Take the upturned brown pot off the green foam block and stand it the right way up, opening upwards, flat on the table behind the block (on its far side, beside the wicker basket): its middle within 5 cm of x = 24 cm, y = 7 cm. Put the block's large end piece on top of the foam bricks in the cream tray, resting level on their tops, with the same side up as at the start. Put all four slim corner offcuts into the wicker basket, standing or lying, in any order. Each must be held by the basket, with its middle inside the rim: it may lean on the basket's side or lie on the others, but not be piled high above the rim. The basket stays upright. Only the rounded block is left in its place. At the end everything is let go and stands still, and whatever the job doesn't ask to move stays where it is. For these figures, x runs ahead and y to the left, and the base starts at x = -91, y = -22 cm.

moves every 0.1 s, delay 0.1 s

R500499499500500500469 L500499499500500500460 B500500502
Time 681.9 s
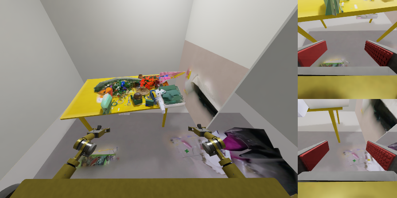C541 R608697376503567574600498498084e611640234 L393701373497569572600503501085e390640233 E500541

R495498500500499501470 L504498500500500499460
R495498501500499501479e512499502 L504499501500500499465
R495498502e510499502 L504500501500500499485
R495499501500499500505 L504500501
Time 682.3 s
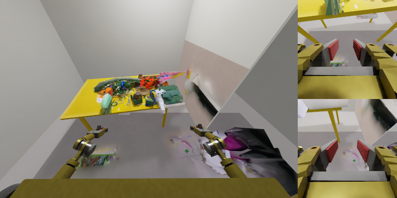C541 R609696376503567574600498498051e613640234 L392700373497569572600503501035e390640233 E500541

R495499501 L504500501500500499505
R494499502 L505500501
R494499502 L504500502
R495499501 L502500501
R495499501 L502500501
R495499502 L503500501
R495499502 L503500501
R495499501 L503500501
R494499501 L502500501
R494499502 L502500501
R495499502 L503500501
R495499502 L503500501
R494499501 L502500501
R495499501 L505498502e500500502
R495499502 L514494506499504499500e498500508
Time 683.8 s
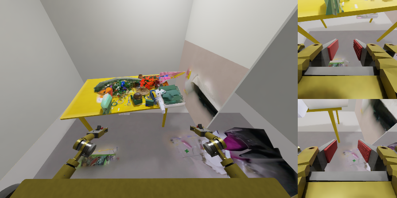C541 R609696376503567574600498498052e614640234 L393700373497569572600503501038e390640234 E500541

R495499502 L525489511499508498500e495499515
R495499501 L535483514499510498500e492498522
R494499501 L545479514497515498500e490496528
R494499502 L555473512497519498500e488494534
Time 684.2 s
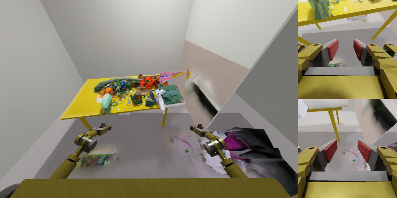C541 R609696376503567574600498498052e614640234 L404696377508571570599501487038e387639240 E500541

R495499502 L561468507497522499500e486491537
R495499501 L565468498497526500500e485489539
R495499501 L566465489497529501500e485486540
R495499502 L563466478497532503500e485483541
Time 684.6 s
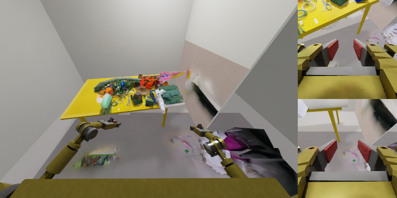C541 R609696376503567574600498498052e614640234 L431684377532575558588499452038e381635256 E500541

R494499502 L558465469498533504500e485480540
R494499502 L549469458497534505500e485478537
R495499501 L538473452498534505500e486477534
R495499501 L527476451499532505500e487478529
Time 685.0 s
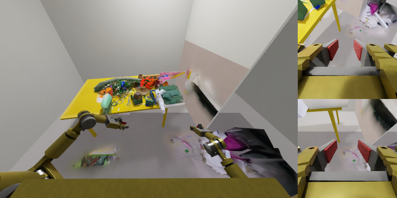C541 R609696376503567574600498498052e614640234 L454671360550581531552501415038e374627272 E500541

R495500502 L517481451498530506500e489478526
R495499502 L508484455498526506500e491480523
R495499501 L503487462499521504500e492484517
R494499501 L501491472499515503500e494488512
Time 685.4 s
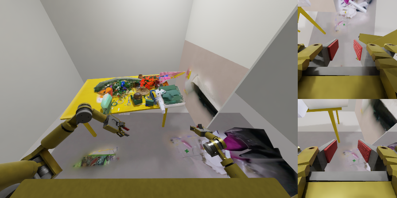C541 R609696376503567574600498498052e614640234 L460663339551585506511501401038e369619282 E500541

R494499502 L500494484499508502500e498492508
R495499502 L501497495500503500500e500497503
R495499502
R495499501
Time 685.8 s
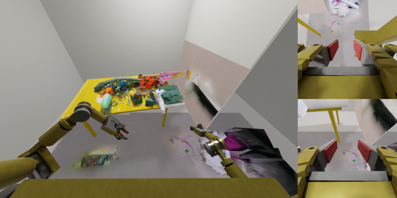C541 R609696376503567574600498498052e614640234 L460662333550587500500500400038e368616284 E500541

R494499501
R495499502
R495499502
R495499502
R494499501
R494499501
R495499502
R495499502
R495499501
R495499501
R494499502
R493499502e496501502
R491499502500501502500e496501502
R488499502499502505500e497500504
R484499503499503507500e498500506
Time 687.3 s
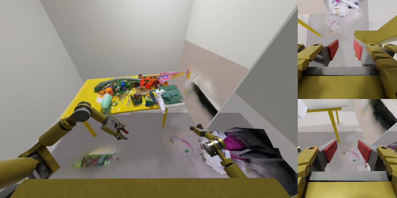C541 R609696375503568574600499497052e613640234 L460662333550587500500500400038e368616284 E500541

R480498504499504509500e498500508
R476497504498504510500e497500510
R473497504497505511500e496500511
R471496504497506513500e496500512
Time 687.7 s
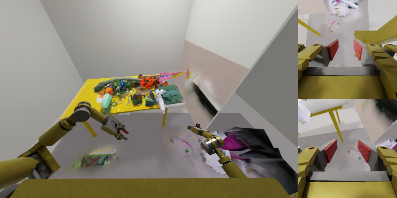C541 R602697376499570571599512489052e613640237 L460662333550587500500500400038e368616284 E500541

R468495503497507514500e497500513
R465495502496508515500e496500514
R462494501495508516500e495499516
R461493501494508516500e495499517
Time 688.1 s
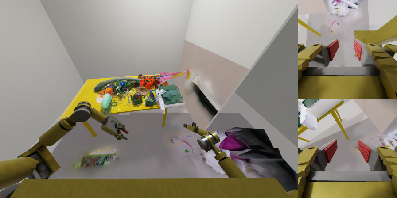C541 R590696376492573567591533475052e612640242 L460662333550587500500500400038e368616284 E500541

R459492500493509517500e495498518
R457491498492509517500e495498519
R457490495492509516500e495497519
R457489494491510516500e495497519
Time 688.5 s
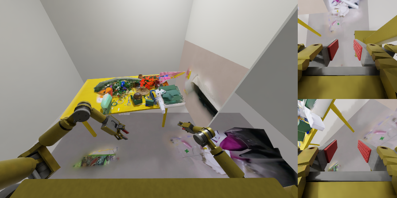C541 R572693374482578560572552454052e610639251 L460662333550587500500500400038e368616284 E500541

R456489492490510515500e494496520
R457488490489510514500e494496520
R457487487489510514500e494495520
R459486486489510513500e494495519
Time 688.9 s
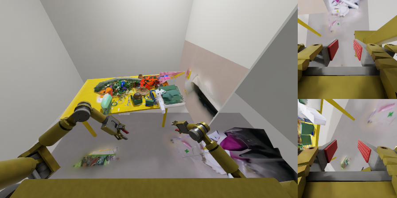C541 R555690369473583550548556433052e608637258 L460662333550587500500500400038e368616284 E500541

R462486483488510511500e494494521
R464486481487511510500e494493521
R466486480487511509500e493493521
R468486479487510507500e493492520
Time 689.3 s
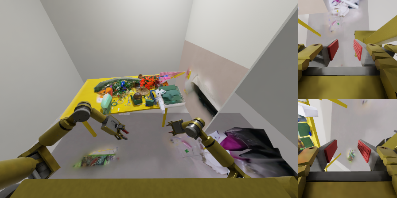C541 R542686361469586539528548417052e606635265 L460662333550587500500500400038e368616284 E500541

R471487478487510506500e493492520
R475487477488510504500e494492519
R479488476488510503500e494491518
R482488477489510502500e494491517
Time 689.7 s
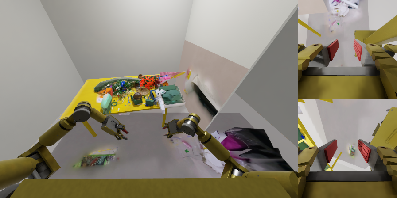C541 R532681351467591527508531405052e604632273 L460662333550587500500500400038e368616284 E500541

R485488478490510500500e494491517
R487488478491510499500e493490517
R491489479491509498500e494490516
R494490480492509498500e494490515
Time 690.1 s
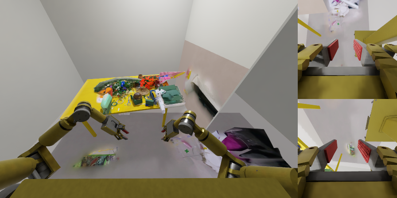C541 R527677341471594517490515402052e602629280 L460662333550587500500500400038e368616284 E500541

R495490481493509497500e495491513
R497491483494508496500e494491513
R499491485495508496500e495492511
R500492486496507497500e496492510
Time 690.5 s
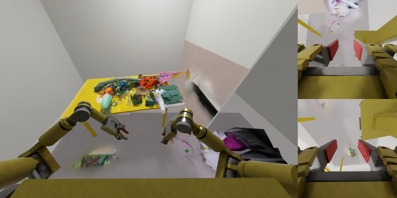C541 R527674332479597509473503404052e600625286 L460662333550587500500500400038e368616284 E500541

R501493488496506497500e496493509
R502494489497505496500e495493509
R501494491498505496500e496494508
R501494493499504497500e496494507
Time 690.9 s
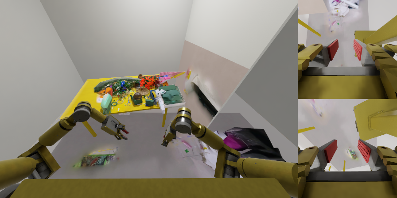C541 R528671328484599506463500407052e598622289 L460662333550587500500500400038e368616284 E500541

R501495495499502498500e497496505
R501497496499501498500e497497504
R499498498e498498503
R498498499e499499502
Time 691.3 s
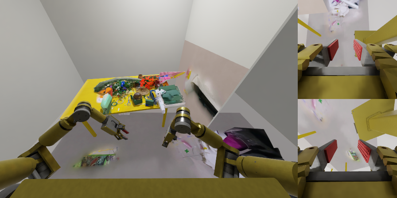C541 R529670326487599505460499408052e598621290 L460662333550587500500500400038e368616284 E500541

R498498499
R498498499
R498498499
R498499500
hold
R499499499
R499498499
R498498500
R498499500
R498499499
R498498499
R498498499
R498499500
B505500501
R499498499 B510500501
R499498499 B514501502
R498499500 B517501502
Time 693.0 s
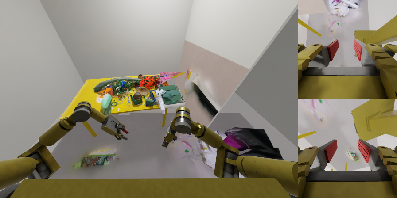C541 R529670326487599505460499408052e598621291 L460662334550587500500500400038e368616285 E500541

R498499500 B518501502
R498498499 B519501502
R498498499 B519501502
R498499500 B519501503
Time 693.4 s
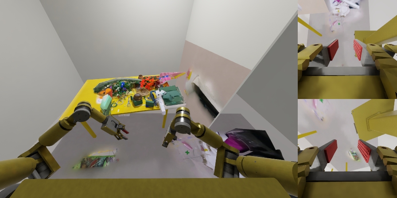C540 R530671334487599505460499408052e599622298 L461662341550587500500500400038e369616292 E500541

R498499499 B519501503
R498498499 B518501502
R498498500 B518501502
R499499500 B518501502
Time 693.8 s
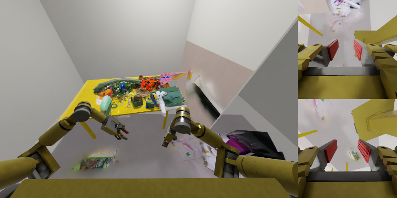C541 R531675328487599505460499408052e599625292 L462666335550587500500500400038e369620286 E500541

B518501503
R498499499 B519501503
R498498499 B519501503
R498498500 B519502502
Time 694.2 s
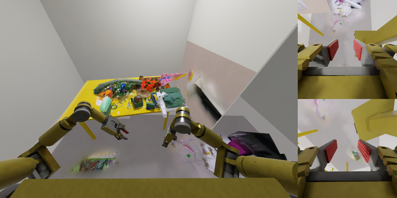C542 R526677326487599505459499409052e593628290 L456668334550587499499500400038e363623287 E500541

R498499500 B519502502
R498499499 B519502502
R498498499 B518501503
R499498500 B518501503
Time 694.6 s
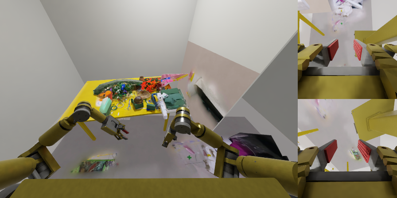C541 R528674327487599505458499409052e595625290 L459665336550587499498500400038e365619290 E500541

R498498500 B518501503
R498499499 B519501503
R498499499 B519501502
R498498500 B519501502
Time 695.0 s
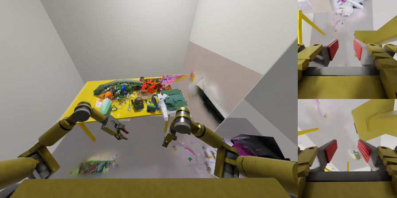C541 R527675329487599505460499409052e596625293 L458666337550587500499500400038e366620289 E500541

R498498500 B519501502
B518501503
R498499499 B518501503
R498499499 B518501503
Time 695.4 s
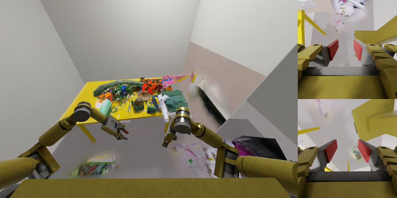C541 R529673329487599505460499408052e598624293 L460665337550587500500500400038e368619289 E500541

B519502502
B519502502
B519502503
B519501503
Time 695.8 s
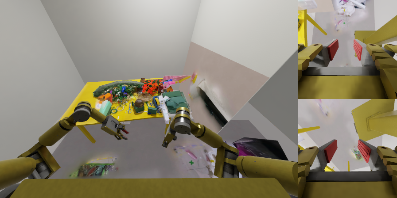C541 R529674329487599505461500408052e597625294 L460666337550587500500500400038e367620288 E500541

B519501503
B518501502
B518501502
B518501502
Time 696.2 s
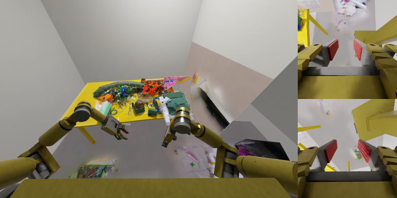C541 R527673328487599505461500408052e596623293 L458664335550587500501500400038e366618285 E500541

B519501503
B519501503
B519501503
B519501502
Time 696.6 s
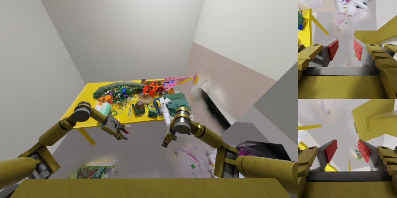C542 R527676327487599505461500408052e596627292 L458668335550587500500500400038e366622285 E500541

B518501502
B518501502
B518502503
B519502503
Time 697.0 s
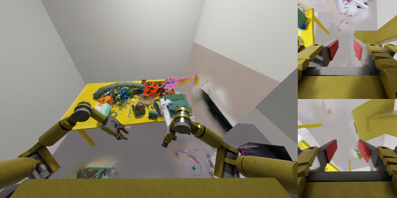C540 R530670330487599505460500408052e599621295 L462662338550587500500500400038e369616289 E500541

B519502503
B519501502
B519501502
B518501502
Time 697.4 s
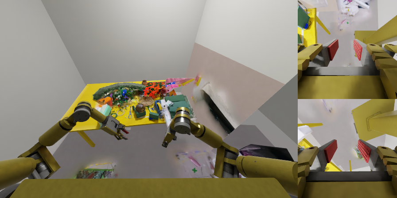C542 R529676329487599505461500408052e597627293 L460668337550587500500500400038e368622288 E500541

B518501503
B518501503
B519501503
B519501502
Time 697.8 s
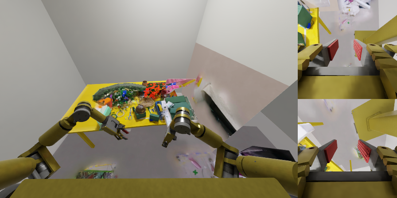C541 R528673328487599505461500408052e597624293 L459665335550587500501500400038e367619285 E500541

B519501502
B519501503
B519501503
B519501503
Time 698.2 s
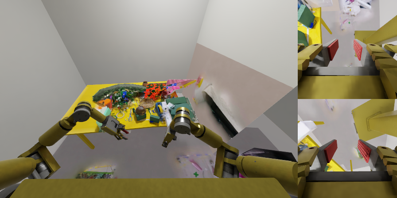C541 R527674327487599505461500408052e596625292 L458666334550587500500500400038e366620285 E500541

B519502503
B518502502
B518502502
B518501502
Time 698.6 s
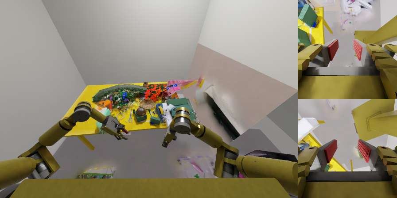C542 R530676327487599505460500408052e598627291 L461668335550587500500500400038e369622286 E500541

B519501503
B519501503
B519501503
B519501503
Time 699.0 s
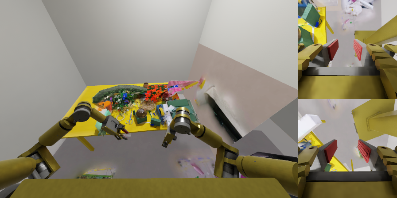C541 R530673328487599505460500408052e598623292 L462664336550587500499500400038e369618288 E500541

B518501502
B518501502
B518501502
B519501503
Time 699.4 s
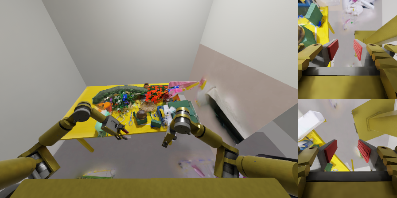C542 R529675328487599505461500408052e598626293 L460667335550587500500500400038e368621286 E500541

B519501503
B519501503
B519501502
B519501502
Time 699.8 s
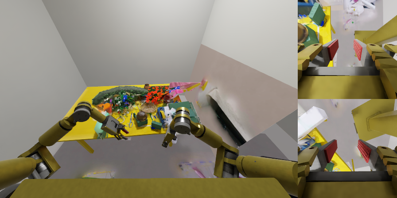C541 R527676329487599505460500408052e595626294 L458667337550587500499500400038e366621289 E500541

B518501502
B518502503
B518502503
B519502503
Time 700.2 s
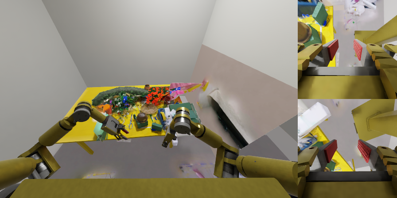C541 R529675329487599505461500408052e598625294 L460666336550587500500500400038e368621287 E500541

B519501502
B519501502
B519501502
B519501503
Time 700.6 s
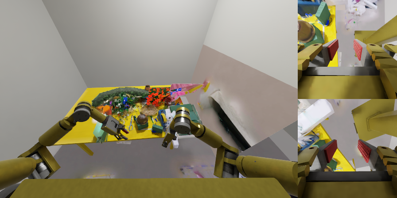C541 R527674331487599505460500408052e595624295 L458665339550587500499500400038e365619291 E500541

B519501503
B518501503
B518501503
B518501502
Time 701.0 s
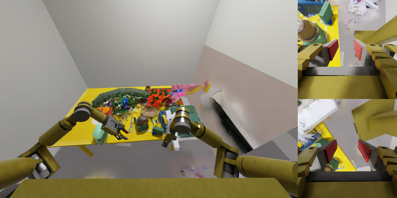C541 R522674330487599505460500408052e590625294 L454666339550587500499500400038e361620291 E500541

B519501502
B519501502
B519501503
B519501503
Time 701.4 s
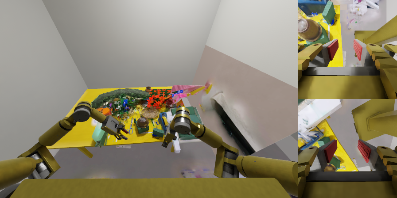C541 R528672328487599505461500408052e597623293 L460663336550587500500500400038e367618286 E500541

B519501503
B519501502
B519502502
B518502502
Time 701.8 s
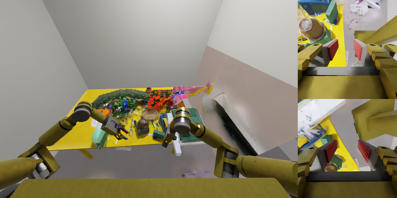C541 R528674331487599505461500408052e596625296 L459666338550587500501500400038e367620289 E500541

B518502503
B518501503
B519501503
B519501503
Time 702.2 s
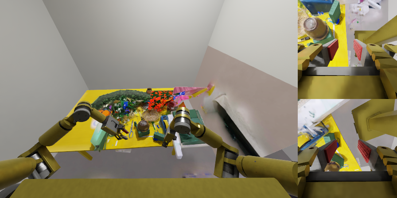C541 R527671328487599505460500408052e595621292 L458662336550587500500500400038e366617287 E500541

B519501502
B519501502
B518501502
B519501503
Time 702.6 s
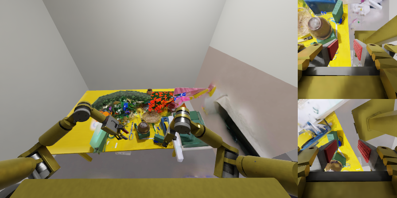C541 R528675327487599505460500409052e596625291 L460666336550587499499500400038e366621288 E500541

B519501503
B519501503
B519501503
B518501502
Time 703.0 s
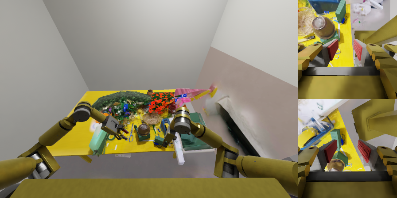C541 R527673327487599505461500408052e595624292 L458664335550587500500500400038e366619285 E500541

B518501502
B518501502
B519501503
B519501503
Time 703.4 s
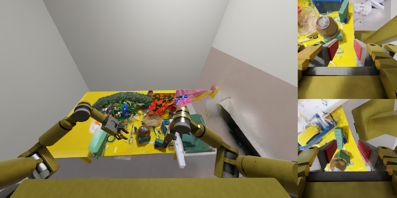C541 R524679331487599505462500408052e593629296 L455670337550587501501500400038e363624288 E500541

B519501503
B519501502
B518502502
B513501502
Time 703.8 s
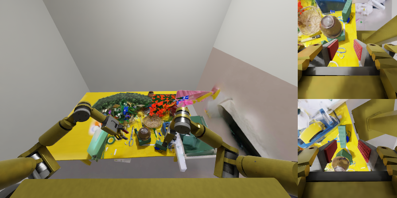C541 R527673329487599505460500408052e596623292 L459664337550587499499500400038e366618289 E500541

B508501501
hold
hold
hold
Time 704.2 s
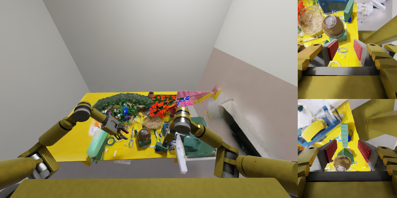C542 R529677327487599505461500408052e597628291 L460669335550587500500500400038e368623286 E500541

hold
R497508503500501500500e498503496
R491529509500501501500e494511487
R488553511e490518476
R490566508e488520471
R496564502499499499500e488517473
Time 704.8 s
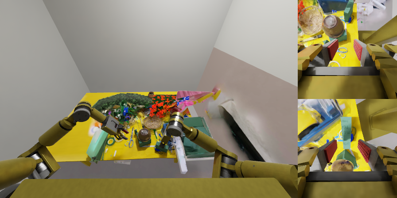C542 R524697332486599506461500408052e594633284 L460669335550587500500500400038e368623286 E500541

R500544498e492511481
R500517498e496504493
R500503499
hold
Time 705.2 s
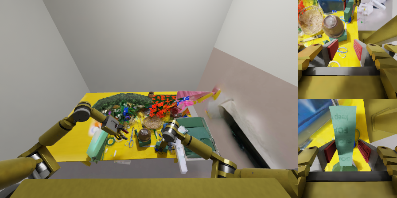C542 R524709331487599504462499408052e592637278 L460669335550587500500500400038e368623286 E500541

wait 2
R500500500500499500494
R500500500500499500494
R500500500500500500488
R500500500500500500488
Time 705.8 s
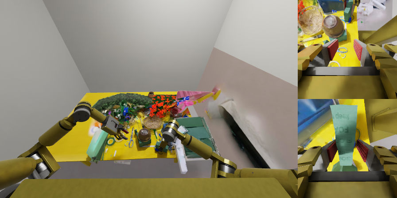C542 R524708331487599505462499407045e592637278 L460669335550587500500500400038e368623286 E500541

R500500500500500500488
R500500500500500500488
R500500500500500500488
R500500500500500500488
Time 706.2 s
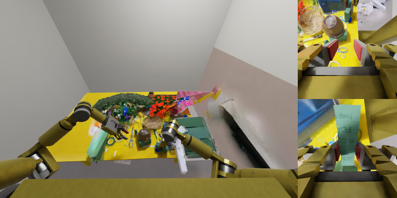C542 R524708331487599505462499407025e592637278 L460669335550587500500500400038e368623286 E500541

R500500500500500500488
R500500500500500500490
R500500500500500500492
R500500500500500500495
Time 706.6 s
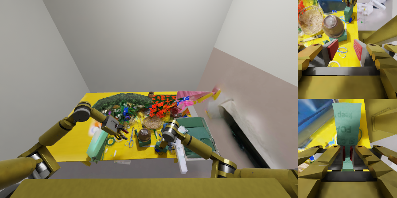C542 R524708331487599505462499407006e592637278 L460669335550587500500500400038e368623286 E500541

hold
hold
hold
hold
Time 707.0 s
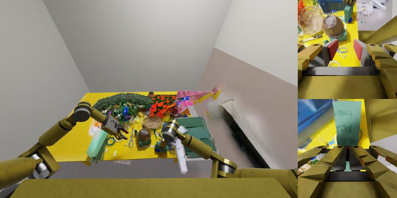C542 R524708331487599505462499407000e592637278 L460669335550587500500500400038e368623286 E500541

hold
hold
hold
hold
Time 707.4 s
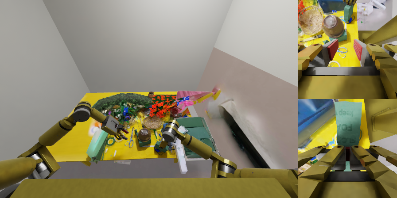C542 R524708331487599505462499407008e592637278 L460669335550587500500500400038e368623286 E500541

R500500500500500500492
R500500500500500500488
R500500500500500500494
R498490501500501500494e500497506
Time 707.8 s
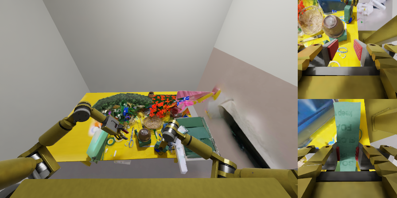C542 R524708331487599505462499407024e592635280 L460669335550587500500500400038e368623286 E500541

R492463504500502502494e503487521
R489435504500502503504e507476536
R493421499e509467544
R501422492501498500500e509462543
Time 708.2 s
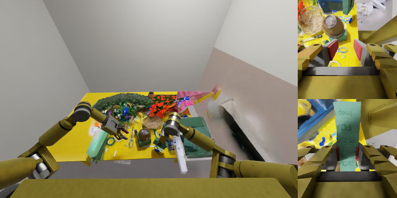C542 R521688331484599504459497409024e593630289 L460669335550587500500500400038e368623286 E500541

R509437490502497498500e509466534
R510462493502498497500e505477521
R504485499e502490508
R500497500
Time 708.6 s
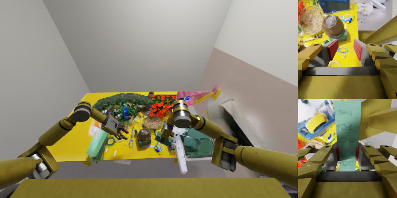C542 R523666327486599505461499408024e596618301 L460669335550587500500500400038e368623286 E500541

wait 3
B505498501
B510496502
B513493502
B516491502
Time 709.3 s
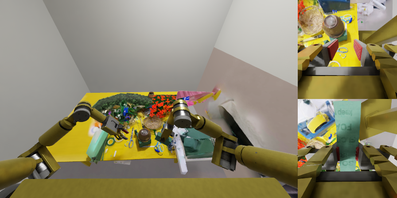C541 R525663329487599505462500407024e598614304 L462665335550587501501500400038e370620286 E500541

B516490502
B516490502
B516491502
B515491502
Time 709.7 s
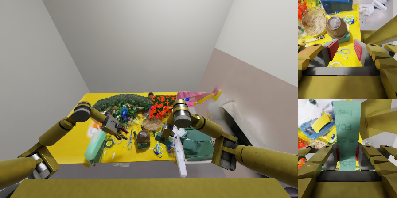C541 R523662329487599505460500408024e595614303 L460665337550587499499500400038e367619290 E500541

B515491502
B515490502
B516490502
B516490502
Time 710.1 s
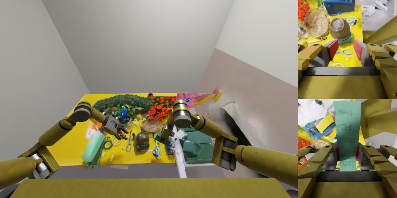C541 R519660328486599505463500407024e592612303 L456663334550587501501500400038e364617285 E500541

B516490502
B516491502
B515491502
B515491502
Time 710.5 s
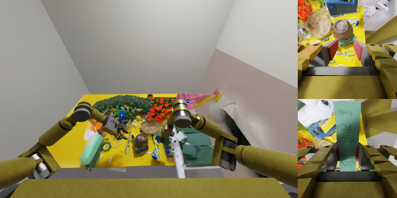C541 R519664333487599505462500407024e592615308 L456667340550587501501500400038e364621290 E500541

B511493502
B507495501
hold
hold
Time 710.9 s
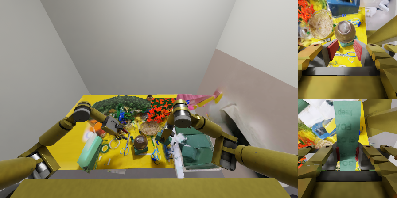C541 R522662331487599505462500408024e596613306 L459665338550587500500500400038e366619289 E500541

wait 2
R516505511499501498500e510497503
R558516537497504491500e532487511
R606519564495510486500e554473517
R638508574494516486500e568461516
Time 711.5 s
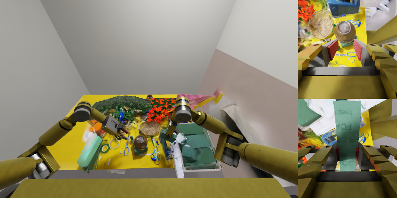C541 R539667341496600502459500409024e604609308 L458665338550587500500500400038e366619289 E500541

R647492567495519490500e570455510
R627480549497517495500e560459502
R581482528498512499500e537472499
R532491511500505500500e514488499
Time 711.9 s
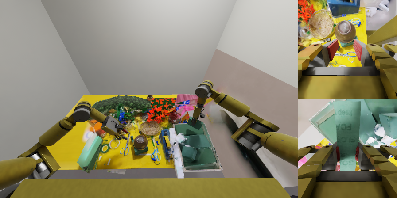C541 R594663366507600494438500421024e629594312 L459665338550587500500500400038e366619289 E500541

R506498502
hold
hold
hold
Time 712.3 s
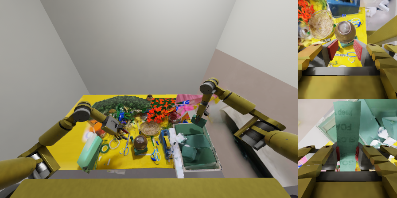C541 R598662368507600495436500423024e631592312 L458665338550587500500500400038e366619289 E500541

R497514503e493508499
R492544507e481526495
R489567503e474539490
R490556496e479532489
R495525495e490514495
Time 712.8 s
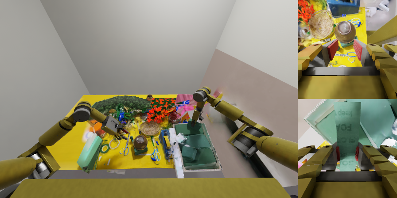C541 R596682370507600495437501423024e625601309 L458665338550587500500500400038e366619289 E500541

R499504499
hold
hold
hold
R500500500500500500540
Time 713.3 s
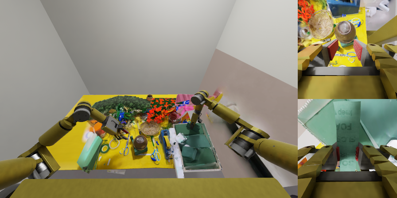C541 R595685369507600494437500423024e624604308 L458665338550587500500500400038e366619289 E500541

R500500500500500500540
R500500500500500500540
R500500500500500500529
R500500500500500500517
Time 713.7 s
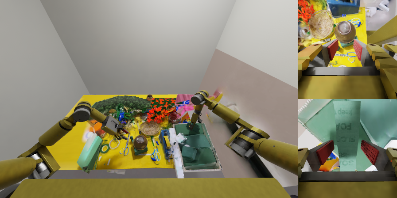C541 R595685369507600494437500423074e624604308 L458665338550587500500500400038e366619289 E500541

R500500500500500500508
hold
hold
hold
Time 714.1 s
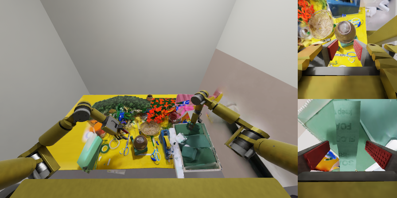C541 R595685369507600494437500423082e624603309 L458665338550587500500500400038e366619289 E500541

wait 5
R498490503500498500500e500493504
R495462508500492501500e505475513
R495431511500484502500e511454521
R497412509500480502500e514440522
R501410502500480501500e513437517
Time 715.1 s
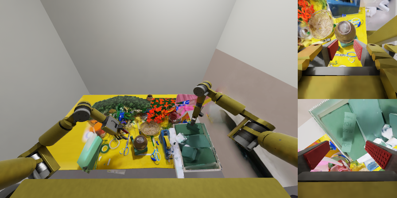C541 R591659372505600494455497411082e627589314 L458665338550587500500500400038e366619289 E500541

R503424496499483499500e511445511
R504452496500489499500e506463505
R502481500501496500500e504486501
R501497501
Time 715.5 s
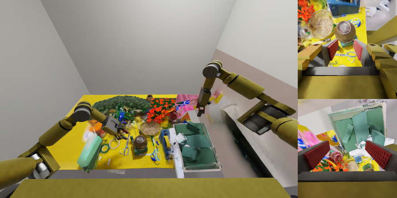C541 R592638371506600495471497404082e630572318 L458665338550587500500500400038e366619289 E500541

hold
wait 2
R498501500e499500500
R494505500500497501500e498503500
R489510499499493503500e498508499
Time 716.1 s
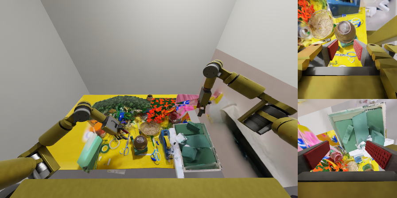C541 R592638371506600495472497404082e630572318 L458665338550587500500500400038e366619289 E500541

R483515498499490505500e498512499
R477519498500487507500e499515498
R472523496500485508500e498518497
R468526494501483509500e497520496
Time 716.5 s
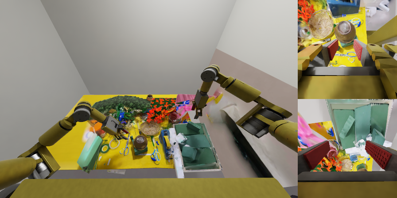C541 R584645370499600495490495401082e630577317 L458665338550587500500500400038e366619289 E500541

R464527492501480510500e497523495
R461528490501479511500e495525494
R456528489503478512500e496527492
R454527487504478513500e496528490
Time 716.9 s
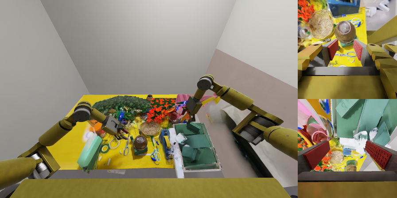C541 R565658366482598495527500404082e628589314 L458665338550587500500500400038e366619289 E500541

R452526484504477515500e496529489
R451523482505477515500e495530487
R451521481507478515500e495530485
R450518480508479516500e496530483
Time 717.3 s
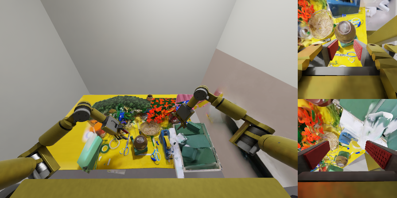C541 R546667360465593494555515418082e626600310 L458665338550587500500500400038e366619289 E500541

R452514479509480516500e496529482
R453510479510481516500e496529480
R456507480511483516500e496528479
R458503480512485516500e496526478
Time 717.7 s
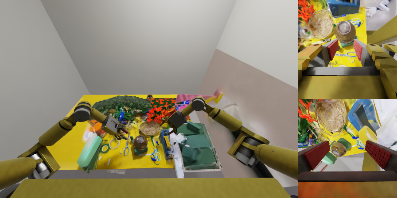C541 R522673351442581494570546446082e624613301 L458665338550587500500500400038e366619289 E500541

R461501481513486515500e496524478
R465498483513488514500e496522478
R469496486512490513500e496520479
R472496487512492512500e496518479
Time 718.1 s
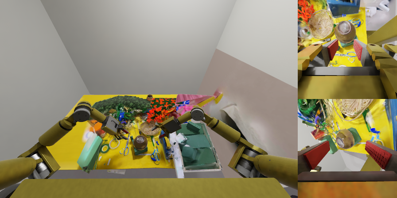C541 R508672345428569496567568469082e623622293 L458665338550587500500500400038e366619289 E500541

R476494489511494511500e497517480
R481493490510495510500e497514482
R484493492510496508500e497512484
R487495494508497506500e497510486
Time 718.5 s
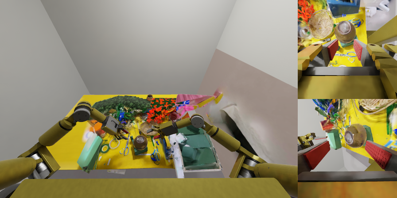C541 R498669340417556500556583491082e621629285 L458665338550587500500500400038e366619289 E500541

R490495496506498505500e498507489
R493496497505499504500e499505492
R497499498503499502500e500503495
Re499501498
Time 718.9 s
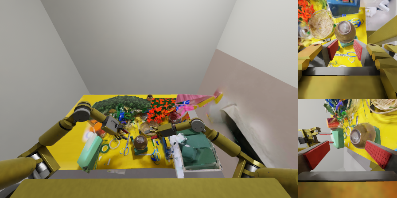C541 R495667339414551502551586499082e620631281 L458665338550587500500500400038e366619289 E500541

hold
hold
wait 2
R498513500e498501499
R496542501499499500500e493503498
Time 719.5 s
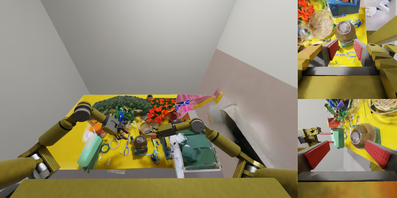C541 R494669340414551503551586500082e619632280 L458665338550587500500500400038e366619289 E500541

R497563499e489504498
R500553498e492504497
R501522499e496501499
R501504500
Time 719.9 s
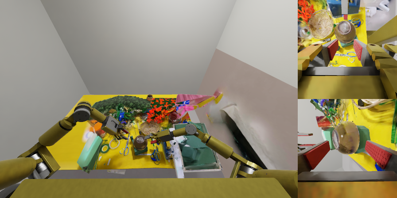C541 R494688339414551501551586499082e617633279 L458665338550587500500500400038e366619289 E500541

hold
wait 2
R492503500e493500503
R478508501e482500507
R475507501e480500507
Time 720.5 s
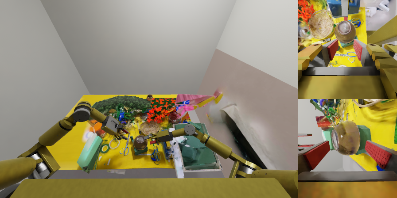C541 R491689339414550501550586498082e615633280 L458665338550587500500500400038e366619289 E500541

R487502500e490499504
R497500500
hold
hold
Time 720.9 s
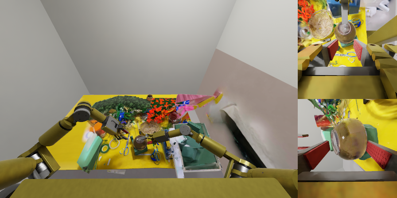C541 R486690339414550501550586498082e611633281 L458665338550587500500500400038e367620288 E500541

hold
L505515505e508507496
L517552510e525524484
L523581504e536535472
L518569495e529528474
L508530493e513511488
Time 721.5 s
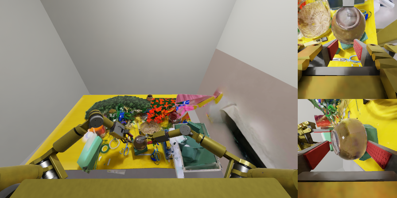C541 R486690339414550501550586498082e611633281 L465688340550587500500501400038e375628282 E500541

L502505498
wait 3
R500499499 L501500500
L502500500
R500499500 L503499500
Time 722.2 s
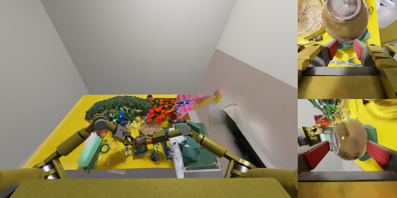C541 R486691339414551501551586499082e611633281 L466693339549587500500500400039e378631280 E500541

R500498500 L502499500
L502500500
R500499500e505496505
R500498500e505496506 L501500500
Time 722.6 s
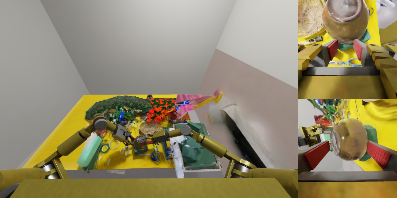C541 R486690339414551501551586498082e612633282 L467693340550587500500500400039e379631280 E500541

R501498500
R500498500 L501500500
R500498500
R500498500 L501500500
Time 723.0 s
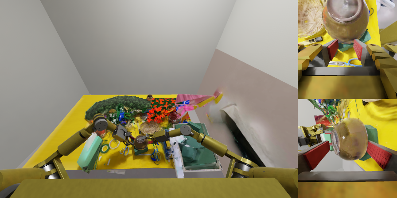C541 R487690339414551501551586499082e613632283 L467693340550587500500500400039e379631280 E500541

R500498500 L501500500
R500498500 L501500500
hold
Re503497504
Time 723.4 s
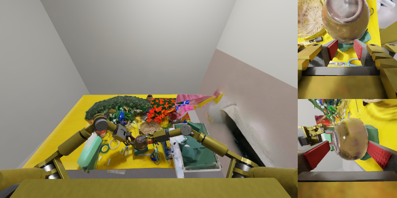C541 R487689339414551501551586499082e613632283 L467693340550587500500500400039e379631280 E500541

Re503497504
hold
hold
hold
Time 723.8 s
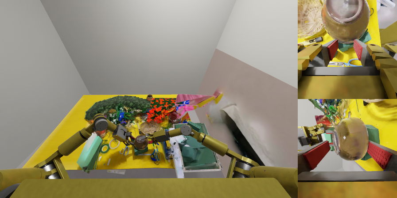C541 R487689339414551501551586499082e614631284 L467693340550587500500500400039e379631280 E500541

L501499500
R500499500 L502499500
L503499500
L503499500
L502499500
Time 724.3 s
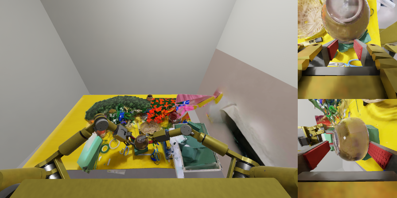C541 R487689340414551501551586499082e614631284 L468693340549587500500500400039e380631280 E500541

R500499500 L502499500
L502500500
L502500500
R500499500 L503499500
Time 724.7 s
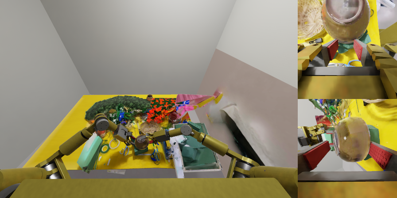C541 R487689340414551501551586499082e614631284 L469693340549587500500500400039e381631281 E500541

L503499500
L502500500
R500500500 L502500500
R500499500 L503499500
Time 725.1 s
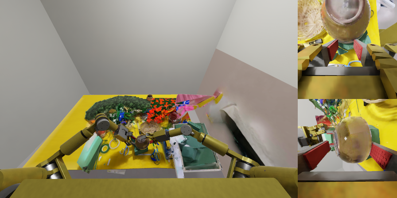C541 R487688340414551501551586499082e614631284 L470693340549587500500500400039e381631281 E500541

hold
hold
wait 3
R500499500 L503500500
R500498500 L506500500
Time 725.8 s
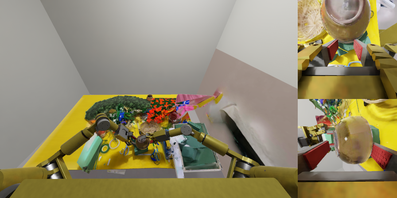C541 R487688340414551501551586499082e614631284 L471692340549587500500500400039e382631281 E500541

L506499500
R500499500 L505500500
R500498500 L505500500
L505500500
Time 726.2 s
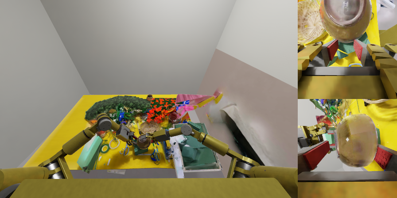C541 R487687340414551501551586499082e615631284 L473692340549587500500500400039e383631282 E500541

R500499500 L504500500
L502500500
R500499500 L502500500
L503500500
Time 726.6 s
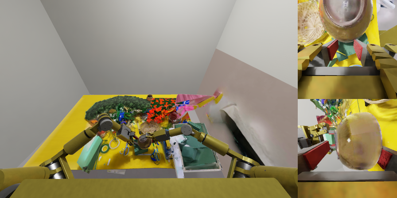C541 R487687339414551501551586499082e615631284 L474692340549587500500500400039e385631282 E500541

R500499500 L503500500
L503500500
R500499500 L503500500
L502500500
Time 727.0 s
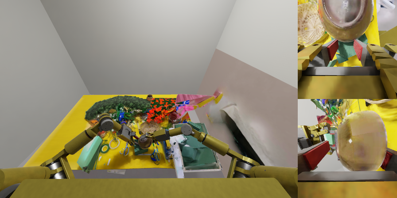C541 R486686339414551501551586499082e615631284 L476692340550587500500500400039e385631282 E500541

R500499500 L502500500
L502500500
R500499500 L503500500
L503500500
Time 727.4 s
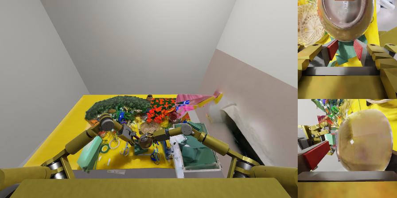C541 R486686339414551501551586499082e615631284 L477692340550587500500500400039e386631282 E500541

R500499500 L502500500
L502501500
L502501500
R500499500 L502500500
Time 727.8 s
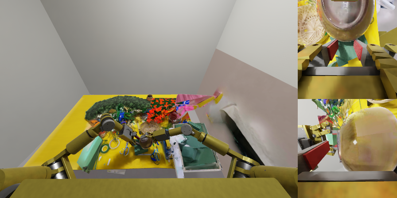C541 R486685339414550501550586499082e615631284 L478692340550587500500500400039e387631283 E500541

hold
hold
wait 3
L493493505e496496505
L474474517499499501500e484485517
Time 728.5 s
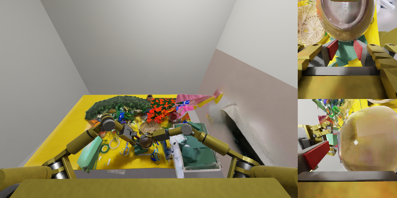C541 R486685339414550501550586499082e615631284 L478692340550587500500500400039e386630284 E500541

L455450529e471472528
L444431534e464462532
L444422530e463458529
L454428522502500499500e468461523
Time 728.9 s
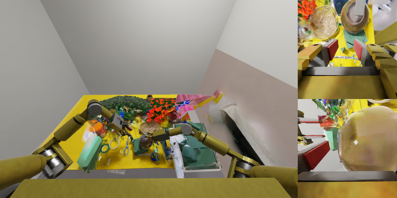C541 R486685339414550501550586499082e615631284 L459669350549587498500498400039e375619293 E500541

L470453513e479475512
L489482506e493490505
L498497501
hold
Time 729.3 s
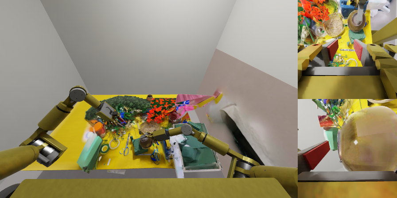C541 R486685339414550501550586499082e615631284 L448652355550587501501500400039e367610299 E500541

hold
hold
R493487500500499505500e494504496
R481464500500499515500e484511486
R481459502500501517500e483512483
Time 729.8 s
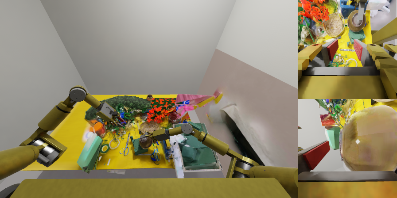C541 R484680339411545500545589500082e614632283 L448652355550587501501500400039e367610299 E500541

R492480502500501508500e492506491
R498497501
hold
hold
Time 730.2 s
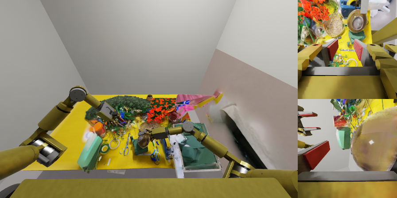C541 R480672339406535501535594500082e610634280 L448652355550587501501500400039e367610299 E500541

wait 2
R500500500500500500495
R500500500500500500495
R501500500500500500495
R500500500500500500489
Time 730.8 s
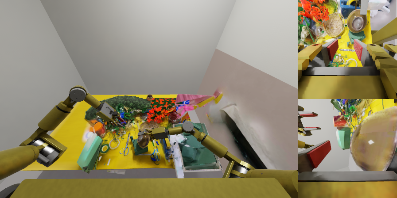C541 R480672339406535501535594500077e610634280 L448652355550587501501500400039e367610299 E500541

R500500500500500500489
R500500500500500500489
R500500500500500500489
R500500500500500500489
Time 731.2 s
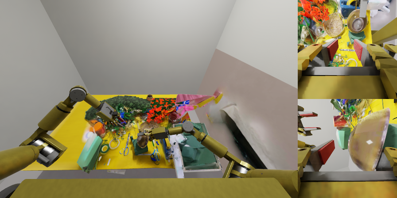C541 R480672339406535501535594500062e610634280 L448652355550587501501500400039e367610299 E500541

R500500500500500500489
R500500500500500500489
R500500500500500500489
R500500500500500500489
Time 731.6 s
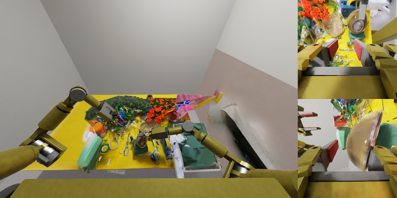C541 R480672339406535501535594500042e610634280 L448652355550587501501500400039e367610299 E500541

R500500500500500500489
R500500500500500500489
R500500500500500500489
R500500500500500500489
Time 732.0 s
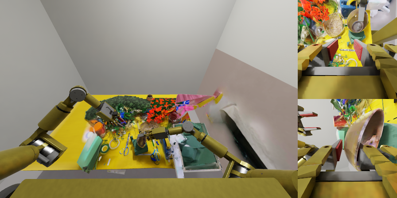C541 R480672339406535501535594500024e610634280 L448652355550587501501500400039e367610299 E500541

R500500500500500500489
R500500500500500500491
R500500500500500500492
R500500500500500500495
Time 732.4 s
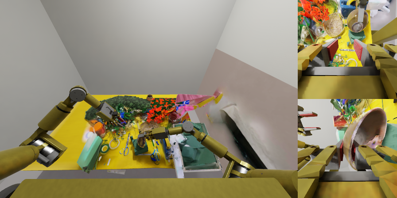C541 R480672339406535501535594500015e610634280 L448652355550587501501500400039e367610299 E500541

R500500500500500500495
R500500500500500500505
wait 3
R500491500e502499501
R500470500e504498503
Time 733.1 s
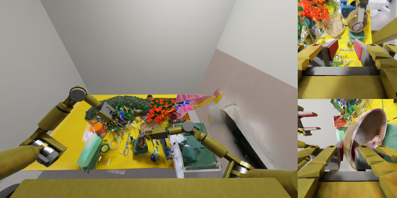C541 R480672339406535501535594500015e610634280 L448652355550587501501500400039e367610299 E500541

R500456500e506497504
R500463500e504497504
R500485500e502499502
R500498500
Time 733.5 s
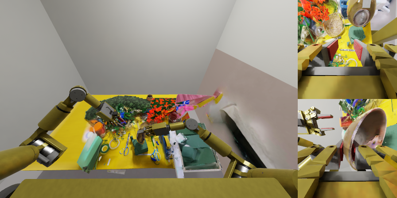C541 R480658339406534501534594499015e611634281 L448652355550587501501500400039e367610299 E500541

hold
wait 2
R499484500e499499502
R499456501e498496507
R500453501e498495508
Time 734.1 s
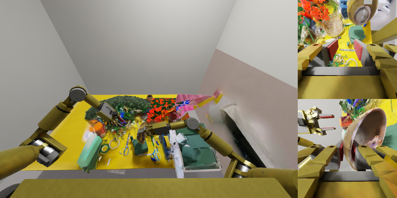C541 R480653339406535500535594499015e612633281 L448652355550587501501500400039e367610299 E500541

R500477501e499498504
R500495501
hold
hold
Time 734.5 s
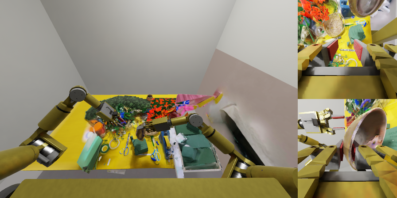C541 R480644339406535500535594499015e611632283 L448652355550587501501500400039e367610299 E500541

hold
Re500501499
R499502501498501500500e499500500
R499504502495502499500e499499502
R499505504493502498500e498497505
R498505506491503498500e497496506
R497506507488504498500e496496507
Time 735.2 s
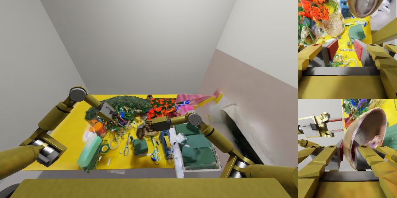C541 R480645341407537501537593490015e610631285 L448652355550587501501500400039e367610299 E500541

R497508508487505498500e496495508
R497509509486505497500e495494509
R497510509484506497500e494493511
R497510510482507497500e494493511
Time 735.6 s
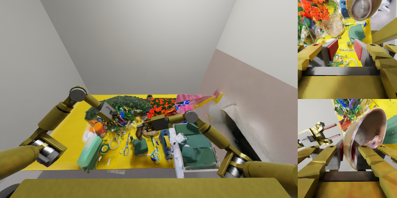C541 R479649345408540500538586467015e608629289 L448652355550587501501500400039e367610299 E500541

R498511511481507496500e493491512
R497510512480509495500e492490513
R498510512479510495500e492490513
R498510513479510495500e492489514
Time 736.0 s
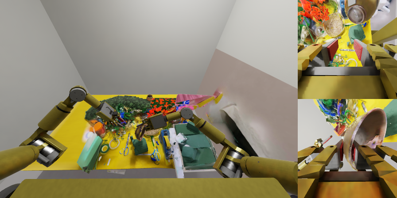C541 R478654349411546498537568437015e605625294 L448652355550587501501500400039e367610299 E500541

R498511513478511495500e491487514
R499511513478511495500e492487514
R500511513477512494500e491486514
R501509514477513494500e491486514
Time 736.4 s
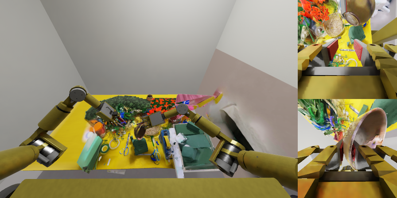C541 R477659355415552496527538412015e601620300 L448652355550587501501500400039e367610299 E500541

R501508514478514494500e491486513
R501508513477515494500e491485513
R502508512478515494500e491484513
R504508513478515493500e491484512
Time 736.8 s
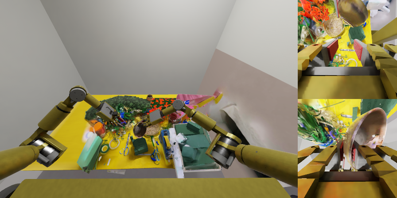C541 R478663361419558495507502400015e597613306 L448652355550587501501500400039e367610299 E500541

R504506513479515494500e490483512
R504505512479516494500e491484511
R506506511480516493500e491483510
R505504511481516494500e492484509
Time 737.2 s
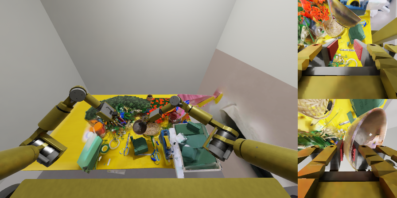C541 R480666366424564494481469407015e593606311 L448652355550587501501500400039e367610299 E500541

R506503511482516494500e492484509
R506503510483515494500e492484508
R506502510484515495500e492485507
R506501509485515495500e494486506
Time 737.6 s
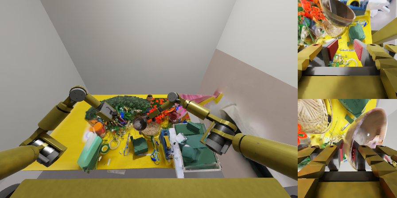C541 R482668370428569494456448427015e589599314 L448652355550587501501500400039e367610299 E500541

R507501508486514495500e494487506
R506500507488513495500e494488505
R505500506489512496500e495489504
R506501506490511497500e495490504
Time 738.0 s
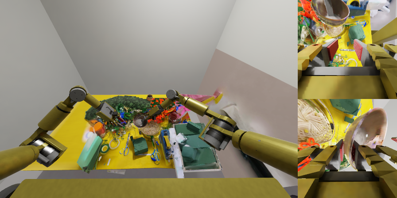C541 R485668374433574494437438454015e586593317 L448652355550587501501500400039e367610299 E500541

R505500505492509497500e496491503
R504500504493507497500e496492502
R503499503495506498500e497494502
R502499502497505499500e501497501
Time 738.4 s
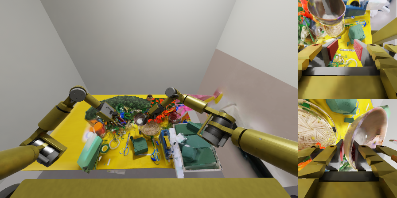C541 R487668375435575493430436468015e584590318 L448652355550587501501500400039e367610299 E500541

R502501501498502499500e499498501
Re497498500
hold
hold
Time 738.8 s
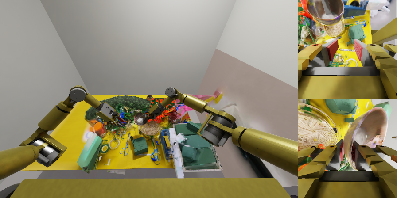C541 R488669375436576493428437472015e584589318 L448652355550587501501500400039e367610299 E500541

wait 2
L501500501501502501500e501499501
L503501502504506502500e504499503
L505501503507511503500e508498505
L508501503509516505500e512497508
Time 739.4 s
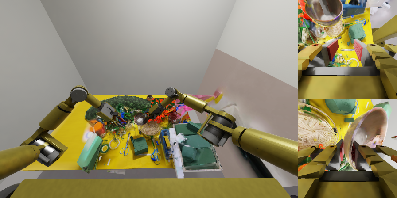C541 R488669375436576493428437472015e584589318 L450652355548588501491506401039e370609300 E500541

L511501505512520506500e516496510
L512500507514523507500e518495511
L512499508514525508500e520493512
L513497508515527509500e521491513
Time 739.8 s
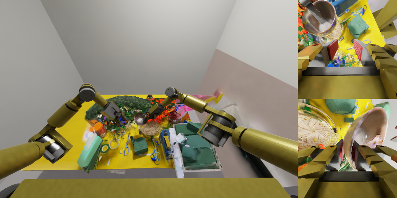C541 R488669375436576493428437472015e584589318 L454653358539592503461520410039e376607304 E500541

L514495509515528510500e522490513
L514493510514527510500e523490512
L513491511514526510500e522490511
L512491510513525510500e520490509
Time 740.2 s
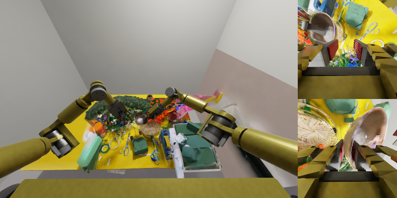C541 R488669375436576493428437472015e584589318 L459651362527596510424528442039e385603310 E500541

L510491508511522509500e517491508
L509491507509517507500e514492506
L507493506506512506500e511494504
L504496504503507504500e507496503
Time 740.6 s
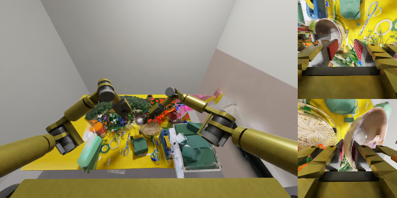C541 R488669375436576493428437472015e584589318 L463647366518597518406523474039e392600313 E500541

L502498501501503501500e502499501
hold
hold
hold
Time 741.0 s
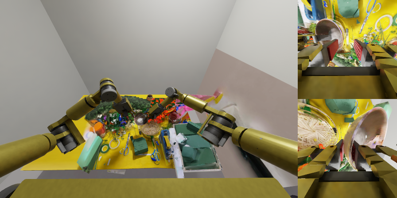C541 R488669375436576493428437472015e584589318 L464647366518597519405522477039e395599313 E500541

hold
L503509504500499502500e508504499
L511529509500499505500e526510496
L517542508499500508500e539513492
L514533503499500508500e533509493
L507513500500500503500e515503497
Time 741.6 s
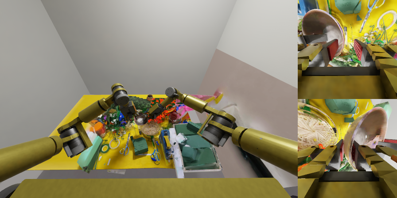C541 R488669375436576493428437472015e584589318 L468659369509598518404513476039e404602312 E500541

L502502499
hold
hold
hold
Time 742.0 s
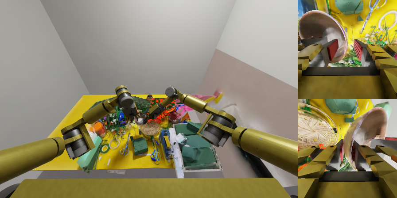C541 R488669375436576493428437472015e584589318 L469660369508598518404512476039e407603311 E500541

L500500501500500500494
L500500501500500500494
L500500500500500500488
L500500499500500500488
L501500500500500500488
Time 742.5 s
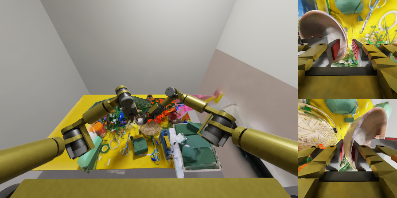C541 R488669375436576493428437472015e584589318 L469660369508598518404512476027e407603311 E500541

L501500500500500500488
L500500500500500500490
L500500500500500500492
L500500500500500500495
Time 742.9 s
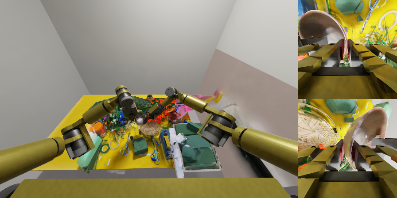C541 R488669375436576493428437472015e584589318 L469661369508598518404512476006e407603311 E500541

hold
hold
hold
L500500500500500500504
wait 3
R500499501500500500525
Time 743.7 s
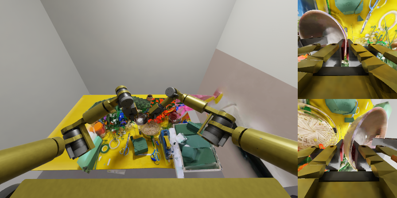C541 R488669375436576493428437472015e584589318 L469661369508598518404512476004e407603311 E500541

R500500500500500500526
R500500500500500500519
hold
hold
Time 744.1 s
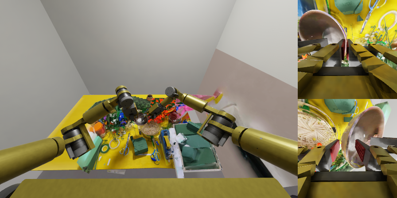C541 R488668376435576493428437471039e584589318 L469661369507598518404512476004e407603311 E500541

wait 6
R504494501e507502500
R514479503499500501500e518502502
R528462506e530501504
R540452507e539500504
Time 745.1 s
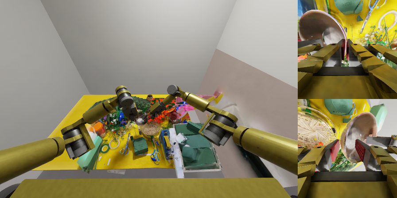C541 R491662376435575492429435472039e588589319 L469661369507598518404512476004e407603311 E500541

R545452506e540498502
R541459504502500499500e534497501
R527474502e522498500
R511491501e509500500
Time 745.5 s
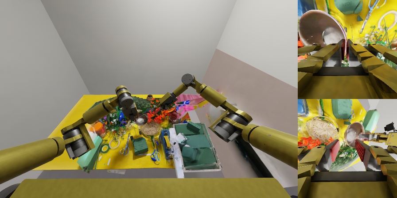C541 R508643378435576493428436471039e602588320 L469661369507598518404512476004e407603311 E500541

R502498500
hold
hold
hold
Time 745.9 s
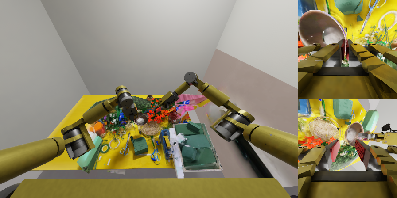C541 R510642378435576493428436471039e604588320 L469661369507598518404512476004e407604311 E500541

L498503501499497499500e499502499
L492514504498488497500e495510494
L483526507498478494500e489520488
L474537508497472492500e484527482
L467544507496468492500e482529479
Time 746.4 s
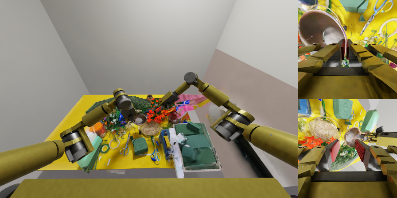C541 R510641378435576493428436471039e604588320 L463671372511598518416519448004e403610306 E500541

L463545505496467493500e483528477
L463542502497470495500e485525477
L468535499498476497500e487519481
L479521499499486498500e492511488
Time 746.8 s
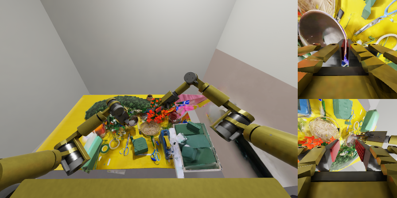C541 R510641378435576493428436471039e604588320 L448688374510598519450522416004e397620298 E500541

L492508499499495499500e498504496
hold
hold
hold
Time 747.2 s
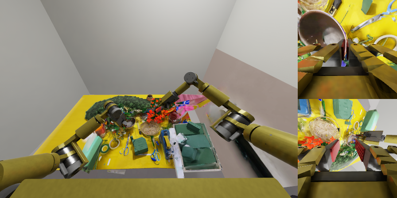C541 R510641378435576493428436471039e604588320 L445691373510598519454521414004e395623295 E500541

hold
L501517502501500501500e501504496
L501549504503500502500e503512487
L499555499503500502500e503514484
L499527495e501508491
L500505498
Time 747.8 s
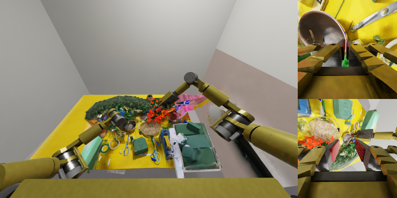C541 R510641378435576493428436471039e604588320 L445706375508597523454524414004e396626291 E500541

hold
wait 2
L500500500500500500540
L500500500500500500540
L500500500500500500540
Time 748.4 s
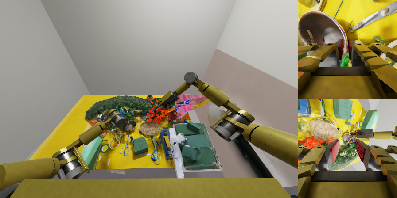C541 R510641378435576493428436471039e604588320 L445707374508597523454524414022e396626291 E500541

L500500500500500500521
L500500500500500500508
hold
hold
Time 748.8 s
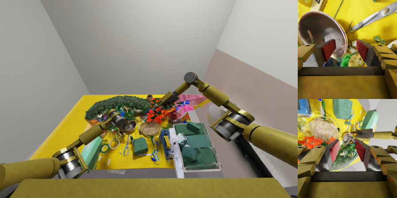C541 R510641378435576493428436471039e604588320 L445707374508597523454524414051e396626291 E500541

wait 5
L499485498e498499501
L498456494e496497503
L498452493e496497504
L500477498e498498502
L500496500
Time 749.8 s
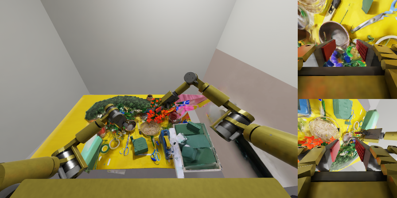C541 R510641378435576493428436471039e604588320 L445692372508597523453524415051e396625292 E500541

hold
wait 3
L503501496498500499500e501498502
L511504485492500497500e502494507
L518505473486501495500e504489513
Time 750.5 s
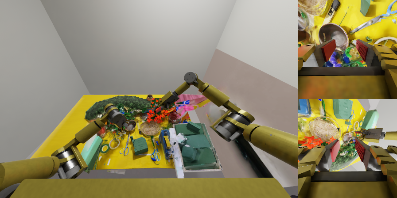C541 R510641378435576493428436471039e604588320 L446692370510598520454522414051e396624293 E500541

L523501467482501493500e505486515
L524496466482501492500e506485516
L521492471485501493500e504487513
L514493482490500496500e503491509
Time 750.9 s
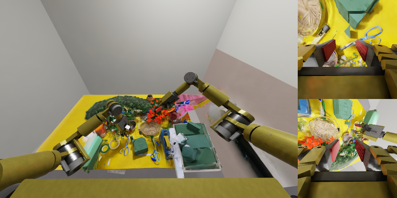C541 R510641378435576493428436471039e604588320 L456693355520598494454504411051e397620298 E500541

L505496495497500499500e501496504
hold
hold
hold
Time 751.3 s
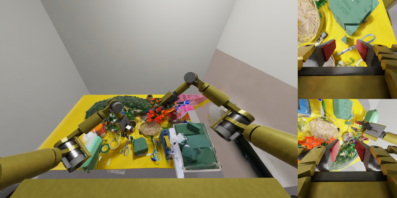C541 R510641378435576493428436471039e604588320 L458692353522597488454500411051e398618300 E500541

hold
L505512500500498500500e502502498
L512536500500495500500e506506495
L512540498500496500500e507507494
L505519497e504503497
L500503498
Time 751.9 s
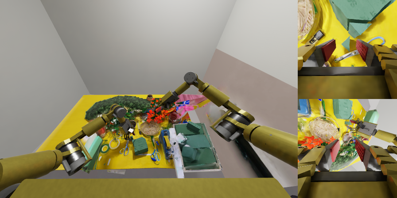C541 R510641378435576493428436471039e604588320 L462703353523597490459500409051e399619299 E500541

hold
hold
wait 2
L500500500500500500495
L500500500499500500495
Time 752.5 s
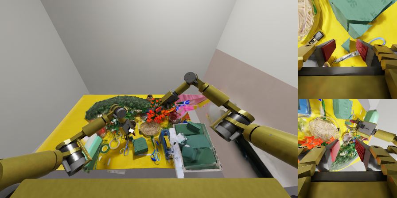C541 R510641378435576493428436471039e604588320 L462703352523597490459500409051e400619299 E500541

L500500500500500500495
L500500501500500500490
L500500500500500500490
L500500500500500500490
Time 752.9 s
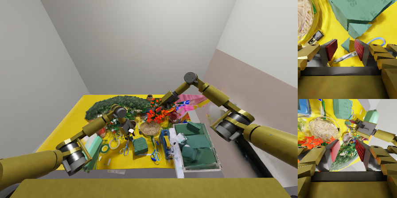C541 R510641378435576493428436471039e604588320 L462703352523597489459500409039e400619299 E500541

L500500500500500500490
L500500500500500500490
L500500500500500500490
L500500500500500500490
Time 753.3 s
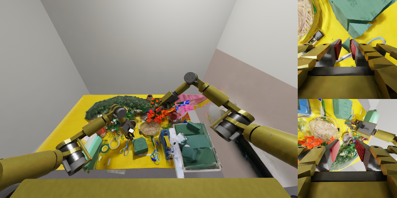C541 R510641378435576493428436471039e604588320 L462703352523597489459500409022e400619299 E500541

L500500500500500500495
L500500500500500500492
L500500500500500500494
L500500500500500500495
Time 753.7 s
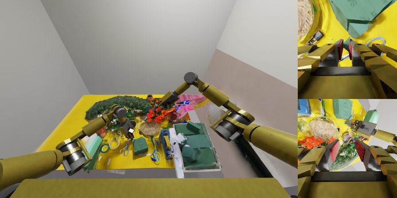C541 R510641378435576493428436471039e604588320 L462703352523597489459500409013e400619299 E500541

L500500500500500500495
L500500500500500500505
hold
hold
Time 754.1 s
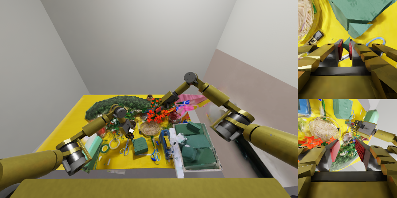C541 R510641378435576493428436471039e604588320 L462703352523597489459500409013e400619299 E500541

hold
L502478506e498492508
L504430514500499499500e494472524
L503397515e490457533
L500416510502501500500e493463526
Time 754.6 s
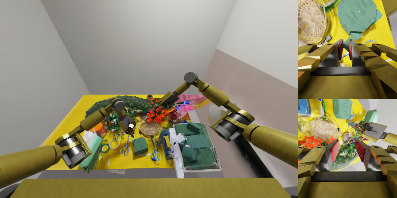C541 R510641378435576493428436471039e604588320 L464683355524596488460499408013e399613304 E500541

L499463505e498482512
L500493502
hold
hold
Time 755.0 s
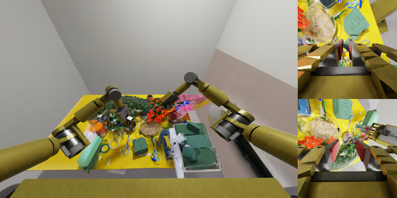C541 R510641378435576493428436471039e604588320 L463668357524597490459500409013e397605310 E500541

hold
L503502500499500499500e501500500
L511506501499498496500e502502499
L521510502499496493500e501506496
L530515502498495489500e503509494
L536518504497494486500e503512492
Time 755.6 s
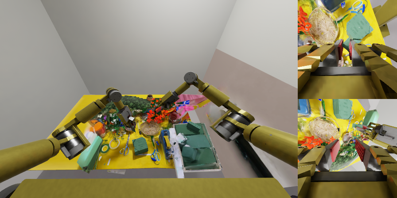C541 R510641378435576493428436471039e604588320 L469672358532594490463502407013e397607309 E500541

L540520506497492485500e504513491
L542520510497489484500e503515489
L540520513497487483500e503516487
L537520516497485483500e503517486
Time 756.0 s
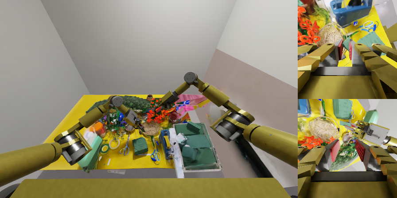C541 R510641378435576493428436471039e604588320 L488680362555583493478507403013e398612305 E500541

L531521520497483484500e503517485
L523523522498482485500e503517485
L516523523498482487500e503515485
L509524522497483490500e505513487
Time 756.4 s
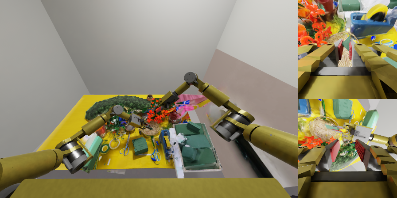C541 R510641378435576493428436471039e604588320 L500689372574567509506506400013e400619298 E500541

L503523521498484492500e504512487
L498522517499485493500e502511487
L495520514499487495500e501509489
L494516509499491497500e502506493
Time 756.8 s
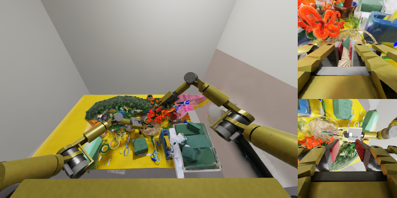C541 R510641378435576493428436471039e604588320 L501698382577558526531502405013e401624293 E500541

L497509505499495498500e502503496
L499504501e501501499
hold
hold
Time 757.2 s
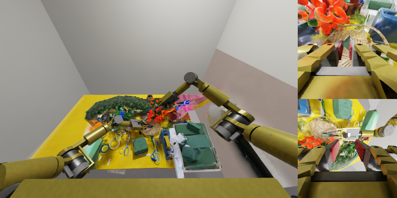C541 R510641378435576493428436471039e604588320 L500701384577556531537500407013e402625292 E500541

hold
hold
L500500500500500500540
L500500500500500500540
L500500501500500500532
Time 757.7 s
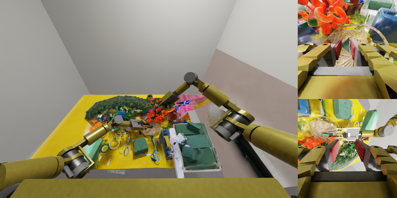C541 R510641378435576493428436471039e604588320 L500701383577556531537500407031e402625292 E500541

L500500500500500500513
hold
hold
hold
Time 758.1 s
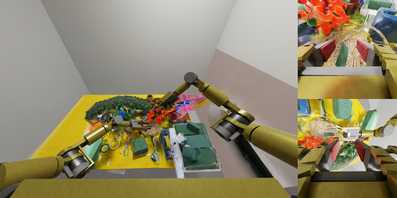C541 R510641378435576493428436471039e604588320 L500702383577556531537500407052e402625292 E500541

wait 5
L502496498500502501500e500499501
L505488492500506502500e498498503
L507478485500510504500e496496505
L505471479500513507500e494494507
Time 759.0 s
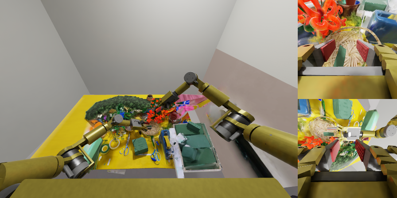C541 R510641378435576493428436471039e604588320 L502698380577558525531500405052e401625293 E500541

L499469476501515510500e493493509
L490470475502515513500e493492510
L480472477502512516500e492491510
L472475481502509518500e492491510
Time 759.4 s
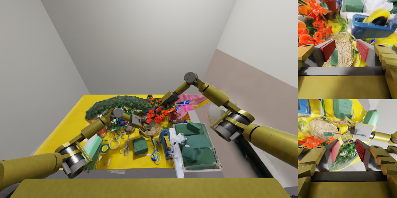C541 R510641378435576493428436471039e604588320 L499685369570571509510503401052e399622296 E500541

L468477487504507517500e493491509
L469479492504504515500e494493507
L474484496503502512500e496494506
L485490499502501507500e498496503
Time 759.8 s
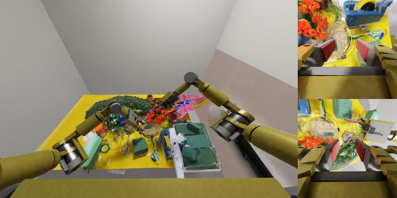C541 R510641378435576493428436471039e604588320 L486676363551586507500508400052e396619299 E500541

L495496500e499499501
hold
hold
hold
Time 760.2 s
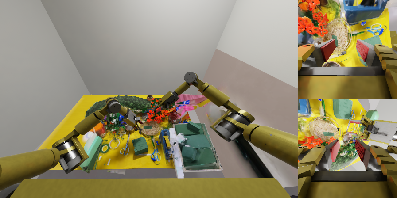C541 R510641378435576493428436471039e604588320 L483675363547588508499509400052e396618300 E500541

hold
L496508492500503504500e503502498
L485526474500511515500e513504497
L472538459501519526500e523505496
L465533457501522529500e528505494
L466520465500520526500e527504494
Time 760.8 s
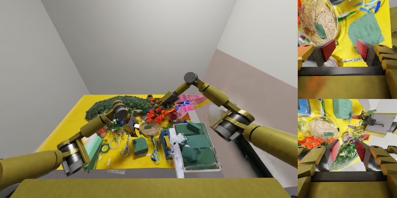C541 R510641378435576493428436471039e604588320 L473686351521598502476507403052e402619299 E500541

L479508480500512517500e519502496
L494502493500504506500e507501498
hold
hold
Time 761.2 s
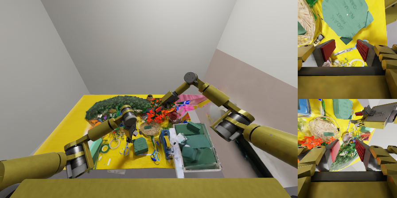C541 R510641378435576493428436471039e604588320 L465689344500600500461500408052e409620297 E500541

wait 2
L500513500500501500500e501505494
L501537500500504500500e505513485
L500541498500504500500e505514483
L499520496e502507491
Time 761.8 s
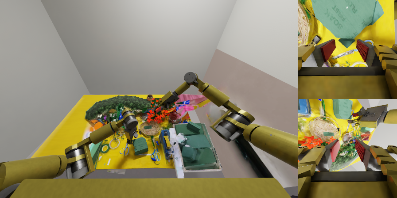C541 R510641378435576493428436471039e604588320 L465701344499600500457500410052e410623295 E500541

L499504498
hold
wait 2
L500500500500500500495
L500500500500500500495
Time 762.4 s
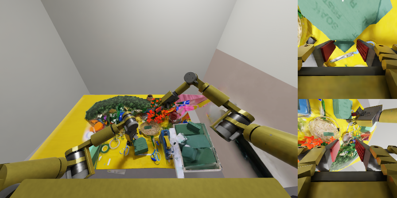C541 R510641378435576493428436471039e604588320 L465703343500600500457500410052e410624293 E500541

L500500500500500500495
L500500500500500500490
L500500500500500500490
L500500500500500500490
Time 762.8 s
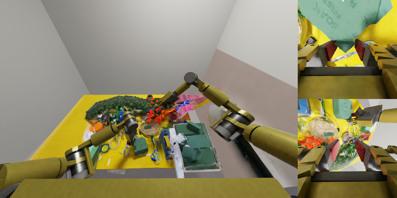C541 R510641378435576493428436471039e604588320 L465703343500600500457500410041e410624293 E500541

L500500500500500500490
L501499500500500500495
L500500500500500500495
L500500500500500500495
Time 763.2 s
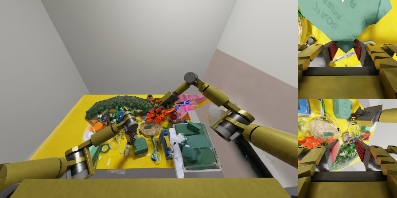C541 R510641378435576493428436471039e604588320 L465702343500600500457500410037e410624293 E500541

L500500500500500500505
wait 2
L500483503e497493508
L498447508500499499500e490478525
L493424508e485467535
L492438506501501501500e488471528
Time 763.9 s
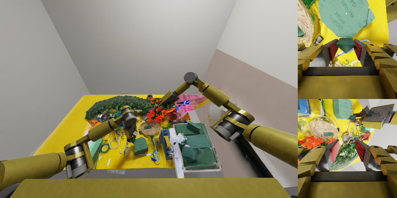C541 R510641378435576493428436471039e604588320 L465687344501600499458499409037e408619298 E500541

L496474504e496486512
L499495502501500500505
L500500500500499500505
hold
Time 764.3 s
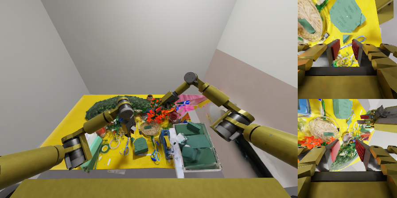C541 R510641378435576493428436471039e604588320 L464676345500600500457500410029e405613304 E500541

L500500500500500500505
L500500500500500500505
hold
L500500500500500500505
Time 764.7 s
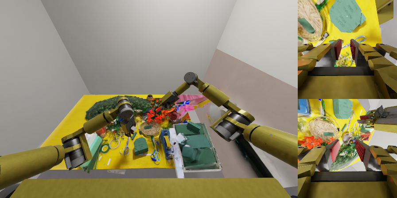C541 R510641378435576493428436471039e604588320 L463676345500600500458500409021e405613304 E500541

L500500500500500500505
hold
L500500499500500500505
L499500500
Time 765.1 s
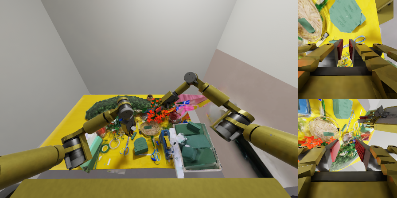C541 R510641378435576493428436471039e604588320 L463676345500600500458500409014e405613304 E500541

L499500500500500500505
L500500500500500500505
hold
L500500500500500500505
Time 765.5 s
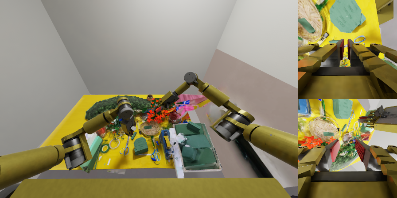C541 R510641378435576493428436471039e604588320 L463676345500600500458500409007e405613304 E500541

L500500500500500500505
hold
L500500500500500500505
hold
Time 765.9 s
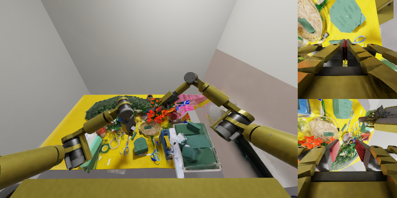C541 R510641378435576493428436471039e604588320 L463676345500600500458500409000e405613304 E500541

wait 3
L500499500500500500540
L500498500500500500540
L500499500500500500540
L500500500500500500540
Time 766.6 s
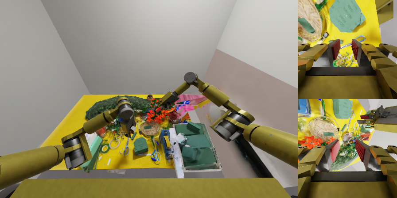C541 R510641378435576493428436471039e604588320 L463676345500600500458500409035e405613304 E500541

L500500500500500500540
L500500500500500500530
L500500500500500500514
hold
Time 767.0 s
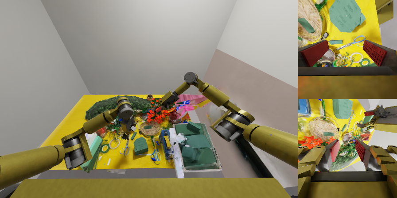C541 R510641378435576493428436471039e604588320 L463676345500600500458500409081e405613304 E500541

hold
hold
L502503503e501500500
L504512510500499499500e504498501
L506524518499497499500e507497501
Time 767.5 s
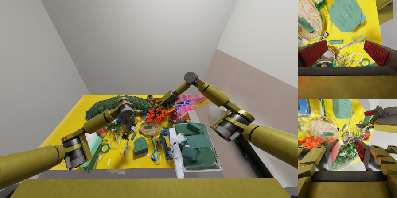C541 R510641378435576493428436471039e604588320 L464678347500600500458500409082e407612305 E500541

L505532525499496500500e512495502
L503536527500496500500e513494502
L499538524500496501500e512495502
L494536520500497501500e512495502
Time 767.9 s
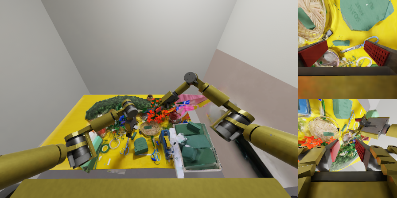C541 R510641378435576493428436471039e604588320 L465692357501600499463500407082e410611305 E500541

L494528515501498501500e509496501
L495517509e506497501
L498505503e503498500
hold
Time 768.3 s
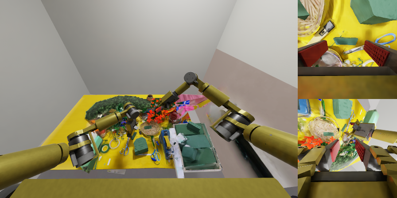C541 R510641378435576493428436471039e604588320 L463702362500600500465500406082e413609306 E500541

hold
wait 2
L500510500e504499500
L502530501e510498499
L500542500e515497498
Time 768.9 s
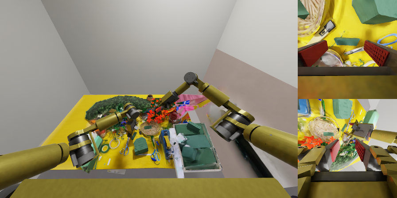C541 R510641378435576493428436471039e604588320 L464708364500600501466501406082e414609306 E500541

L498533499e513498498
L500500500
L500500500500500500500
L502499502
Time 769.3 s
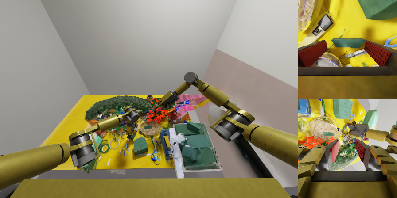C541 R510641378435576493428436471039e604588320 L462711364499600501466500406084e415609306 E500541

hold
hold
hold
L500499498
L500499495
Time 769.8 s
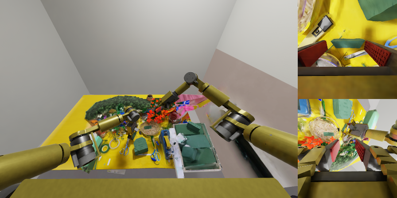C541 R510641378435576493428436471039e604588320 L463711364500600501466501406084e416609305 E500541

L500502497
L500505499
L500503500
L500503500
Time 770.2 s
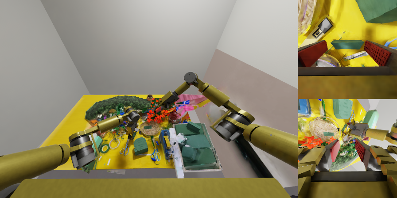C541 R510641378435576493428436471039e604588320 L463711363500600501466501406084e415610305 E500541

L500504500
L500504500
L500503500
L500503499
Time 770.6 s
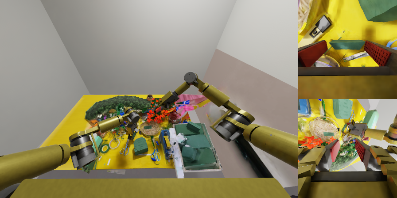C541 R510641378435576493428436471039e604588320 L463713363500600501466501406084e416610305 E500541

L500503500
hold
L500501500
L500502499
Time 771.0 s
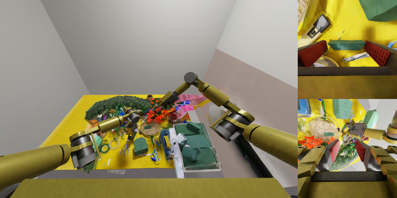C541 R510641378435576493428436471039e604588320 L463714363500600501466501406084e416610305 E500541

L500503499
L500503500
L500502500
L500502500
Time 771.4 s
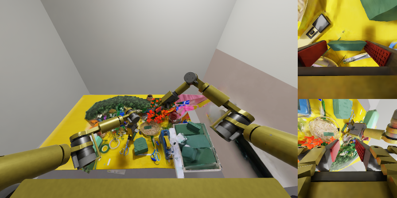C541 R510641378435576493428436471039e604588320 L463715363500600501466501406084e416610305 E500541

L500502500
hold
L499502500
L500502500
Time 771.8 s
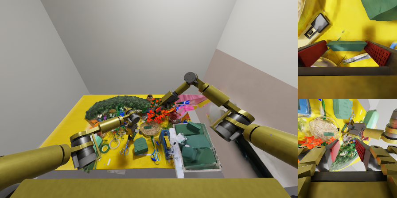C541 R510641378435576493428436471039e604588320 L463716363500600501466501406084e417610305 E500541

L500502500
hold
hold
hold
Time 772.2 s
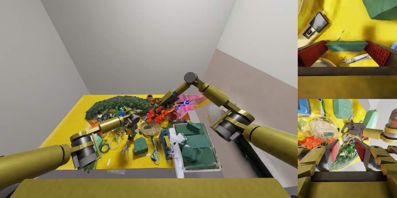C541 R510641378435576493428436471039e604588320 L463716363500600501466501406084e417610305 E500541

hold
L500500500500500500495
L500500500500500500495
L500500500500500500492
L500500500500500500492
L500500500500500500492
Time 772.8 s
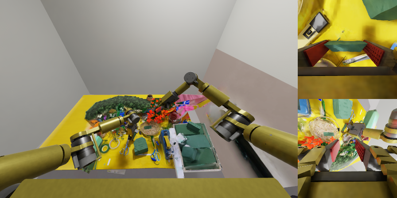C541 R510641378435576493428436471039e604588320 L463716363500600501466501406076e417610305 E500541

L500500500500500500492
L500500500500500500492
L500500500500500500495
L500500500500500500495
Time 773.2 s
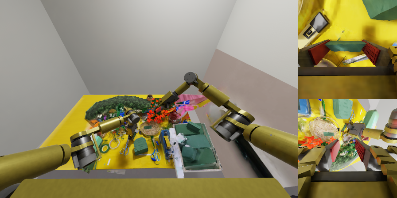C541 R510641378435576493428436471039e604588320 L463716363500600501466501406072e417610305 E500541

L500500500500500500506
hold
hold
hold
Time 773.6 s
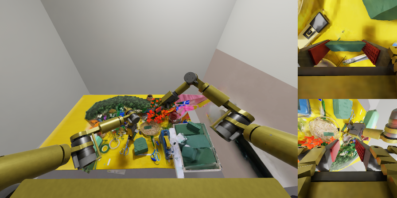C541 R510641378435576493428436471039e604588320 L463716363500600501466501406072e417610305 E500541

L501494500e499500500
L503479500e495499502
L504462500e491498504
L502451499e489498504
L500449498e489498504
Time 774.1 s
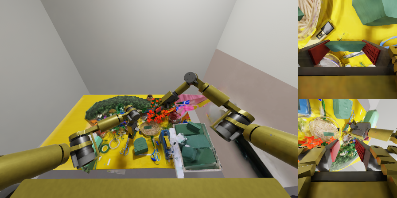C541 R510641378435576493428436471039e604588320 L465702362499600501465501406072e414610306 E500541

L496456498e490498504
L497472499e493498503
L499490500e497499501
hold
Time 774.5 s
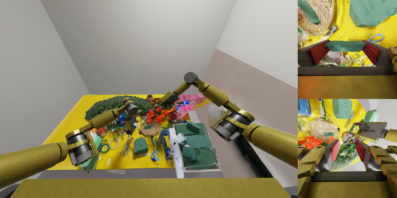C541 R510641378435576493428436471039e604588320 L464689361500600501465501406072e411609307 E500541

hold
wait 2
L505501501500498498500e500501500
L517502506502492494500e499502499
L531504510503484489500e498505497
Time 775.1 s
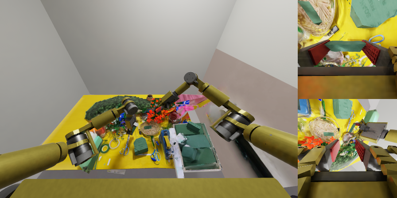C541 R510641378435576493428436471039e604588320 L467689363504600503472504404072e411609306 E500541

L541503513502479484500e498507495
L547500516501476481500e498507495
L548496518500474480500e498507495
L544493517498476480500e497508494
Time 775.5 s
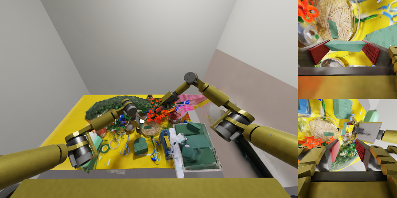C541 R510641378435576493428436471039e604588320 L485689369526596510505509401072e410611305 E500541

L537491516497479481500e497507494
L528490513498483485500e498506496
L515494507498490492500e499504497
L504499502499497498500e500500499
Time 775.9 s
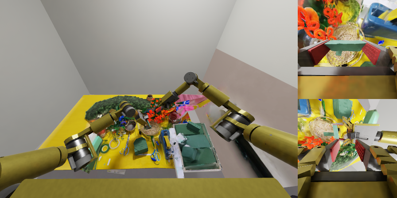C541 R510641378435576493428436471039e604588320 L499685376545587518536501407072e409614303 E500541

hold
hold
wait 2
L502506500e501500500
L504523502e505499500
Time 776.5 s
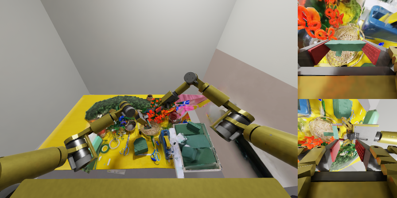C541 R510641378435576493428436471039e604588320 L499686377546587519537500407072e410614303 E500541

L504540504499501499500e509498500
L500547504e511498500
L497544502500499501500e510499499
L497528501e506499499
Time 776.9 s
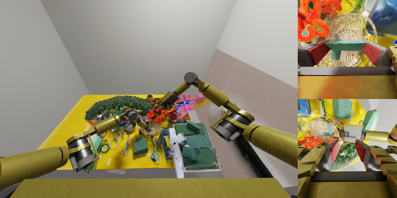C541 R510641378435576493428436471039e604588320 L500703378547587518537500407072e413613303 E500541

L498511500e502500500
L499502500
hold
hold
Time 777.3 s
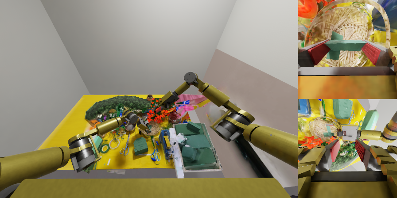C541 R510641378435576493428436471039e604588320 L500707378546587519537500407072e414613303 E500541

hold
L500500500500500500514
L500500500500500500512
L500500500500500500510
L500500500500500500505
hold
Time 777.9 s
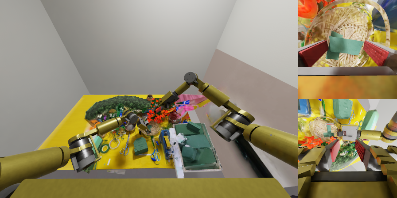C541 R510641378435576493428436471039e604588320 L500707378546587519537500407082e414613303 E500541

hold
hold
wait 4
L502486501499499500500e497499502
L503455501498497501500e493494506
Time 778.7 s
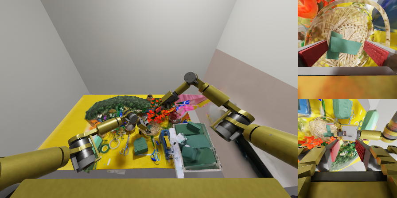C541 R510641378435576493428436471039e604588320 L499707378546587518538500407082e414613303 E500541

L500433501498495503500e490491509
L497446501499496502500e492492508
L499477502e496496504
L499496501
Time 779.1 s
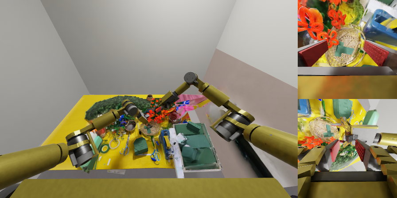C541 R510641378435576493428436471039e604588320 L500684378543588518543498410082e411610306 E500541

hold
hold
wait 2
L500501497e501501499
L498505488497498502500e501504497
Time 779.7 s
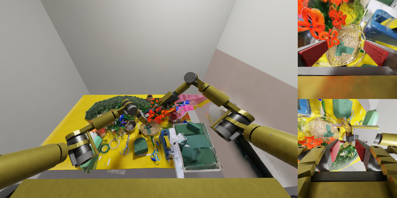C541 R510641378435576493428436471039e604588320 L500685378543588518543498410082e411610306 E500541

L495509477494495504500e502506495
L492511469493494505500e501510492
L489513461491492507500e502513489
L486513456490489508500e503515487
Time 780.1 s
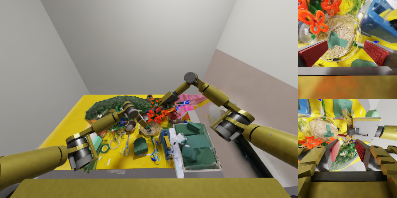C541 R510641378435576493428436471039e604588320 L495690365533594512553492416082e411615302 E500541

L483511454491488508500e501517485
L480509452491487509500e501518483
L478506453492485510500e502516483
L478502456494484510500e502516483
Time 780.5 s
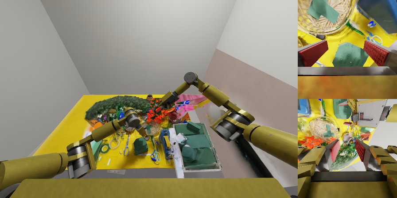C541 R510641378435576493428436471039e604588320 L487693347519598505570490429082e412621296 E500541

L477500459496485509500e502515482
L478498464496486508500e501514483
L480497469497487507500e502511485
L483497475499489505500e500510487
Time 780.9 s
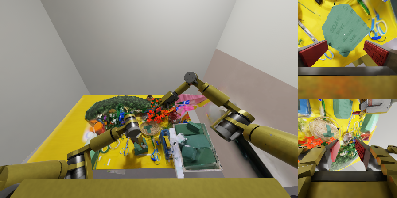C541 R510641378435576493428436471039e604588320 L477693330505600501585496448082e413626290 E500541

L488497481499492504500e500507491
L494498489499495503500e502503495
L498500497e501501498
hold
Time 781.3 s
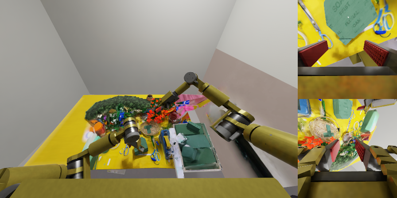C541 R510641378435576493428436471039e604588320 L473691323499600500591501458082e413629286 E500541

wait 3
L500512501e500505493
L500536502e502512481
L498541501e502513479
L498521498e500507489
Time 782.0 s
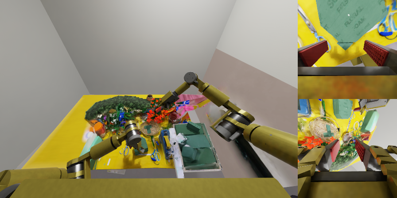C541 R510641378435576493428436471039e604588320 L473701324499600500591501457082e414631282 E500541

L499504498
hold
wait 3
L500500500500500500495
L500500500500500499495
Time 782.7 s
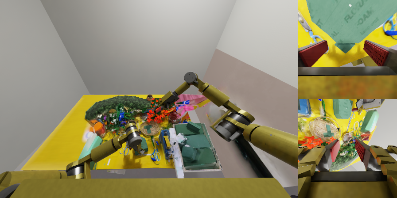C541 R510641378435576493428436471039e604588320 L472704324499600500591501458082e414633280 E500541

L500500500500500500495
L501500500500500500492
L501500500500500500492
L499500500500500500492
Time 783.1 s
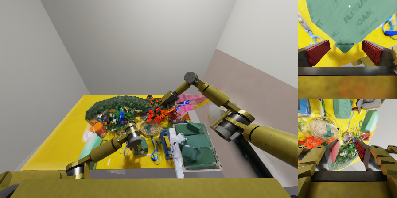C541 R510641378435576493428436471039e604588320 L473704324500600500591500458072e414633280 E500541

L500500500500500500492
L500500500500500500492
L500500500500500500492
L500500500500500500492
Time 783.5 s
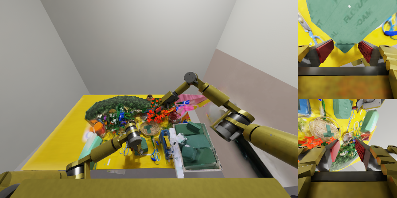C541 R510641378435576493428436471039e604588320 L473704324500600500591500458058e414633280 E500541

L500500500500500500492
L500500500500500500492
L500500500500500500492
L500500500500500500492
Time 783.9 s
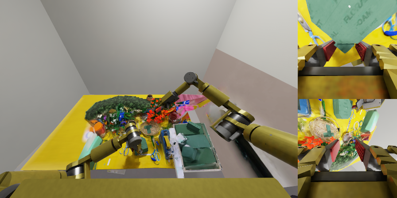C541 R510641378435576493428436471039e604588320 L473704324500600500591500458046e414633280 E500541

L500500500500500500492
L500500500500500500492
L500500500500500500492
L500500500500500500492
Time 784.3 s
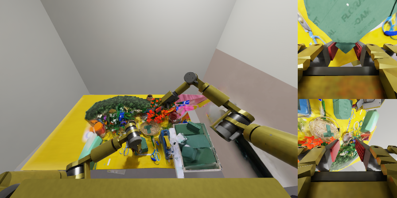C541 R510641378435576493428436471039e604588320 L473704324500600500591500458031e414633280 E500541

L500500500500500500492
L499500500500500500492
L500500500500500500492
L500500500500500500492
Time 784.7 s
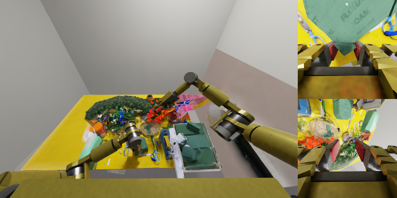C541 R510641378435576493428436471039e604588320 L473704324500600500591500458034e414633280 E500541

L500500500500500500495
L500500501500500500495
L500500500500500500506
hold
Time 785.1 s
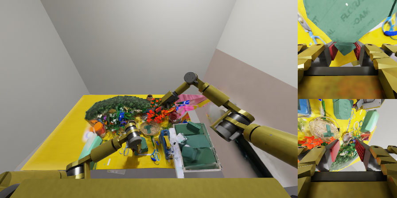C541 R510641378435576493428436471039e604588320 L473704324500600500591500458034e414633280 E500541

hold
hold
L500500499500500500508
L499500498
L499500498
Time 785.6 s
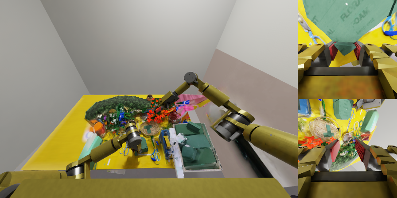C541 R510641378435576493428436471039e604588320 L473704323500600500591500458034e414633280 E500541

L499500498
L499500498
L499500498
L499500498
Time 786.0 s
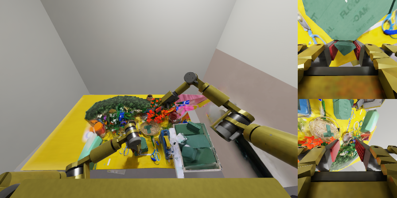C541 R510641378435576493428436471039e604588320 L472704323500600500591500458034e414633279 E500541

L499500498
L499500498
L499500498
L499500498
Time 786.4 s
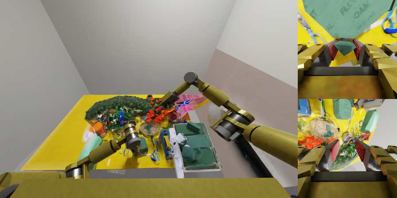C541 R510641378435576493428436471039e604588320 L472704322500600500591500458034e413634278 E500541

L499500497
hold
hold
hold
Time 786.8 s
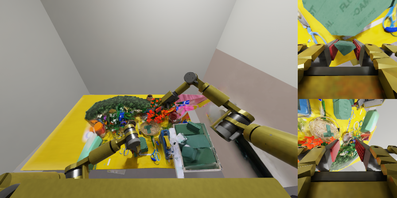C541 R510641378435576493428436471039e604588320 L472704321500600500591500458034e412634278 E500541

hold
L500498500500500499500e497500502
L500491500498499496500e489498506
L499482501496498492500e480496512
L499472501495498489500e471494515
L497464499495499488500e466491518
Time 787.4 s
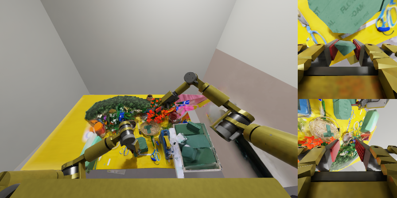C541 R510641378435576493428436471039e604588320 L472698320509599495591490459034e406633281 E500541

L496458497496500487500e463489518
L494455495496501488500e464487516
L493458493497502490500e469487514
L493466494499502493500e475489511
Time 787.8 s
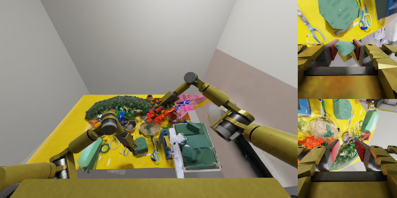C541 R510641378435576493428436471039e604588320 L471680317528595488587470460034e392629288 E500541

L495480495499502496500e485492506
L498492499e495497503
hold
hold
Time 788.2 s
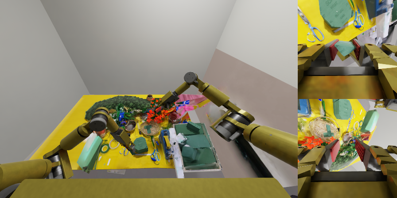C541 R510641378435576493428436471039e604588320 L469672316532594486584465459034e386626290 E500541

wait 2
L502501502501499500500e501501500
L506504509502496500500e505502499
L512508518503492501500e510503498
L517511526505489501500e515504498
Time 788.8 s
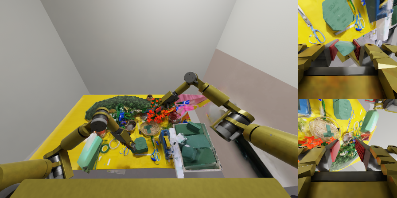C541 R510641378435576493428436471039e604588320 L470673320533594490586466463034e388626290 E500541

L521513532507487500500e517506496
L523513537508485500500e520506495
L524512541509484500500e524506494
L526509543511485499500e526506493
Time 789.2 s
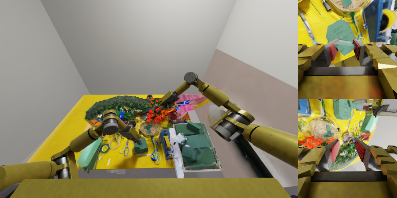C541 R510641378435576493428436471039e604588320 L479679336532594509593470479034e396628289 E500541

L527505544513485499500e527505493
L526500542514486499500e527503493
L527494540514488498500e527503492
L527489537514490497500e526502492
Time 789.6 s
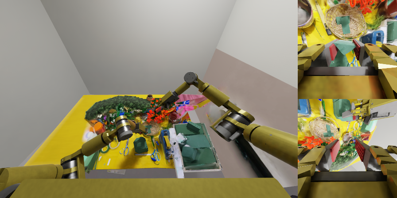C541 R510641378435576493428436471039e604588320 L490680356529589535596471495034e407630286 E500541

L526486532514492497500e524501492
L525484526513493498500e522500493
L524482521512495498500e520499494
L521483516510497498500e515499494
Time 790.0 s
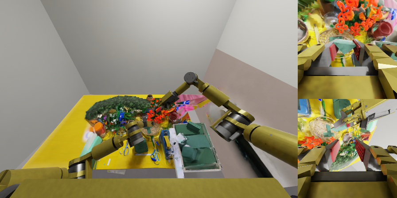C541 R510641378435576493428436471039e604588320 L501673370526578556595468500034e417630283 E500541

L515488510507498498500e510500496
L509492505504499499500e505500497
L503497501e502500499
hold
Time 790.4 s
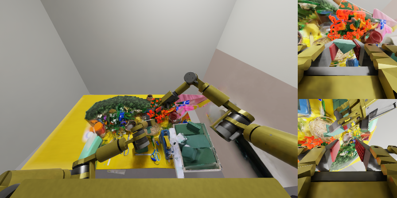C541 R510641378435576493428436471039e604588320 L507669374526572564594466500034e421630281 E500541

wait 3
L500507502e498501498
L502524508501499499500e499503496
L503544511e500504494
L501559508e501504492
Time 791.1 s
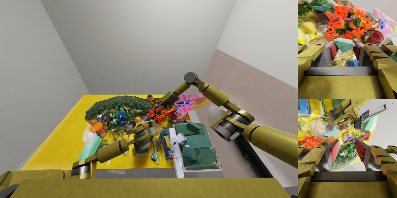C541 R510641378435576493428436471039e604588320 L509675376527571565594465499033e422631280 E500541

L500563503500500501495e502504492
L499556498499501501495e502503494
L498538495498501501495e501502496
L499514497499500501495e501500498
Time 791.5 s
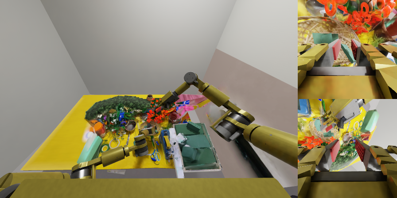C541 R510641378435576493428436471039e604588320 L508701377527572564594466499026e422632277 E500541

L500502500500500501495
L500500500500500500495
L500500500500500500495
L500500500500500500495
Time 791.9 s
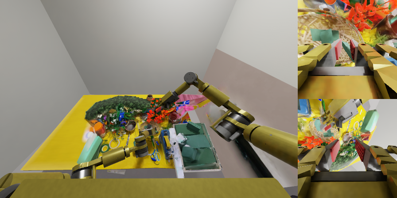C541 R510641378435576493428436471039e604588320 L509701376527572564594466499019e422632277 E500541

L500500500500500500495
L500500500500500500495
L500500500500500500495
L500500500500500500495
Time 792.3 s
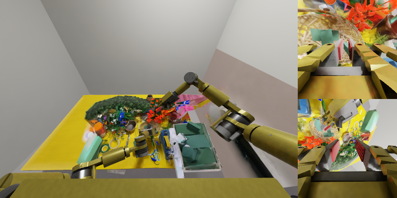C541 R510641378435576493428436471039e604588320 L509701376527572564594466499011e422632277 E500541

L500500500500500500539
L500500500500500500540
L500500500500500500532
L500500500500500500512
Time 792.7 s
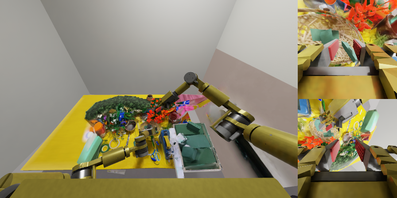C541 R510641378435576493428436471039e604588320 L509701376527572564594466499047e422632277 E500541

hold
hold
hold
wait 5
L500487502e498499502
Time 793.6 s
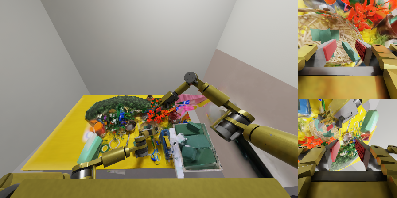C541 R510641378435576493428436471039e604588320 L509701376527572564594466499048e422632277 E500541

L500460504e498497506
L501442502e498495509
L502453499e499496508
L501480499e499498503
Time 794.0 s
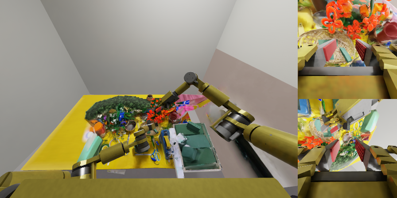C541 R510641378435576493428436471039e604588320 L508684377526572564594466500048e422631280 E500541

L500497500
hold
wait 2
L499501498498499499500e500499501
L495505495494495497500e499498504
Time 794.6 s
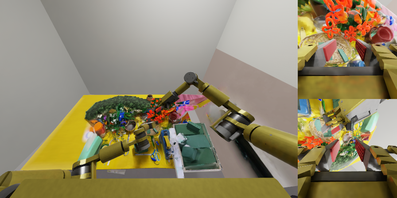C541 R510641378435576493428436471039e604588320 L509682377527572564594465500048e422630281 E500541

L491510491489490495500e499495508
L489512487484486493500e499493511
L487512480481483492500e498491514
L486510474478481492500e496490516
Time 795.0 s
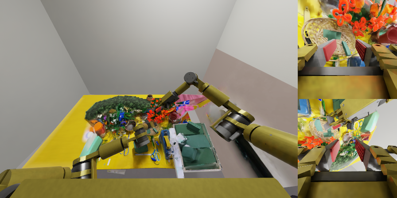C541 R510641378435576493428436471039e604588320 L504687371523582552588460524048e421628284 E500541

L487509467476480493500e497488517
L488503462476479495500e497487517
L488499458476480496500e497487517
L489494457477482498500e496487516
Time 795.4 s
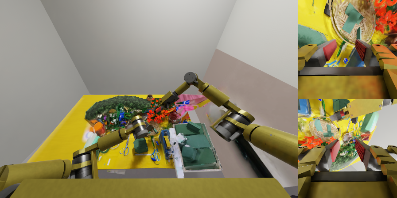C541 R510641378435576493428436471039e604588320 L499691354519595525569469565048e420623291 E500541

L489489458479484500500e498486515
L491486463482487501500e498488513
L492487468485490502500e499489511
L493489477489493502500e499492508
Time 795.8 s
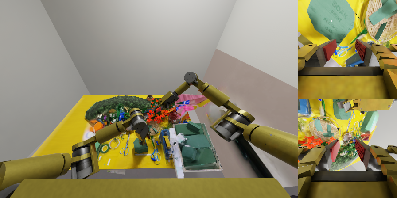C541 R510641378435576493428436471039e604588320 L494686336516599499551493586048e419618297 E500541

L496493488494496501500e499496504
L499497497e499498502
hold
hold
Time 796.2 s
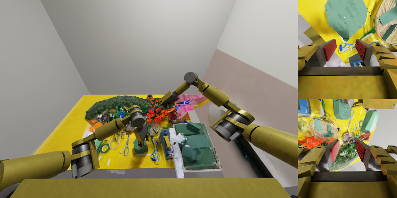C541 R510641378435576493428436471039e604588320 L493684331515599492547500588048e418617299 E500541

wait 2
L505520499e503506494
L511558495500499500500e508516482
L508565491e508518480
L501532492e503509490
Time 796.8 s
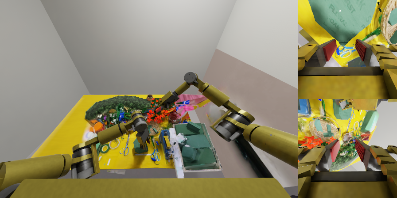C541 R510641378435576493428436471039e604588320 L495699331515599492545500589048e420620296 E500541

L500505497
hold
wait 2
L500500500500500500495
L500500500500500500495
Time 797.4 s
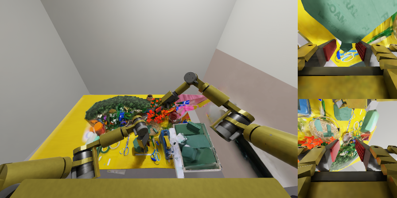C541 R510641378435576493428436471039e604588320 L495704330515599492545501589047e420622293 E500541

L500500500500500500492
L500500500500500500492
L500500500500500500492
L499500500500500500492
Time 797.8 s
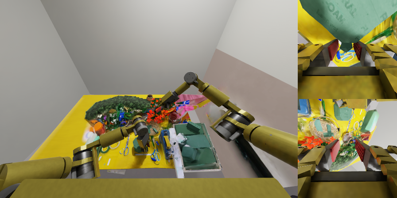C541 R510641378435576493428436471039e604588320 L495704330515599492545501589033e420622293 E500541

L500500500500500500492
L500501500500500500492
L500500500500500500492
L500500500500500500492
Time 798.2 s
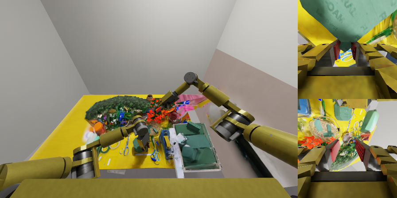C541 R510641378435576493428436471039e604588320 L495703330515598492545501589023e420622293 E500541

L500500500500500500492
L500500500500500500492
L500500500500500500495
L500500500500500500495
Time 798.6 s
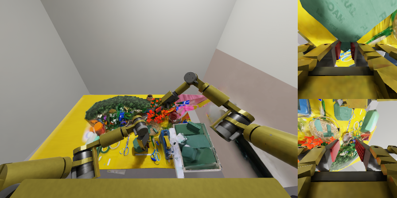C541 R510641378435576493428436471039e604588320 L495703330515598492545501589020e420622293 E500541

L500500500500500500506
hold
hold
hold
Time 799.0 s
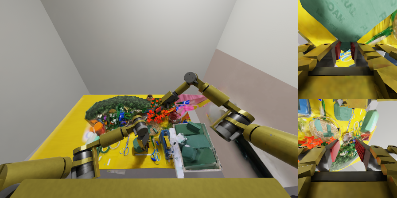C541 R510641378435576493428436471039e604588320 L495703330515598492545501589020e420620295 E500541

L503483501e500495505
L508447500500499499500e501483517
L509424496e501475524
L504439496501501500500e502478519
L501475499e502489508
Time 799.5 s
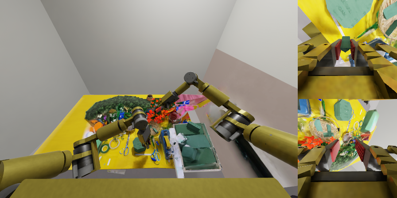C541 R510641378435576493428436471039e604588320 L498681328516598492544500590020e421615299 E500541

L501496501
hold
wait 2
L504502510503500498500e500501499
L513506539511501494500e498505497
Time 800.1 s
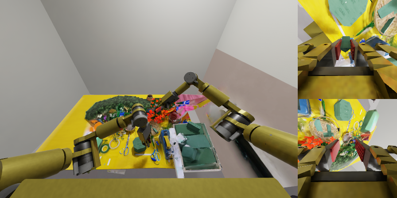C541 R510641378435576493428436471039e604588320 L499677329517598493545499589020e421613301 E500541

L518509569521502491500e496509494
L517504587528505491500e493511492
L511497586529508494500e493511492
L504493571526507497500e494510492
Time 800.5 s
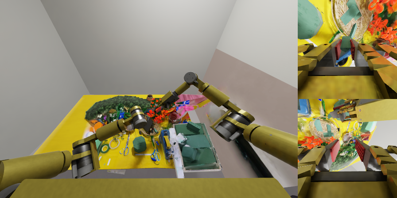C541 R510641378435576493428436471039e604588320 L506678361529592526549463579020e419616299 E500541

L501494542516504499500e495507495
L499498514505502500500e498503498
L499500502
hold
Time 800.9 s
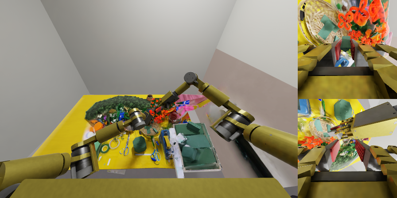C541 R510641378435576493428436471039e604588320 L506677376532585541553447567020e418619297 E500541

hold
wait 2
L501507502e501501498
L503524505e503503496
L504543506500499500500e505505494
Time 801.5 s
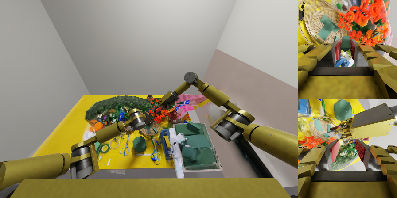C541 R510641378435576493428436471039e604588320 L507680377533585542553447567020e418619296 E500541

L503552504e506505492
L501549500e506505493
L500533498e504503495
L499513498e501501498
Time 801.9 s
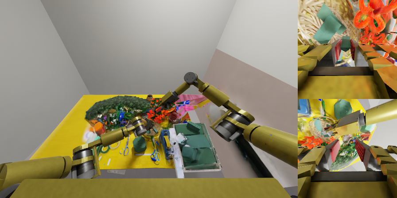C541 R510641378435576493428436471039e604588320 L507700379532585542552447567020e420621294 E500541

hold
hold
hold
hold
L500500500500501500526
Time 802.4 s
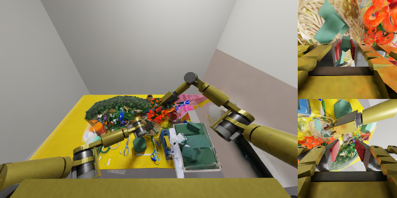C541 R510641378435576493428436471039e604588320 L507701379532585542552448567020e420621293 E500541

L500500500500500500526
L500500501500500500520
hold
hold
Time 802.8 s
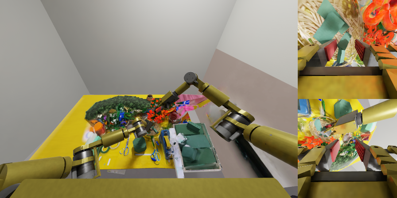C541 R510641378435576493428436471039e604588320 L508701378532585541552447567045e420621293 E500541

hold
hold
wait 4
L500494498e499501499
L498480495e495504498
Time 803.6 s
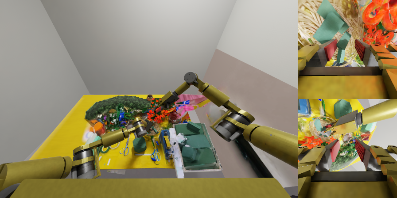C541 R510641378435576493428436471039e604588320 L508700378532585541553447567045e420622293 E500541

L495466490e491506496
L491457486e489507495
L487455485e489507495
L486461486e490506496
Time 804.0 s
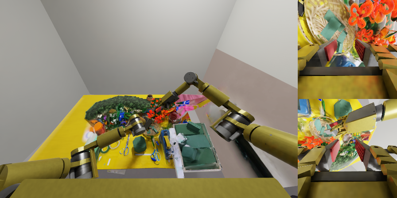C541 R510641378435576493428436471039e604588320 L505685373532585541553448567045e417623292 E500541

L490476491e494504497
L496492497e498501499
hold
hold
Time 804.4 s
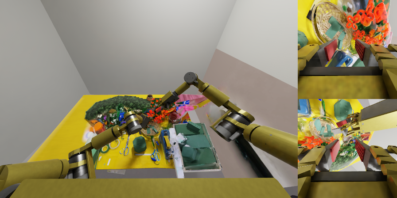C541 R510641378435576493428436471039e604588320 L502676370533585542553447567045e415625291 E500541

hold
hold
hold
hold
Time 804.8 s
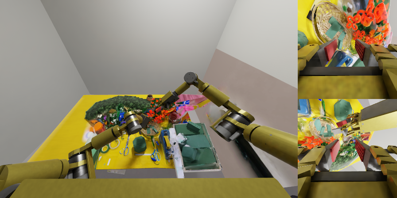C541 R510641378435576493428436471039e604588320 L502676370533585542553447567045e415625291 E500541

hold
hold
hold
hold
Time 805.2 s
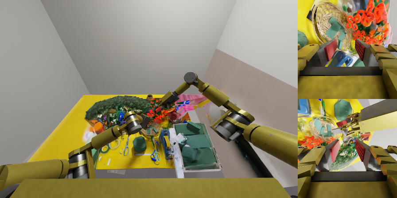C541 R510641378435576493428436471039e604588320 L502676370533585542553447567045e415625291 E500541

hold
hold
hold
hold
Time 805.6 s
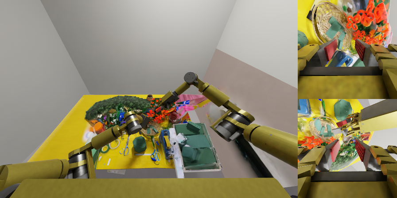C541 R510641378435576493428436471039e604588320 L502676370533585542553447567045e415625291 E500541

done
